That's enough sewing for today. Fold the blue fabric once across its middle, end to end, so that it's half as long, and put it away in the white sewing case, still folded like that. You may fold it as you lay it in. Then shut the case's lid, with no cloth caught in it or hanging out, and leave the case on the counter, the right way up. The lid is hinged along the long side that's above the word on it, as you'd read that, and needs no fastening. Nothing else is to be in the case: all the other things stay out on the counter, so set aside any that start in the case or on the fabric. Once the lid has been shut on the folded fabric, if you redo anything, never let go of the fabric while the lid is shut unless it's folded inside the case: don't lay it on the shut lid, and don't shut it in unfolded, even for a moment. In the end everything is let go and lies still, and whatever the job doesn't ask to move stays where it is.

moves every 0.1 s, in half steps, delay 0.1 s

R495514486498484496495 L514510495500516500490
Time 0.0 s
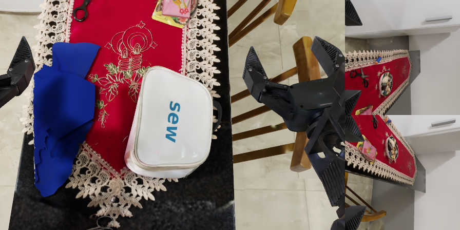C568 R556630338480528594598500521103e577658215 L444628336508525596600501491104e436659212

R488528471496468494495 L527518488498532502490
R499542466491466491491 L521532484496534504483
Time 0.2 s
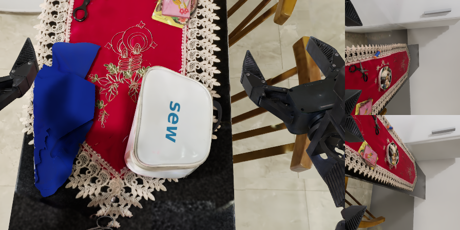C568 R554631336471528592595500530102e580657213 L448628335517525595598501482100e434658210

R499544466491466491492e593464461 L521530486496534504487e421472464
R500540468493464490490e591458463 L523536484494536504483e421468470
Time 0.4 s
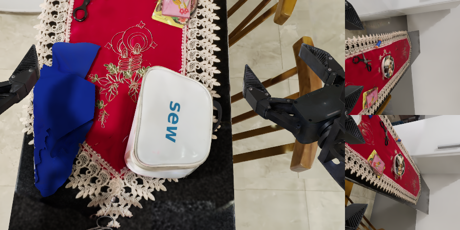C568 R552634332460531586590498543097e588654209 L451630334530525592595501469091e427656207

R501546466491464491493 L519534484496536506488
R497544466491464491490 L523532486496534504484
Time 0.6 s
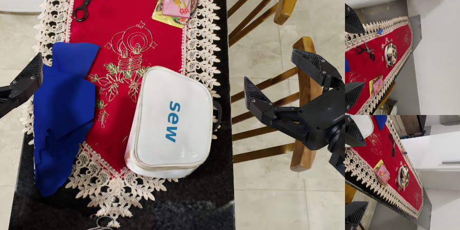C568 R551637330452533581585497552093e596651207 L454633333539526588591502459084e421654205

R495542466491464491493 L523532486496536502488
R495542466491464491490 L525528486496536502484
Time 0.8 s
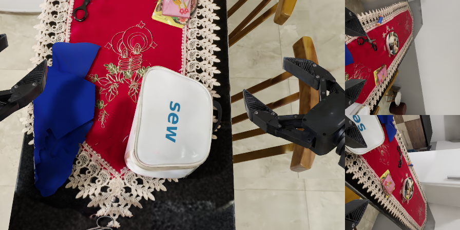C568 R550641325440538570575496566087e604646204 L457636330553527580583503445073e414650203

R495540466491464493493 L525532486496536504488
R495540466493464492490 L529528486496536504483
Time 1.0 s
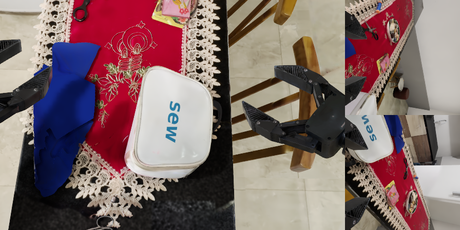C568 R549645322432541561565496576082e609642204 L461638329563528572575502434064e410648204

R493542466493464492493 L525528488496536504488
R491544465491464491490 L527524488498536502484
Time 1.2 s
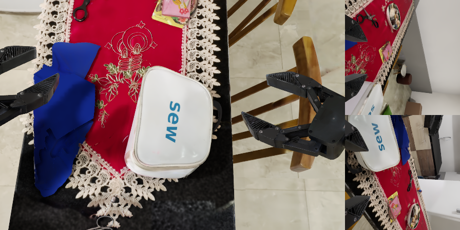C568 R548648318425543550554496584076e614639205 L464641327572529563565502424055e406645206

R491540467491462491493 L525526490498536502489
R490536471493462492491 L527526490498536504483
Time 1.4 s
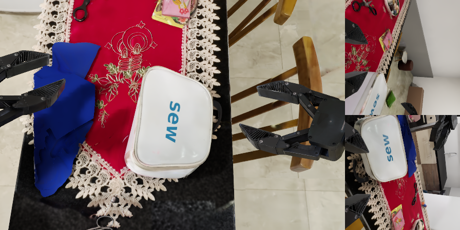C568 R547652314420547538541497591071e617635208 L467643325580530552554502416047e403643210

R490538477493464492493 L525524492498536504488
R480546479493468492492 L527520490498536502483
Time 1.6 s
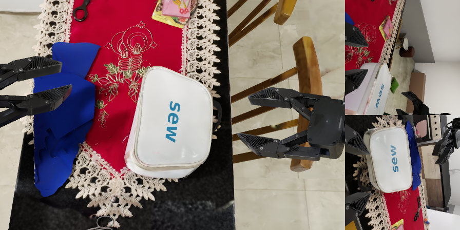C568 R546655311418549528531498595068e620633211 L470646324585531543545502411041e401642213

R475550482496474494495 L525520492500536502488
R465556489498486498500 L524518494500534502483
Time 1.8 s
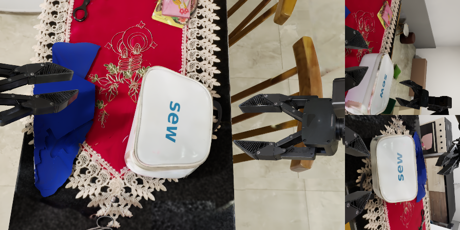C568 R543661308416552515518499598062e621632216 L474649321591532528529501404029e400640220

R460560497 L522516496500528504488
R460552499 L518512499500522502492
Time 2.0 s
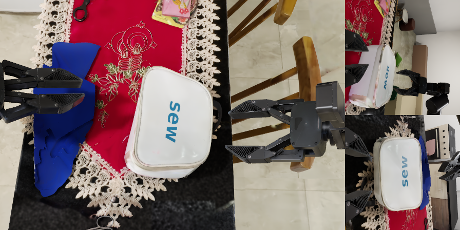C568 R541665308416553512514499599061e621633218 L476650320593532519520501402023e400640224

R478526500 L522514494500528502490
R492506501 L527518492498534502492
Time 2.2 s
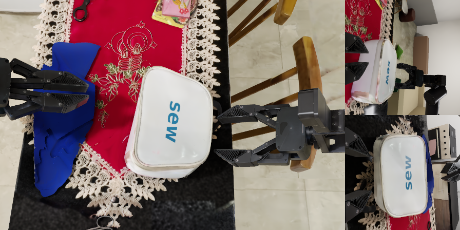C568 R536671307416553512514500599061e618635218 L478652319594533508508501400015e401639230

L538522495500532502487
L540524497500526500491
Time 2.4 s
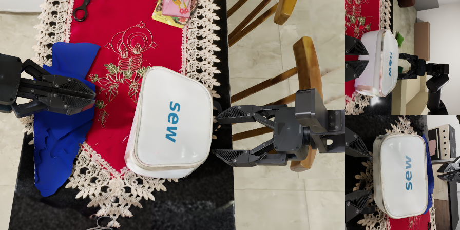C568 R536671308416553512514500599061e618635219 L480654317594534498498500400009e403639234

L528514498500514500500
L524512500
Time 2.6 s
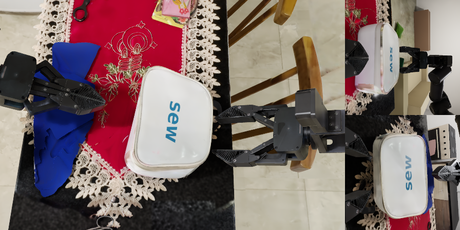C568 R536671308416553512514500599061e618635219 L485657316593534488487500401000e406640240

L524516498
L526518494
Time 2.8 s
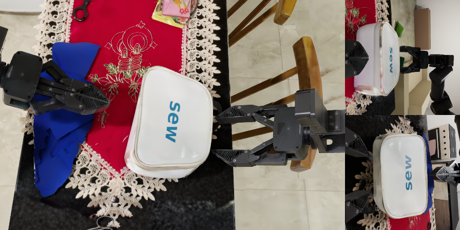C568 R536671308416553512514500599061e618635219 L487659317593534488487500401000e408641241

L520514494
L516510497e500498504
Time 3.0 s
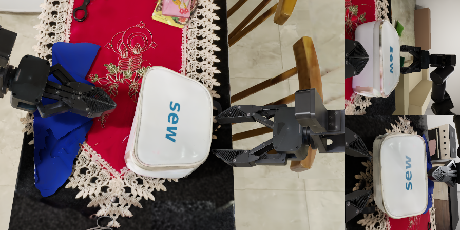C568 R536671308416553512514500599061e618636219 L489660316593534488487500401000e408641240

L514510497e498498504
L510510497
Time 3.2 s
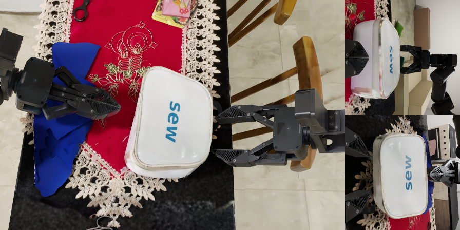C568 R536671308416553512514500599061e618636219 L491661316593534488487500401000e409642240

L510510499
L512510499
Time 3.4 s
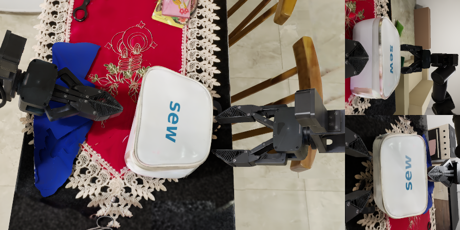C568 R536671308416553512514500599061e618636219 L492662315593534487486500401000e409641240

L508508499
L502504500
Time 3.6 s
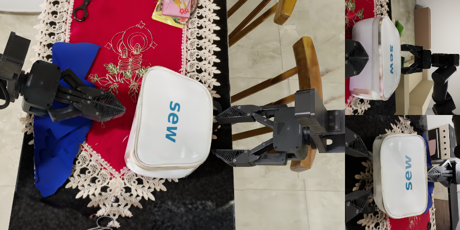C568 R536671308416553512514500599061e618636219 L493663315593534487486500401000e409642240

hold
hold
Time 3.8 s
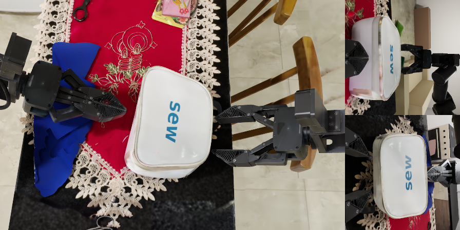C568 R536671308416553512514500599061e618636219 L493663315593534487486500401000e409642240

hold
R496502500 L504502500
R490504501 L510500499
R486504499 L514500497
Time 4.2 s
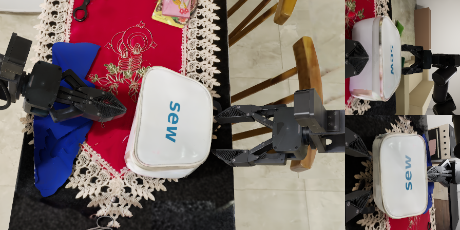C568 R535672308416553512514500599061e618636219 L493663315593534488487500401000e409642240

R486504499 L514498495
R486500501 L514498495
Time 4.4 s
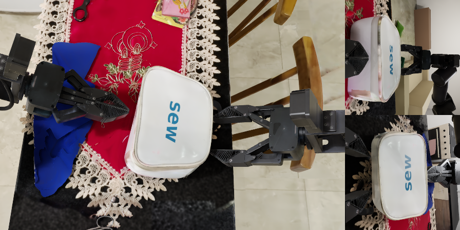C568 R534672308416553512514500599061e617636219 L495663315593534488487500401000e410642240

R486500501 L516498497
R488498501 L516498497
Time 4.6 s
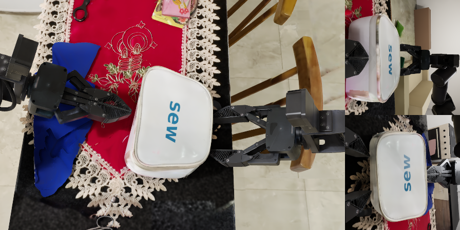C568 R533672308416553512514500599061e617637219 L496663315593534488487500401000e410643240

R492500501 L516498497
R498498500 L516498497
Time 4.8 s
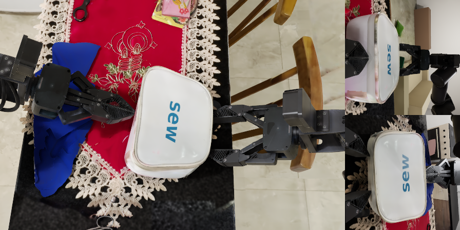C568 R532672308416553512514500599061e616637220 L497663315593534488487500401000e411643240

L514498497
L518496495
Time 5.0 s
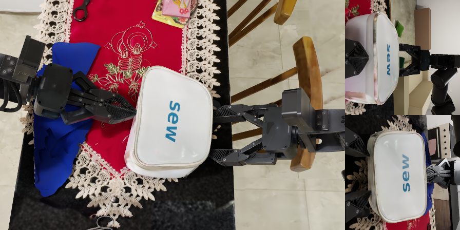C568 R532673308416553512514500599061e616637220 L498664315593535488487500401000e411643241

R500500500 L500500500500500500500
R500500500 L500500500
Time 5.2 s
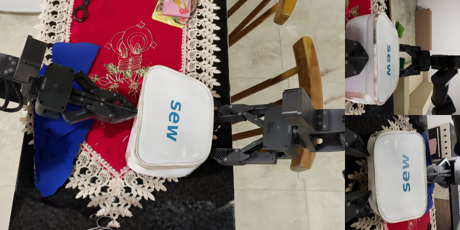C568 R532673308416553512514500599061e616637220 L498664315593535489488500401000e411643241

hold
hold
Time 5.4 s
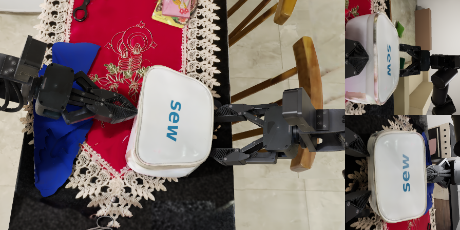C568 R532673309416553512514500599061e616637220 L498664315593535489488500401000e411643241

L510478497
L518458497
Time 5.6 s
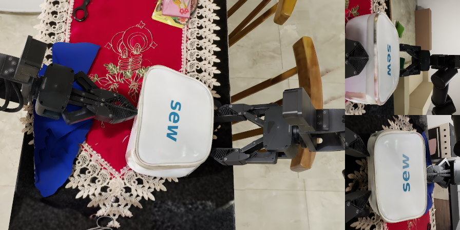C568 R532673309416553512514500599061e616637220 L498664315593535489488500401000e411643241

L526440496
R498496498 L530438494
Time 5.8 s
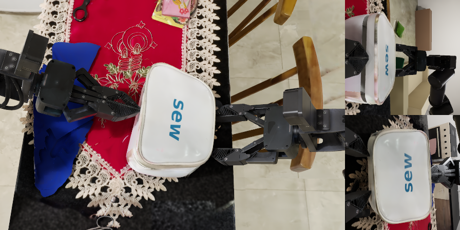C568 R532673309416553512514500599061e616637220 L500659315593535489488499401000e411642241

R496496498 L536438493
R496496498 L541438491
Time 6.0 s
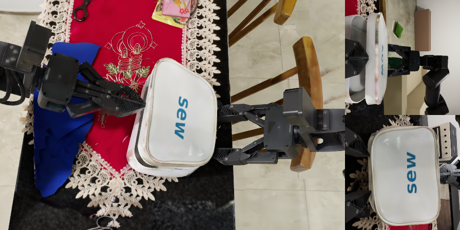C568 R533673309416553512515500599061e616637220 L502655315593535489488499401000e411642242

R496496498 L549442490
R496496498 L553446488
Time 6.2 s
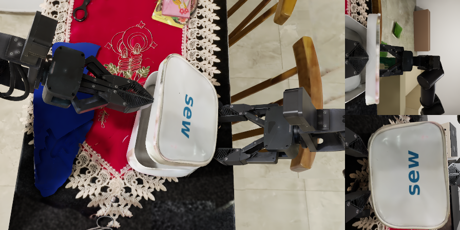C568 R533673309416553512515500599061e616637220 L505649315593535489489499401000e411641244

R514490495 L557452488
R536488493 L560454491
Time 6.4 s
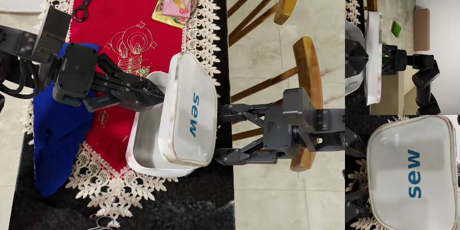C568 R532672308416552512514500599061e616637220 L512643313593535489488499401000e413641248

R556476496 L561462489
R564468493 L561468489
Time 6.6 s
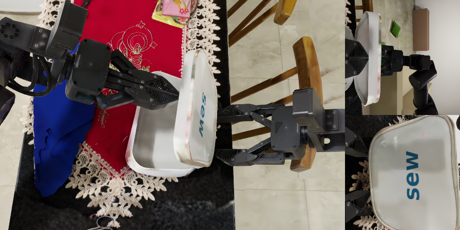C568 R536670308415552511513500599061e618635219 L517639313593535489488499401000e416641250

R546476496 L541478491
R538472497 L534486493
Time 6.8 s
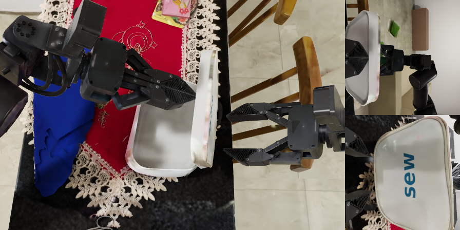C568 R541667307416552512514500599061e620633217 L523637312593535488488499401000e419641252

R536460493 L534492495
R538460499 L536490493
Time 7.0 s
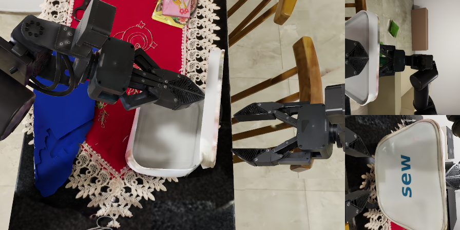C568 R544663306415552511513500599061e622631216 L526636312593535488488500401000e421641254

R526476498 L524492494
R520480498 L518494497
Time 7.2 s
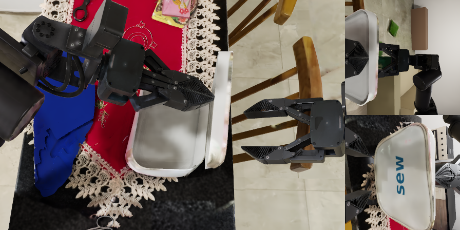C568 R547659306416552512514500599061e623629215 L529636311593535488488500401000e423641255

R516480499 L516498497
R514480499 L516498497
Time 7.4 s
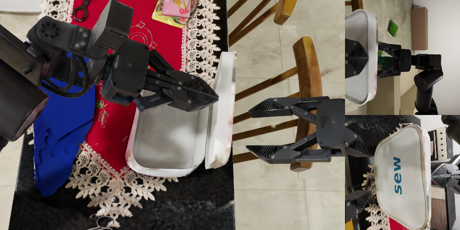C568 R549657306416552512514500599061e624629215 L530635311593535488488500401000e423641255

R510484499 L512498497
R510486499 L510498499
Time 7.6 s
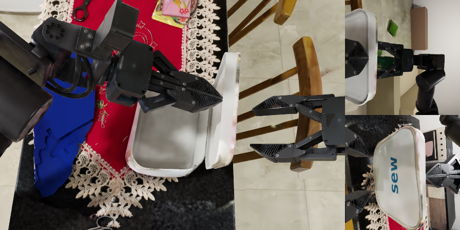C568 R550655306416552512514500599061e624628215 L532635310593535488487500401000e424642255

R510488499 L510498499
R508488499 L510498499
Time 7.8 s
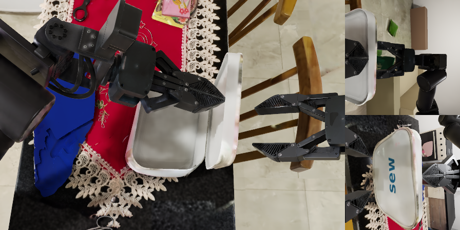C568 R550653306416552512514500599061e625627215 L533635310593535488487500401000e425642256

R508488499 L510498499
R508492499 L506498500
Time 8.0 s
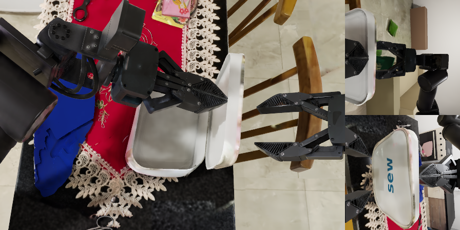C568 R551652306416552512514500599061e625627215 L534635310593535488487500401000e425642256

R506498500
hold
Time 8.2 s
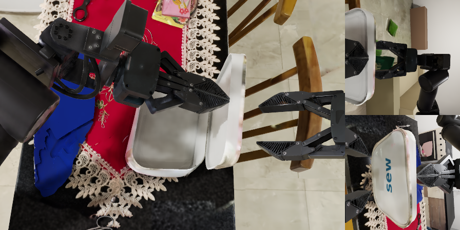C568 R551651306416552512514500599061e625627215 L534635310593535488487500401000e426642256

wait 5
L477510516501498508514
L454520532499498516507
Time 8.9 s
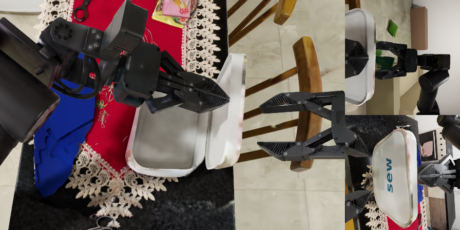C568 R552651306416553512514500599061e625626215 L534635310593536488487500401001e425641257

L439526543500496520505
L456518533499498512500
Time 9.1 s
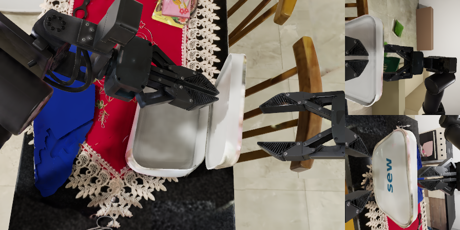C568 R552651306416553512514500599061e625626215 L530637312591539488488499401006e424640258

L458516531499498512500
L449522536499498516505
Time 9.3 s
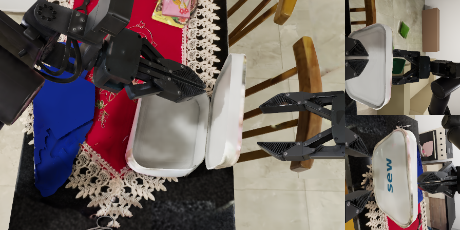C568 R552651306416553512514500599061e625626215 L526639316589544489489499401005e421637259

L437524543500496520505
L456516531499498514500
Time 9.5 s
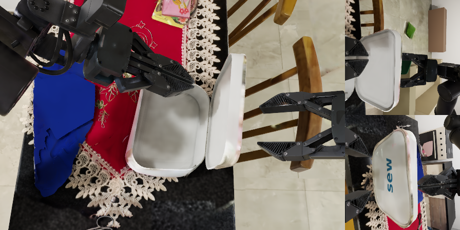C568 R552651306416553512514500599061e625626215 L519642320586550490490497401006e419634261

L458516531499498512506
L449522536499498516505
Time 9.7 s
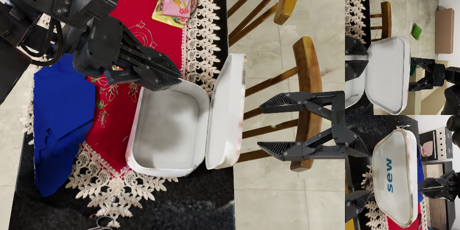C568 R552651306416553512514500599061e625626215 L516643323584553490490497401008e418632262

L437524543499496518500
L456514529501498512500
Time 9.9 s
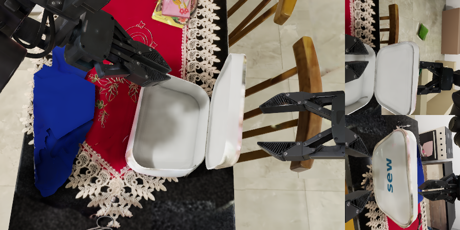C568 R552651306416553512514500599061e625626215 L511645326581558490491496401011e416629264

L456516529499498514505
L449522536497498516505
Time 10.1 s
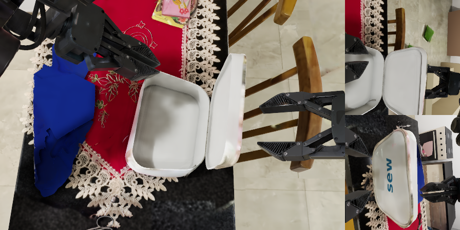C568 R552651306416553512514500599061e625626215 L506647330577563491492495400013e415626265

L439522545499496518500
L458514529501498512500
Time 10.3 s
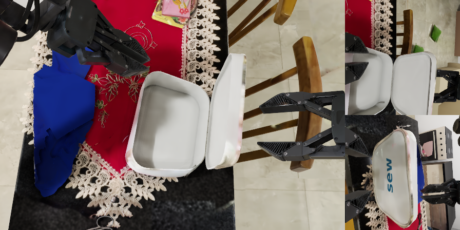C568 R552651306416553512514500599061e625626215 L502649332575566491493494400015e414624266

L458514527499498512505
L446522534499498516505
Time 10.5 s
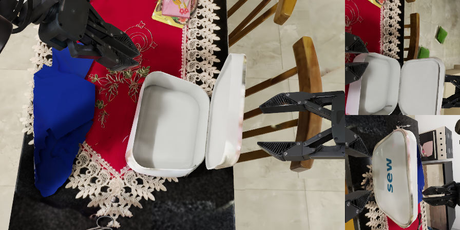C568 R552651306416553512514500599061e625626215 L496651336570570492494494400017e414621268

L437522543499498518500
L456514529499498512500
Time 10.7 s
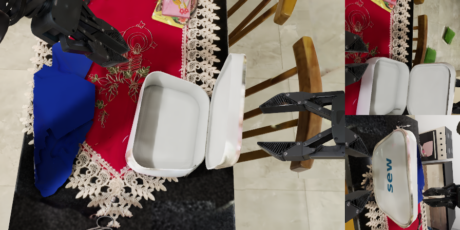C568 R552651306416553512514500599061e625626215 L492653339567574492495494400019e413620269

L458514529499498512505
L448520534499498516505
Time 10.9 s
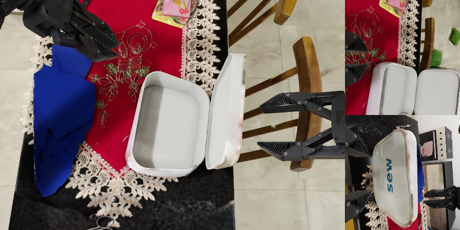C568 R552651306416553512514500599061e625626215 L487655343563577492496493400021e414617271

L439522543499496518500
L460512529499498512500e501468516
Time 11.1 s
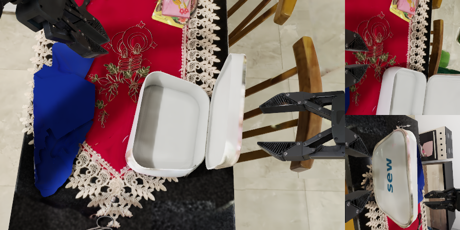C568 R552651306416553512514500599061e625626215 L481658347558581492497493400024e414615272

L460512527499498512505e503466518
L447518536499498518505
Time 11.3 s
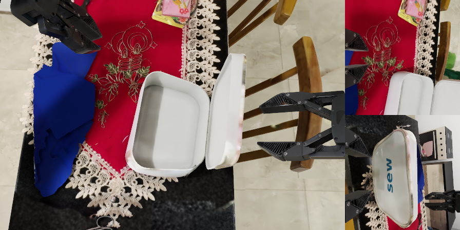C568 R552651306416553512514500599061e625626215 L477659349554583492498492400025e415612274

L443520539499496518500
L462512527499498512500
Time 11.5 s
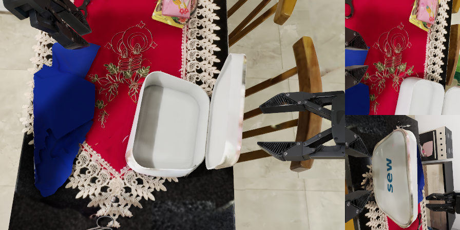C568 R552651306416553512514500599061e625626215 L473661352550586493499492400028e415610275

L471516516498500506500
L477524510
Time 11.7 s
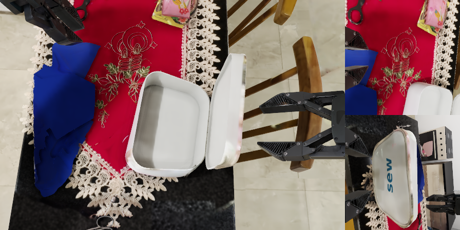C568 R552651306416553512514500599061e625626215 L468663355546589493500492400029e417608277

L480526506498498504500
L484522505e500488504
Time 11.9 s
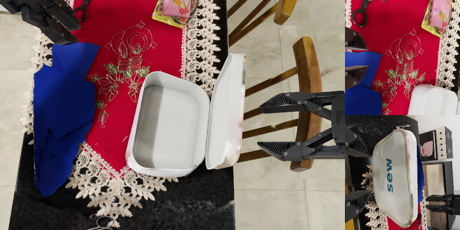C568 R552651306416553512514500599061e625626215 L466665356545589493499492400029e418608277

L488518503e498488504
L480512506
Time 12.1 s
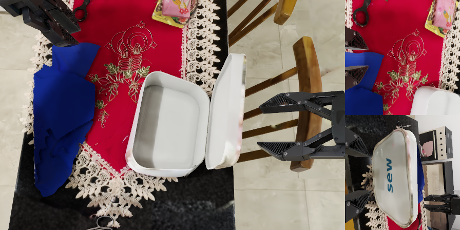C568 R552651306416553512514500599061e625626215 L465668357544589492500491400029e418607278

L484512505500500502500
L488512503
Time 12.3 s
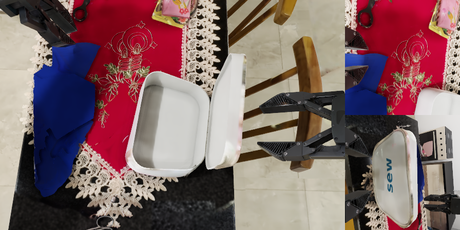C568 R552651306416553512514500599061e625626215 L464669357543590493500492400029e418607278

L490512503498500502500
L490510503
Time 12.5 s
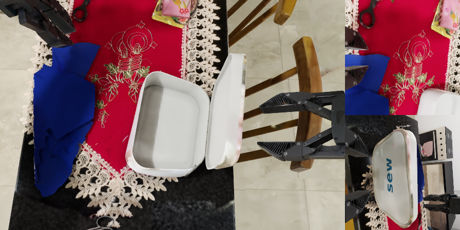C568 R552651306416553512514500599061e625626215 L463669357543590492500492400029e418607278

L496504500
hold
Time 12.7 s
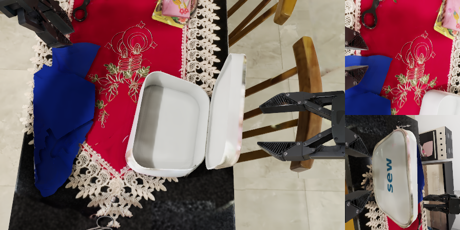C568 R552651306416553512514500599061e625626215 L462671358542590492500491400029e419607278

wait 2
L500506498
L502512498
L502516498
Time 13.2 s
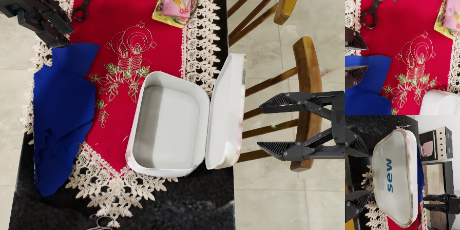C568 R552651306416553512514500599061e625626215 L462671358542590492500491400029e419607278

L500518498
L500516500
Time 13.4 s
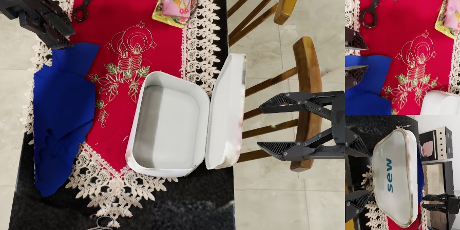C568 R552651306416553512514500599061e625626215 L462672358542590492500491400029e419607278

L500516500
L500518500
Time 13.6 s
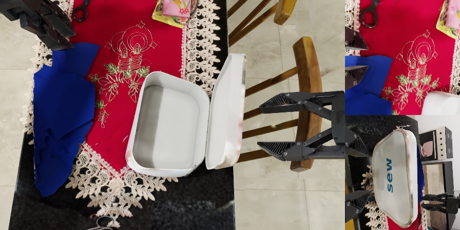C568 R552651306416553512514500599061e625626215 L462673358542590492500491400029e420607278

L500500500
L500500500
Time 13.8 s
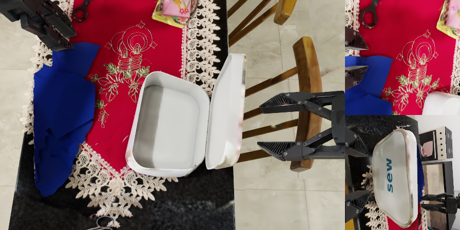C568 R552651306416553512514500599061e625626215 L462674358543590492500491400029e420608279

hold
hold
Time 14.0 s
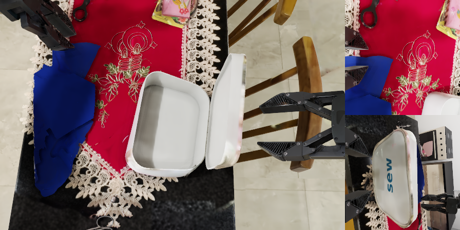C568 R552651306416553512514500599061e625626215 L462674358543590492500491400029e420608279

L500502500500500500470
L500502500500500500470
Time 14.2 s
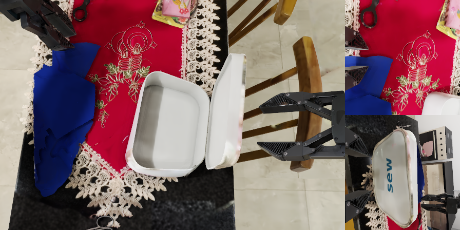C568 R552651306416553512514500599061e625626215 L462674358542590492500491400029e420608279

L500502500500500500478
L498504500500500500491
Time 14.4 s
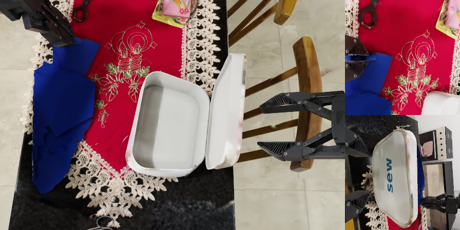C568 R552651306416553512514500599061e625626215 L463673358543590492500491400009e420607279

L498504500500500500491
L498504500500500500491
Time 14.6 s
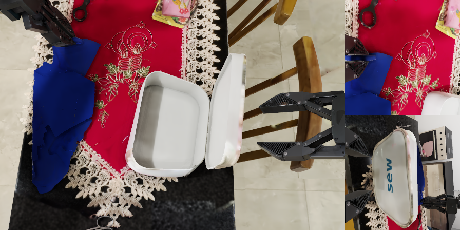C568 R552651306416553512514500599061e625626215 L463673358543590492500491400009e420607279

hold
hold
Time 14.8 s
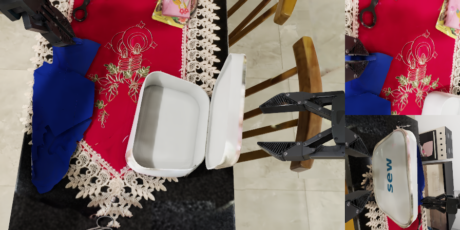C568 R552651306416553512514500599061e625626215 L463674358543590492499491400009e420608279

hold
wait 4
L498464480
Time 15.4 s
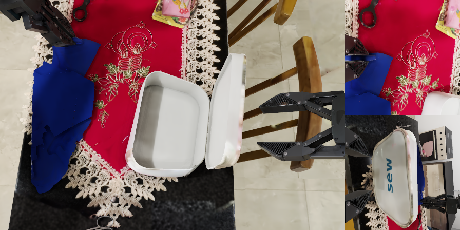C568 R552651306416553512514500599061e625626215 L463674358543590492499491400009e420608278

L497426462
L498402454
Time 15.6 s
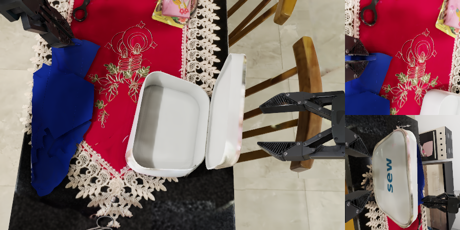C568 R552651306416553512514500599061e625626215 L462672357542590492501491400009e419607278

L499398456
L498396452
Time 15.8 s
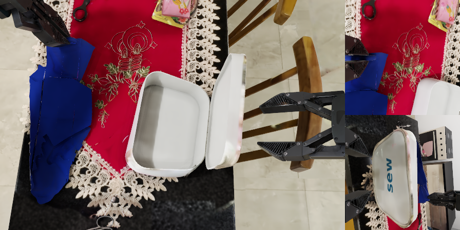C568 R552651306416553512514500599061e625626215 L462661351542590491500490401009e411605274

L498392448
L498392448e454442479
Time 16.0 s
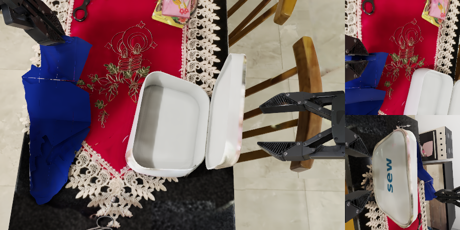C568 R552651306416553512514500599061e625626215 L462654347542590491500490401009e407603273

L498392448500502500491e460434481
L492390450
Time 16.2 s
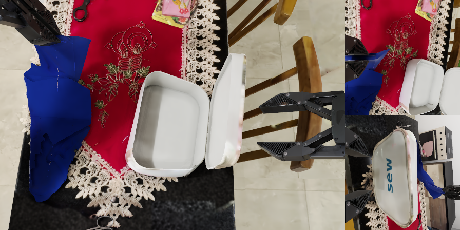C568 R552651306416553512514500599061e625626215 L462642340543590490500489401009e402597270

L498388450
L500392448
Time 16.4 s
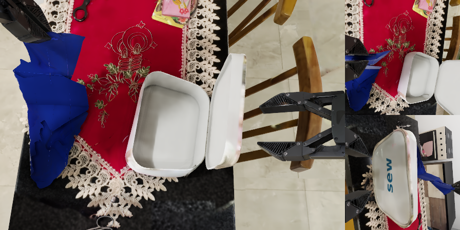C568 R552651306416553512514500599061e625626215 L462632334542590490500488401009e399591268

L500390446502502500491e476432478
L498390446500500500491e480426477
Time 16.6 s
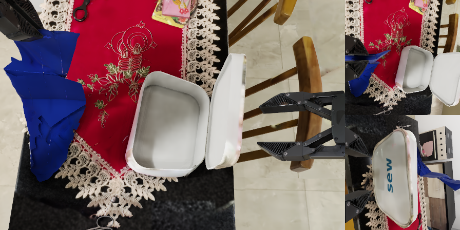C568 R552651306416553512514500599061e625626215 L462624330542590490500488401009e397588267

L494388450
L506388451
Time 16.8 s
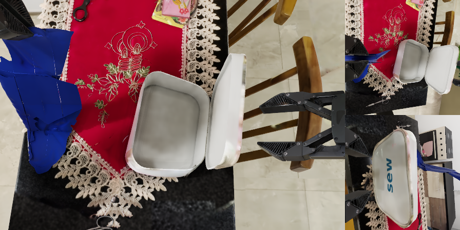C568 R552651306416553512514500599061e625626215 L462614325542590488501487401009e395581265

L516392453
L544398471
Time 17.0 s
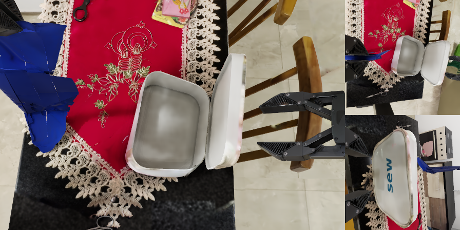C568 R552651306416553512514500599061e625626215 L462601319543590488501487401009e395574264

L565404487
L584416499502502500491
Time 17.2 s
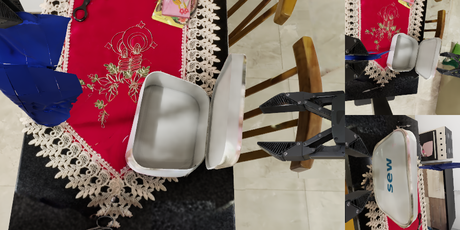C568 R552651306416553512514500599061e625626215 L467592316543590489501487401009e398567264

L593424507
L589446507500500500491e570436525
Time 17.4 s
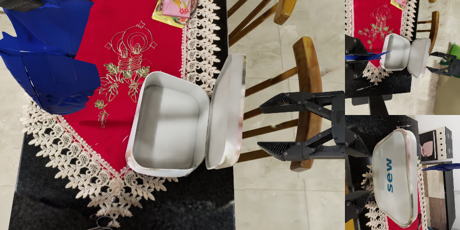C568 R552651306416553512514500599061e625626215 L475585317543590489502488401009e404560268

L579464504e561446515
L571470507
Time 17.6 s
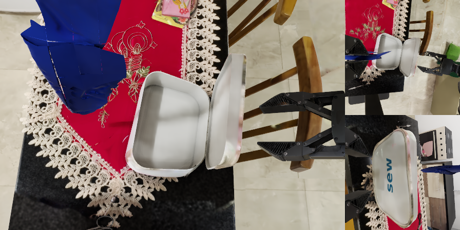C568 R552651306416553512514500599061e625626215 L484581318543590489502487401009e411555270

L544478501
L548490500
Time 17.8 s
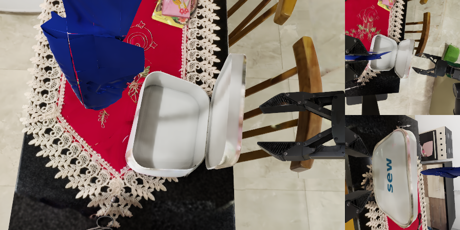C568 R552651306416553512514500599061e625626215 L489579319543590490502487401009e415552272

L561492505e547472506
L572494502e557468508
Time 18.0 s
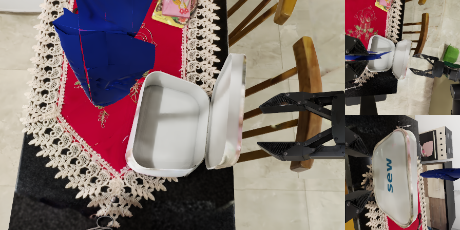C568 R552651306416553512514500599061e625626215 L495578320543590490502487401009e420550273

L544490503
L538494501
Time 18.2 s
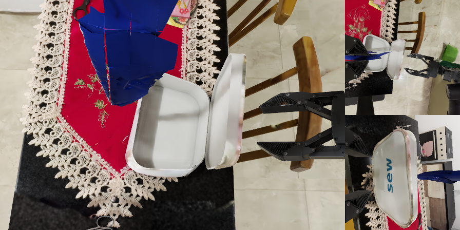C568 R552651306416553512514500599061e625626215 L501578320543590490502487401009e424547274

L538496501
L538498499e530478496
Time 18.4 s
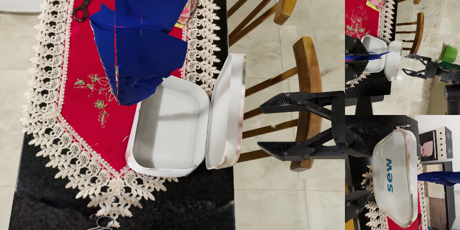C568 R552651306416553512514500599061e625626215 L504578321543590490502488401009e427546274

L532498500e523474492
L520492502
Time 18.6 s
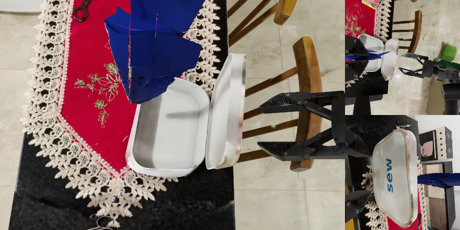C568 R552651306416553512514500599061e625626215 L508578321543590489502487401009e430545275

L518492499
L518496499
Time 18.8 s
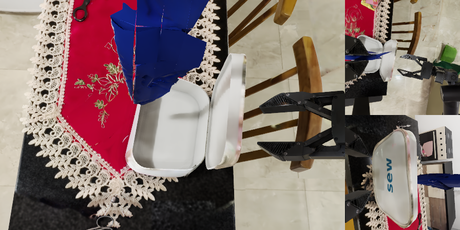C568 R552651306416553512514500599061e625626215 L510578322543590490502488401009e432544274

L518496499
L518496497e513484493
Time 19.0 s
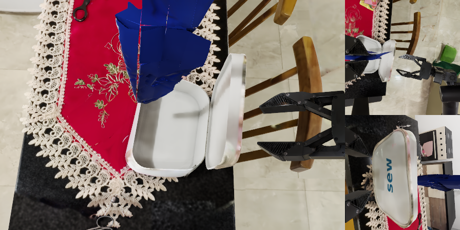C568 R552651306416553512514500599061e625626215 L511578322543590490502488401009e433543274

L518496497e513484493
L508494499
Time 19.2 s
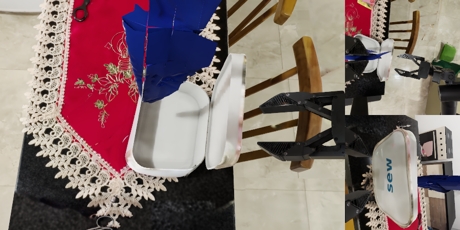C568 R552651306416553512514500599061e625626215 L513578322543590489502487401009e435542274

L504494498
L502496496
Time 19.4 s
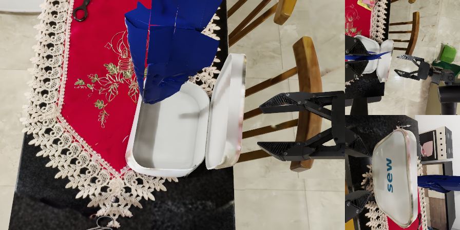C568 R552651306416553512514500599061e625626215 L513578322543590490502488401009e436542274

L502496496
L502496496
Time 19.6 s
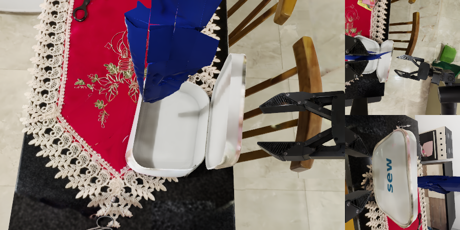C568 R552651306416553512514500599061e625626215 L513578323543590490502488401009e436542274

L502496494
L502496496
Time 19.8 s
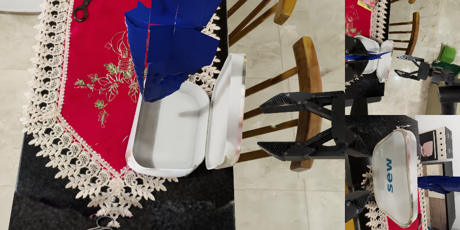C568 R552651306416553512514500599061e625626215 L513578322543590490502488401009e436542274

L502498496
hold
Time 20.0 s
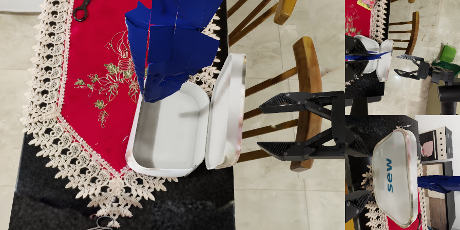C568 R552651306416553512514500599061e625626215 L513578322543590490502488401009e436541274

hold
hold
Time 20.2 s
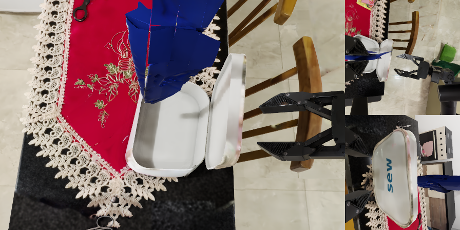C568 R552651306416553512514500599061e625626215 L514577322543590489502487401009e436541274

hold
L505526514
L510552527498500500491
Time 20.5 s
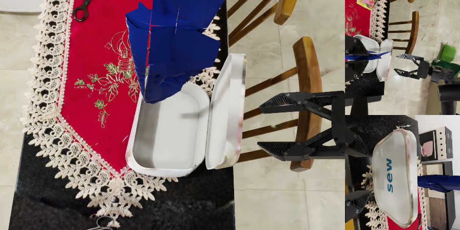C568 R552651306416553512514500599061e625626215 L514578322543590490502488401009e436542274

L510560527
L505548544494500500491
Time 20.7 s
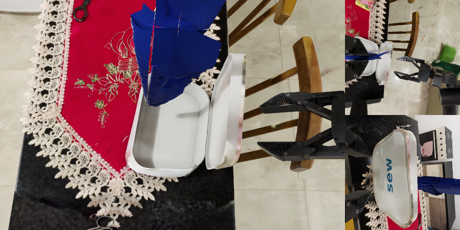C568 R552651306416553512514500599061e625626215 L515581324543590489501488401009e436544275

L503540560
L501530544
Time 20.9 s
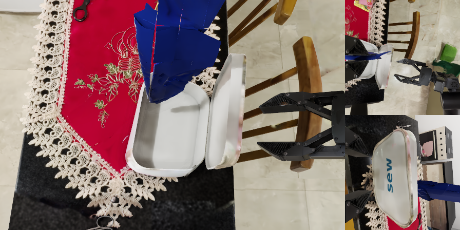C568 R552651306416553512514500599061e625626215 L515587330543590488501486401009e439547278

L501538514
L500548502498500500491
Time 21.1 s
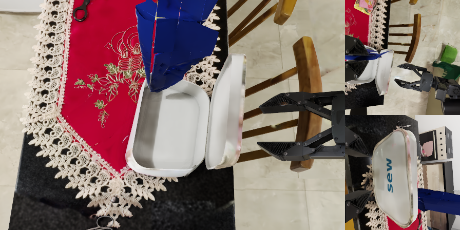C568 R552651306416553512514500599061e625626215 L515589333543590487501485401009e441548279

L498558476
L496556454
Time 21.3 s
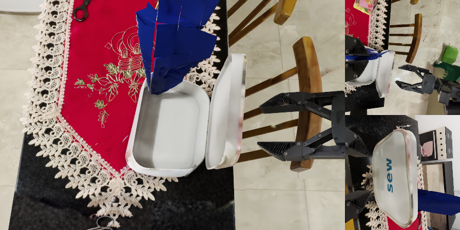C568 R552651306416553512514500599061e625626215 L516595333543590488502485401009e439551280

L496552444496502500491
L496550446
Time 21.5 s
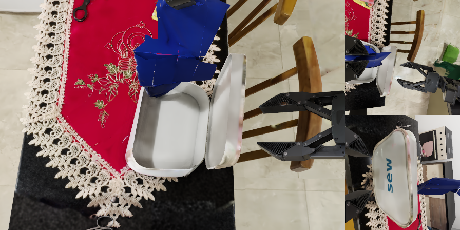C568 R552651306416553512514500599061e625626215 L515600328543590487502485401009e434554280

L496552446
L496550446
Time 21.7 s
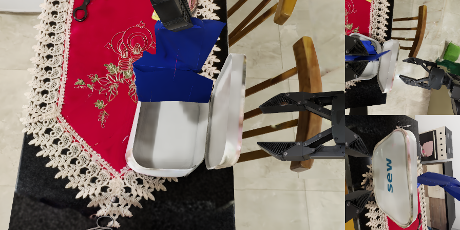C568 R552651306416553512514500599061e625626215 L515605323542590486502484401009e431557281

L496552446496500500491
L498554446494500500491
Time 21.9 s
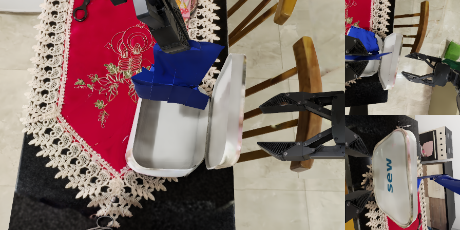C568 R552651306416553512514500599061e625626215 L515610317542590486502484401009e427560281

L498554448494500498491e476526498
L498554448494502498491e476520496
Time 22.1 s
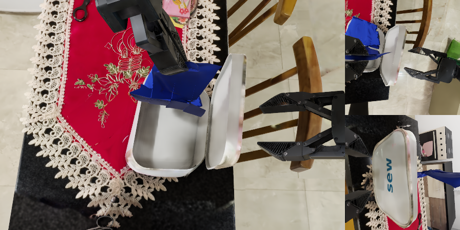C568 R552651306416553512514500599061e625626215 L515615312543589485502482402009e425564281

L492554454494500500491
L494554452492500501491
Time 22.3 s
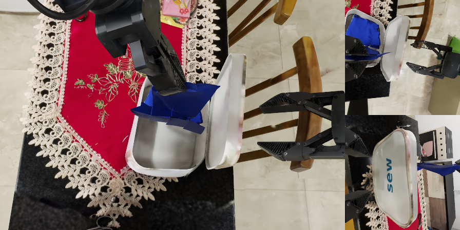C568 R552651306416553512514500599061e625626215 L515619308543589484502481402009e423565281

L496558452492500501491
L496562454492500501491e482520495
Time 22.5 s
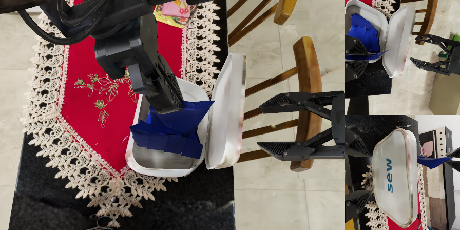C568 R552651306416553512514500599061e625626215 L514626302543589481502478402009e421570281

L497558458492500501492e479508494
L491550509506500502492
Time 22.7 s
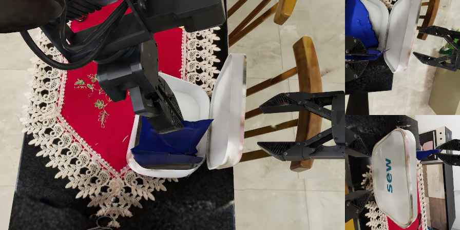C568 R552651306416553512514500599061e625626215 L514631297543588479501476403009e419572281

L494546547516500501492
L496546550516500501492
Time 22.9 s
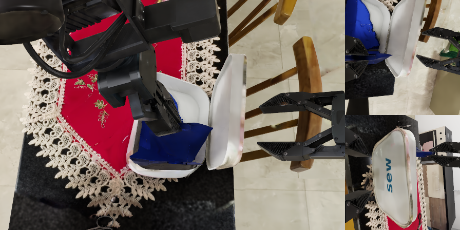C568 R552651306416553512514500599061e625626215 L514635300543589483501480402009e418573281

L497554544516500501492
L497562540518500501492
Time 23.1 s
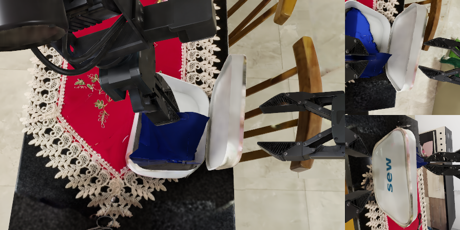C568 R552651306416553512514500599061e625626215 L514640306543590489502487401009e417575281

L497564536518500501491
L499556542518500501492
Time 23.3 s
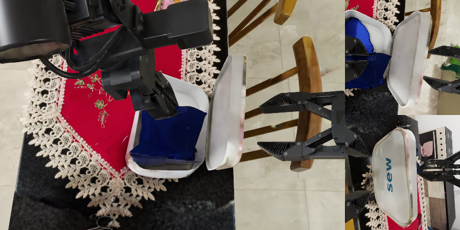C568 R552651306416553512514500599061e625626215 L514646311543590496502495400009e417577281

L500550550520500500492
L499540542516500501492
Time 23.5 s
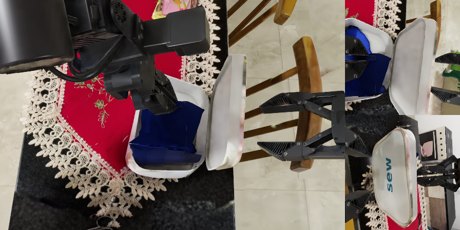C568 R552651306416553512514500599061e625626215 L514651316543590503502502400009e416580281

L499540540514500501492
L500544552518500501492
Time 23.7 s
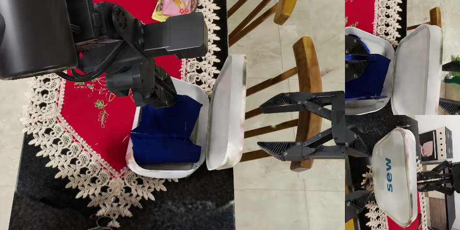C568 R552651306416553512514500599061e625626215 L514654321543590508502509400009e416582281

L498534532510500501491
L497538518504500500491
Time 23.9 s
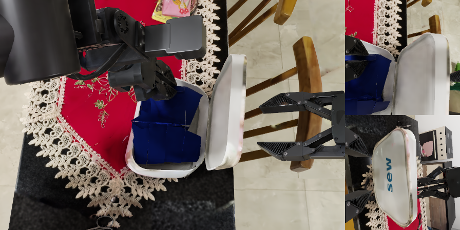C568 R552651306416553512514500599061e625626215 L514657325543589514502514401009e416583281

L500546524506500500491
L495540512502498502514
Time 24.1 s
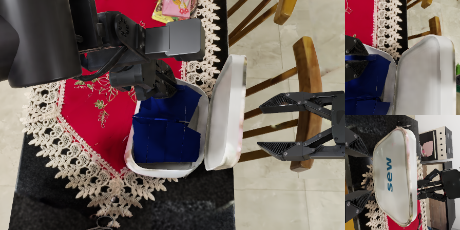C568 R552651306416553512514500599061e625626215 L514661328543589516501517401009e417585281

L498518502498500502513
L500504502500500500511
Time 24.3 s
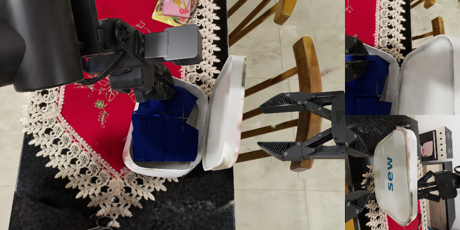C568 R552651306416553512514500599061e625626215 L514664329543589516502517402013e417587281

L500502502500500500505
hold
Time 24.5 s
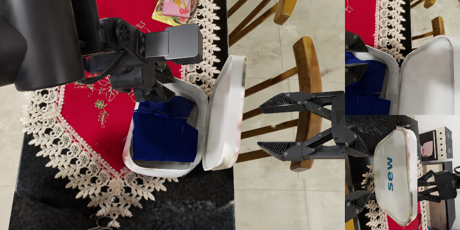C568 R552651306416553512514500599061e625626215 L514664329543589516502517402020e417587281

hold
hold
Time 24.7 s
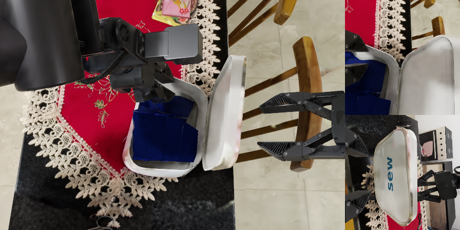C568 R552651306416553512514500599061e625626215 L514664329543589516501517401021e417587281

L498470474
L496436448
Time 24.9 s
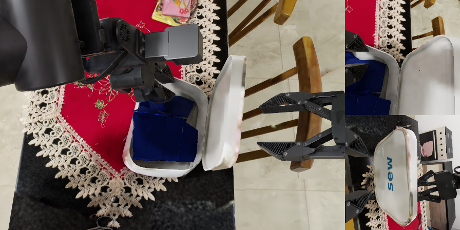C568 R552651306416553512514500599061e625626215 L513664328542589516502517401021e417586281

L496444448495508508526
L491474463489512517526e525472510
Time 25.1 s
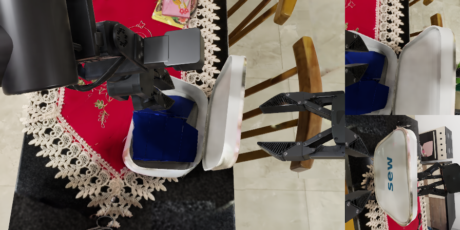C568 R552651306416553512514500599061e625626215 L513659323542589515502516401021e415585280

L494492474489510517520e531480514
L498494480491508511532
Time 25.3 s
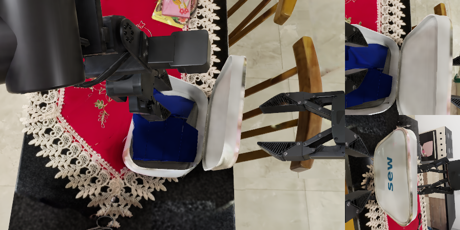C568 R552651306416553512514500599061e625626215 L512657319537592509496511401040e417581281

L497498484493506509526
L495500486495504508519
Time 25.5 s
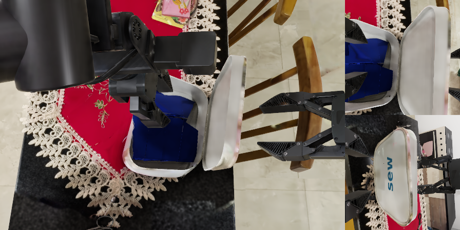C568 R552651306416553512514500599061e625626215 L512656316533594504492506400058e420579282

L495500488495504508507
L495500488495504508500
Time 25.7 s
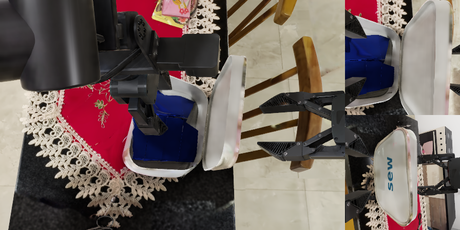C568 R552651306416553512514500599061e625626215 L511656314531595501491504401070e421578283

L495502488495504508500
L495502488496504506500
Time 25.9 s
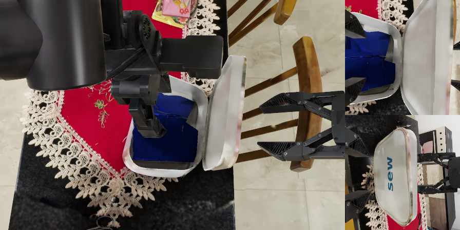C568 R552651306416553512514500599061e625626215 L511656313528596499490502401070e423577283

L496500496
hold
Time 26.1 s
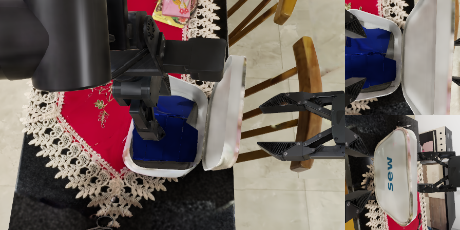C568 R552651306416553512514500599061e625626215 L510656312526596497488500401070e424576284

hold
hold
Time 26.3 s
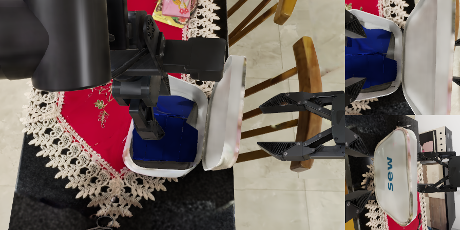C568 R552651306416553512514500599061e625626215 L510656312526597497488500401070e424576284

L498528498500502500500
L498558498500506500500
L498566494
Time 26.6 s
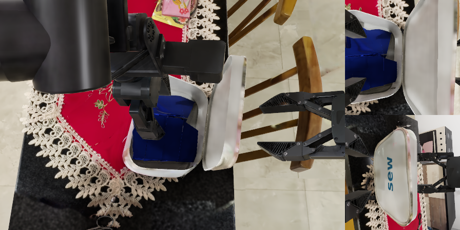C568 R552651306416553512514500599061e625626215 L510659312526596498486501401070e424577284

L498558494
L498552500
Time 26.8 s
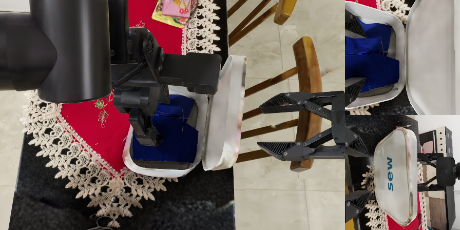C568 R552651306416553512514500599061e625626215 L510664312526597497485501401070e424580284

L498556498
L498498494
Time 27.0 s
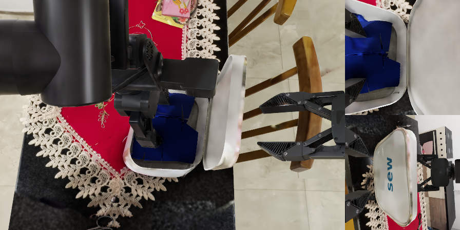C568 R552651306416553512514500599061e625626215 L510669313527596497485502401073e424582284

L495442490
L484410499e485460493
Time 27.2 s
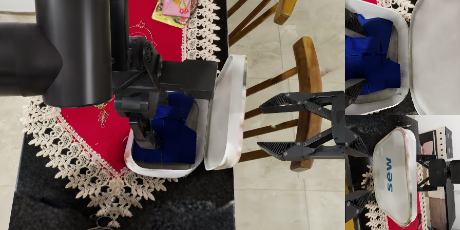C568 R552651306416553512514500599061e625626215 L510670312526597497486501401074e424583284

L473402516e475458486
L450418522
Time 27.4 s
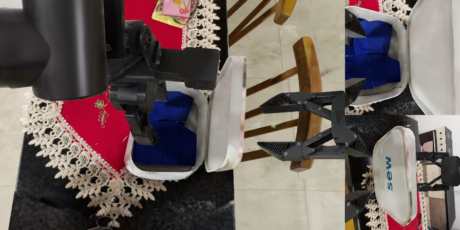C568 R552651306416553512514500599061e625626215 L508659311525597495485499401072e422578283

L432430527
L420440532
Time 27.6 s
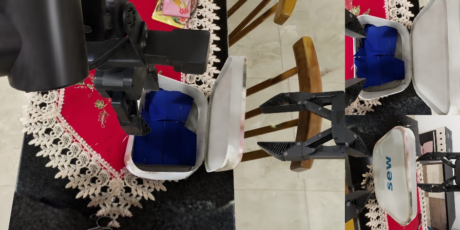C568 R552651306416553512514500599061e625626215 L503652313526596495484499401072e417574280

L418442530
L416442529
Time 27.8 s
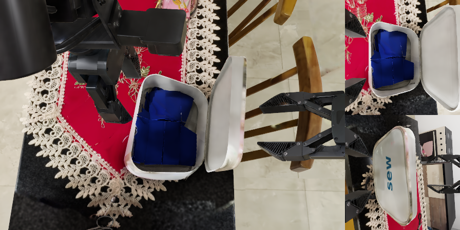C568 R552651306416553512514500599061e625626215 L495646316526597495484499401072e412570277

L416444529
L449466520
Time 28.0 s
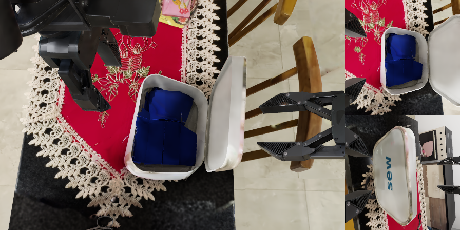C568 R552651306416553512514500599061e625626215 L489642318526597495484499401072e408568273

L483486511
hold
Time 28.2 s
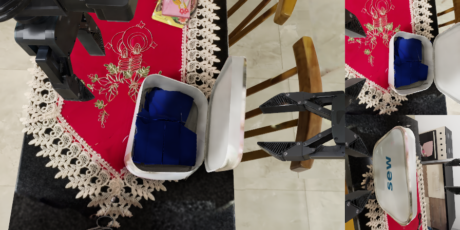C568 R552651306416553512514500599061e625626215 L482638320526597496485500401072e404566270

hold
hold
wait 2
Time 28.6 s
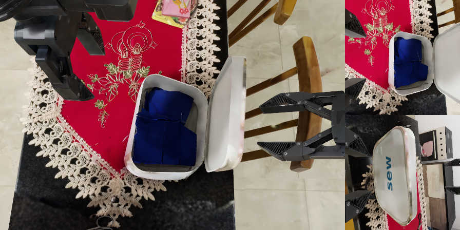C568 R552651306416553512514500599061e625626215 L482637320526597496485500401072e404566270

hold
hold
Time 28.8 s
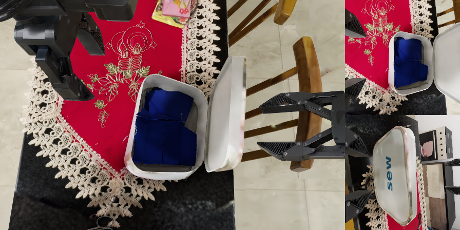C568 R552651306416553512514500599061e625626215 L483637320526597496485500401072e404566270

hold
hold
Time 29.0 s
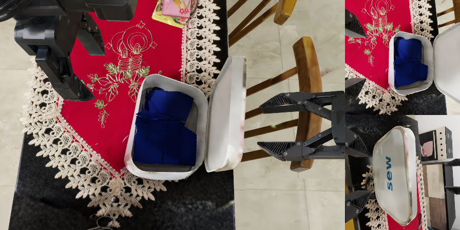C568 R552651306416553512514500599061e625626215 L483637320526597496485500401072e404566270

hold
hold
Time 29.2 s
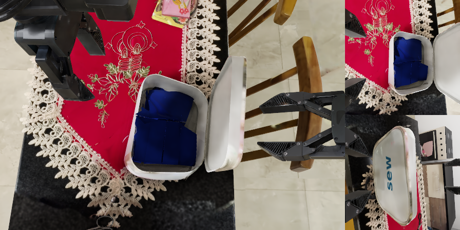C568 R552651306416553512514500599061e625626215 L483637320526597496485500401072e404566270

hold
hold
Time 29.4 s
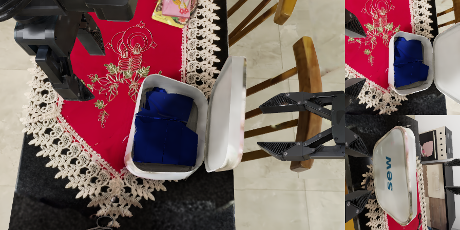C568 R552651306416553512514500599061e625626215 L483637320526597496485500401072e404566270

hold
hold
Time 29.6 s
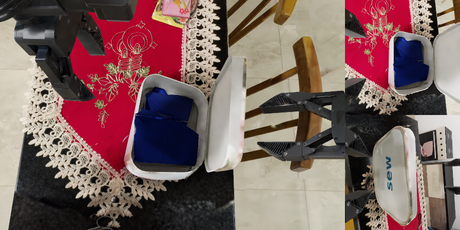C568 R552651306416553512514500599061e625626215 L483637320526597496485500401072e404566270

hold
hold
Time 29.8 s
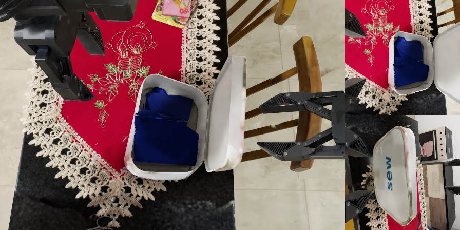C568 R552651306416553512514500599061e625626215 L483637320526597496485500401072e404566270

hold
L524516494500498500483
L549530486500498500483
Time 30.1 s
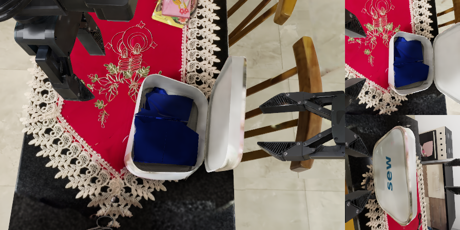C568 R552651306416553512514500599061e625626215 L483638320526597497486501401071e404566271

L556536478498500502487
L558536475498500502479
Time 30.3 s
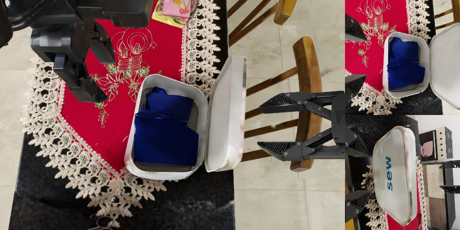C568 R552651306416553512514500599061e625626215 L488641319526597497488501401058e407567273

L562538477498500500483
L560538475498500500487
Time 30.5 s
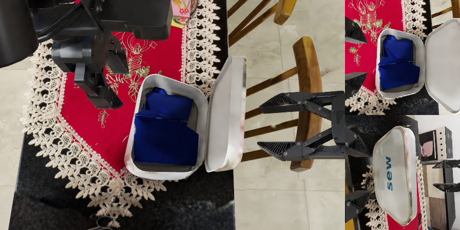C568 R552651306416553512514500599061e625626215 L494644317526597498488501401049e411569276

L555542480498498500479
L557544480498498500483
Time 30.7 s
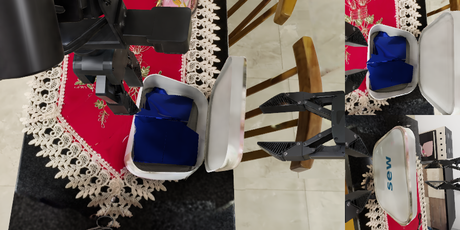C568 R552651306416553512514500599061e625626215 L498647316525597497489500401041e415571278

L551544480498500500487
L537550485498500500495e527544516
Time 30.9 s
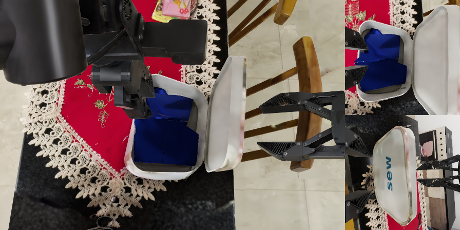C568 R552651306416553512514500599061e625626215 L505652314526597498490500401027e420575282

L523558492
L512540493
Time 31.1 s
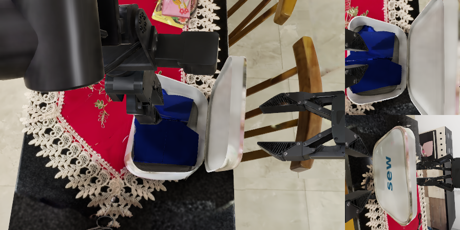C568 R552651306416553512514500599061e625626215 L508657313526597498490500400025e422578283

L506536496
L504538502
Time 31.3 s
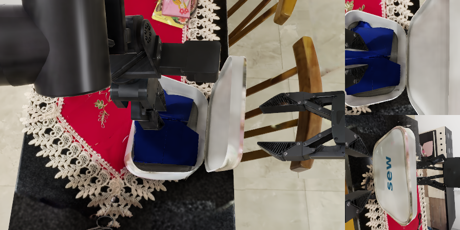C568 R552651306416553512514500599061e625626215 L509660313526597497490500400025e423581284

L502542498
L500530496
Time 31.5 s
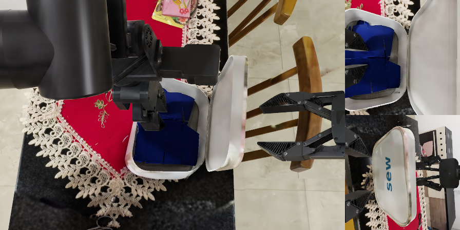C568 R552651306416553512514500599061e625626215 L510664313526597497490500400025e424583284

L500524498
L502522502
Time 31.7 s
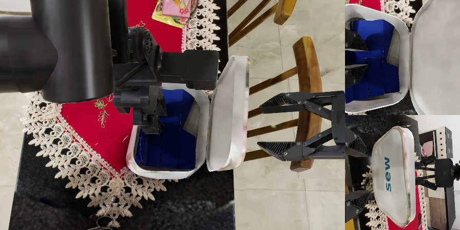C568 R552651306416553512514500599061e625626215 L510666313526597497490500400025e424585284

L500522502
L500512500
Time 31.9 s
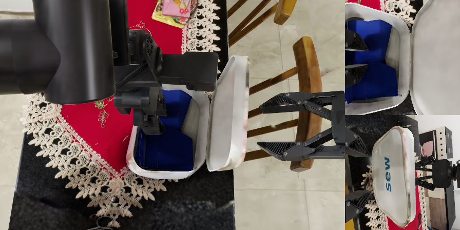C568 R552651306416553512514500599061e625626215 L510668313526597497490500400025e424585284

L500512500
L502514502
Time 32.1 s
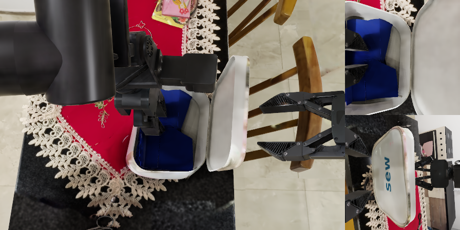C568 R552651306416553512514500599061e625626215 L510669313526597497490499400025e424586284

L500518502
L500520502
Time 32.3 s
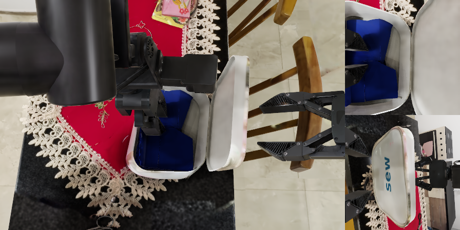C568 R552651306416553512514500599061e625626215 L510670313526597497490500400025e424587284

L498516500
L496512498
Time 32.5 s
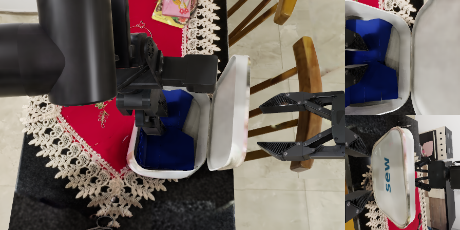C568 R552651306416553512514500599061e625626215 L510671314526596497490500401025e425587284

L496512498
L496510498
L496510498
L496510498
L496510498
L496510498
L496510498
L496510498
L496510498
L496494498
L496480498
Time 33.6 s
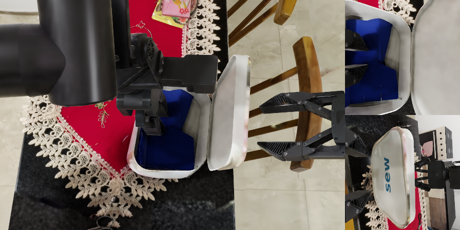C568 R552651306416553512514500599061e625626215 L510671314526596497490500400025e425587284

L496440498
L498406500
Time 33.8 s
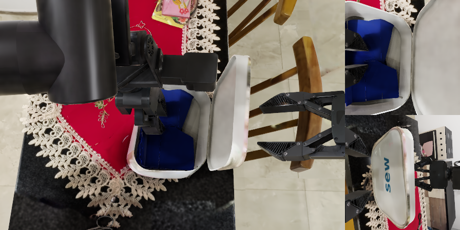C568 R552651306416553512514500599061e625626215 L510668313525597496490499400025e425585284

L473398510504502498509
L443406514504502500509
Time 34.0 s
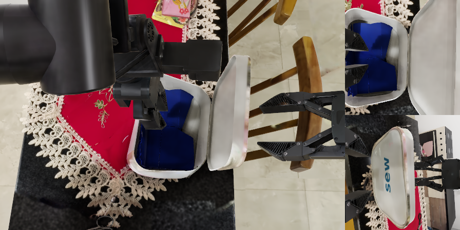C568 R552651306416553512514500599061e625626215 L510661313525597496490498400025e424581284

L413422519504498500520
L403434522504498500516
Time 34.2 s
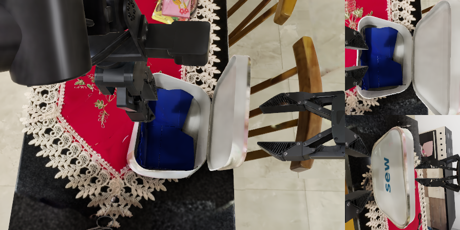C568 R552651306416553512514500599061e625626215 L505652313526597495489498401030e420575282

L395440520502498502524
L395440518502498502517
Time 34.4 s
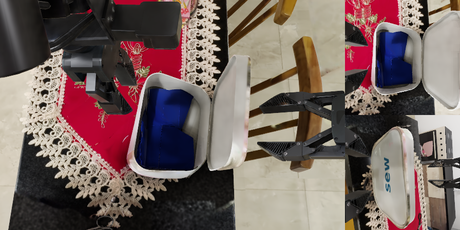C568 R552651306416553512514500599061e625626215 L493644315526596496489499401045e410570276

L437464513502498500511
L476488506502498500505e485504489
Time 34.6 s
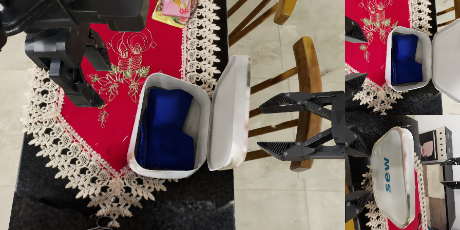C568 R552651306416553512514500599061e625626215 L484638317526597497490499401056e405567271

hold
L502502496
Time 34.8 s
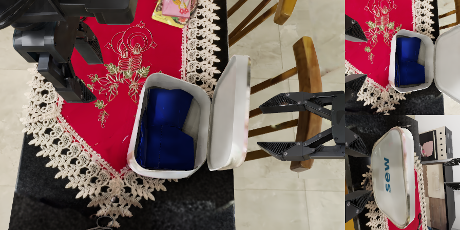C568 R552651306416553512514500599061e625626215 L482637318526597498490500401059e403567270

hold
hold
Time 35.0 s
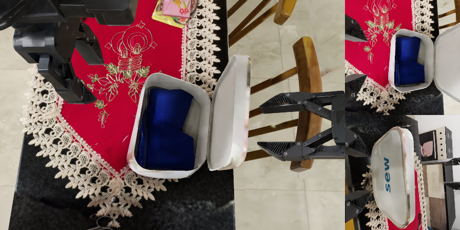C568 R552651306416553512514500599061e625626215 L483637318526597497490500401059e403568270

R477470514499498490500
R456440525498494480500
R440434525503490484500
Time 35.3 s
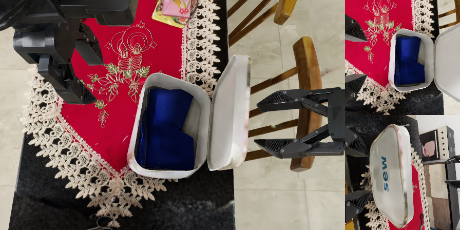C568 R549649307418557510514502599061e627624220 L482637317526597497490500401059e403568270

R435450521503494490500
R453470512502496496500
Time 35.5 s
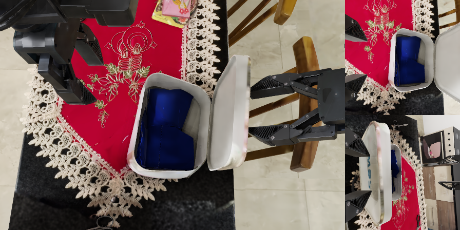C568 R543643309421561508512501599061e628620228 L482637317526597497490500401059e403568270

R448476508
R436486507
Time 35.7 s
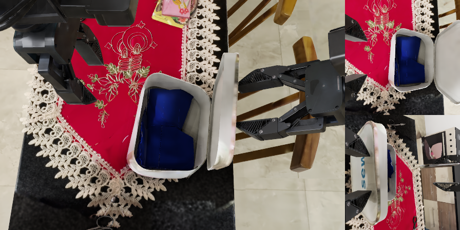C568 R540641310422562508510500599061e627620233 L482637317526597497490500401059e403568270

R450488502
R450494504
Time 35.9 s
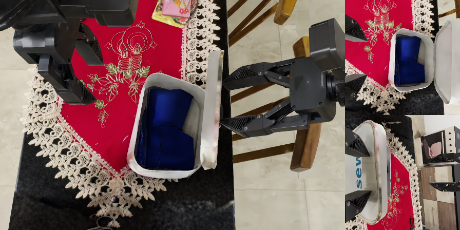C568 R533640311422562508510501599061e625622238 L482637317526597497490500401059e403568270

R436504507
R450502500
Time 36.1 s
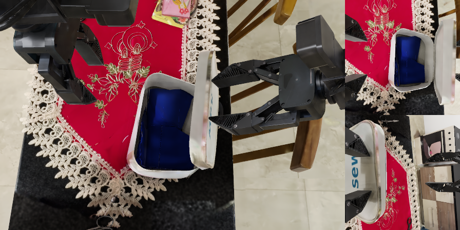C568 R530640312422562508511500599061e623622240 L482637317526597497490500401059e403568270

R452508502
R442522508
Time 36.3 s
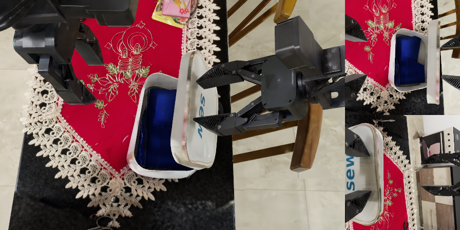C568 R523641312422562508510500599061e620625244 L482637317526597497490500401059e403568270

R454516500
R464512501
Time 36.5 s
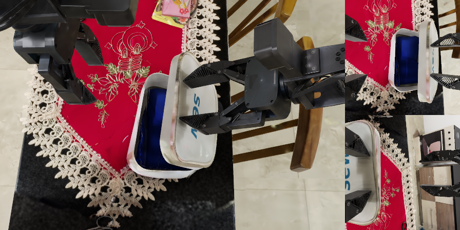C568 R519643312422562508510500599061e617627246 L482637317526597497490500401059e403568270

R462516507
R502482498
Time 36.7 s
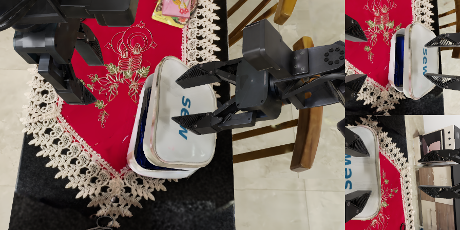C568 R516644313422562508510500599061e615628248 L482637317526597497490500401059e403568270

R552442494
R578418502
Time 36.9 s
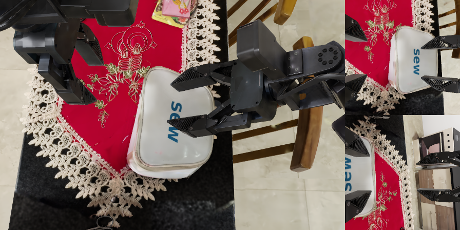C568 R514644311421562506509502600061e614628249 L482637317526597497490500401059e403568270

R578420500
R546452502
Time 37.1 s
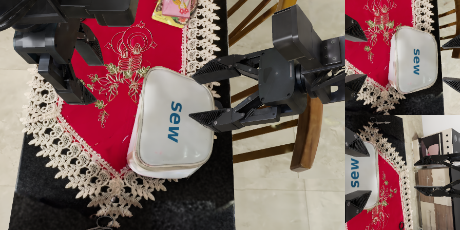C568 R522636311421562506509501600061e619624247 L482637317526597497490500401059e403568270

R516484505
hold
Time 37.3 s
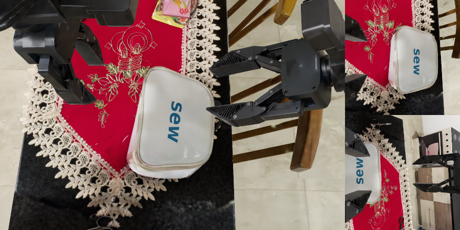C568 R528630312422562508510500600061e621621246 L482637317526597497490500401059e403568270

hold
hold
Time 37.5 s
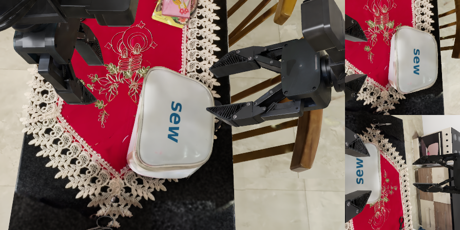C568 R528630312422562508510500600061e621621246 L482637317526597497490500401059e403568270

hold
hold
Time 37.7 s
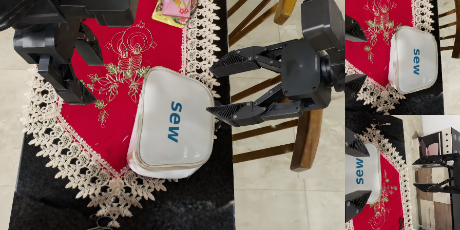C568 R528630311422562508510500600061e621621246 L482637317526597497490500401059e403568270

hold
hold
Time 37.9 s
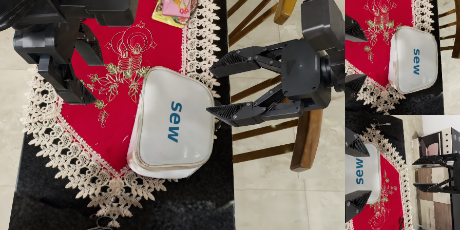C568 R528630311422562508510500600061e621621246 L482637317526597497490500401059e403568270

hold
hold
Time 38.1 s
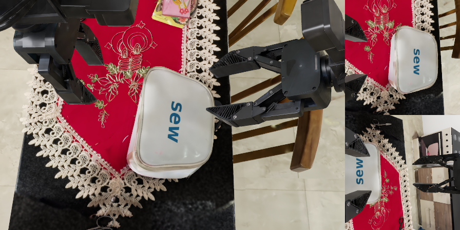C568 R528630311422562508510500600061e621621246 L482637317526597497490500401059e403568270

hold
hold
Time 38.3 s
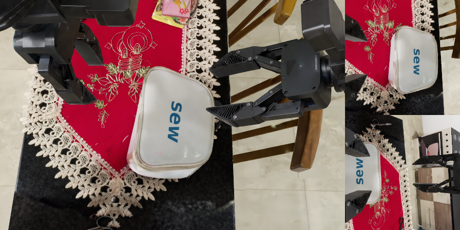C568 R528630311422562508510500600061e621621246 L482637317526597497490500401059e403568270

hold
hold
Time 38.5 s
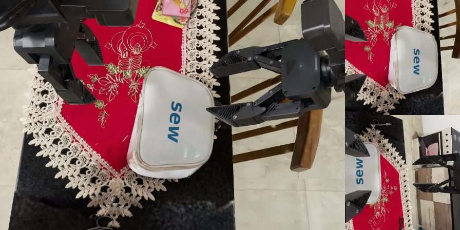C568 R528630311422562508510500600061e621621246 L482637317526597497490500401059e403568270

done
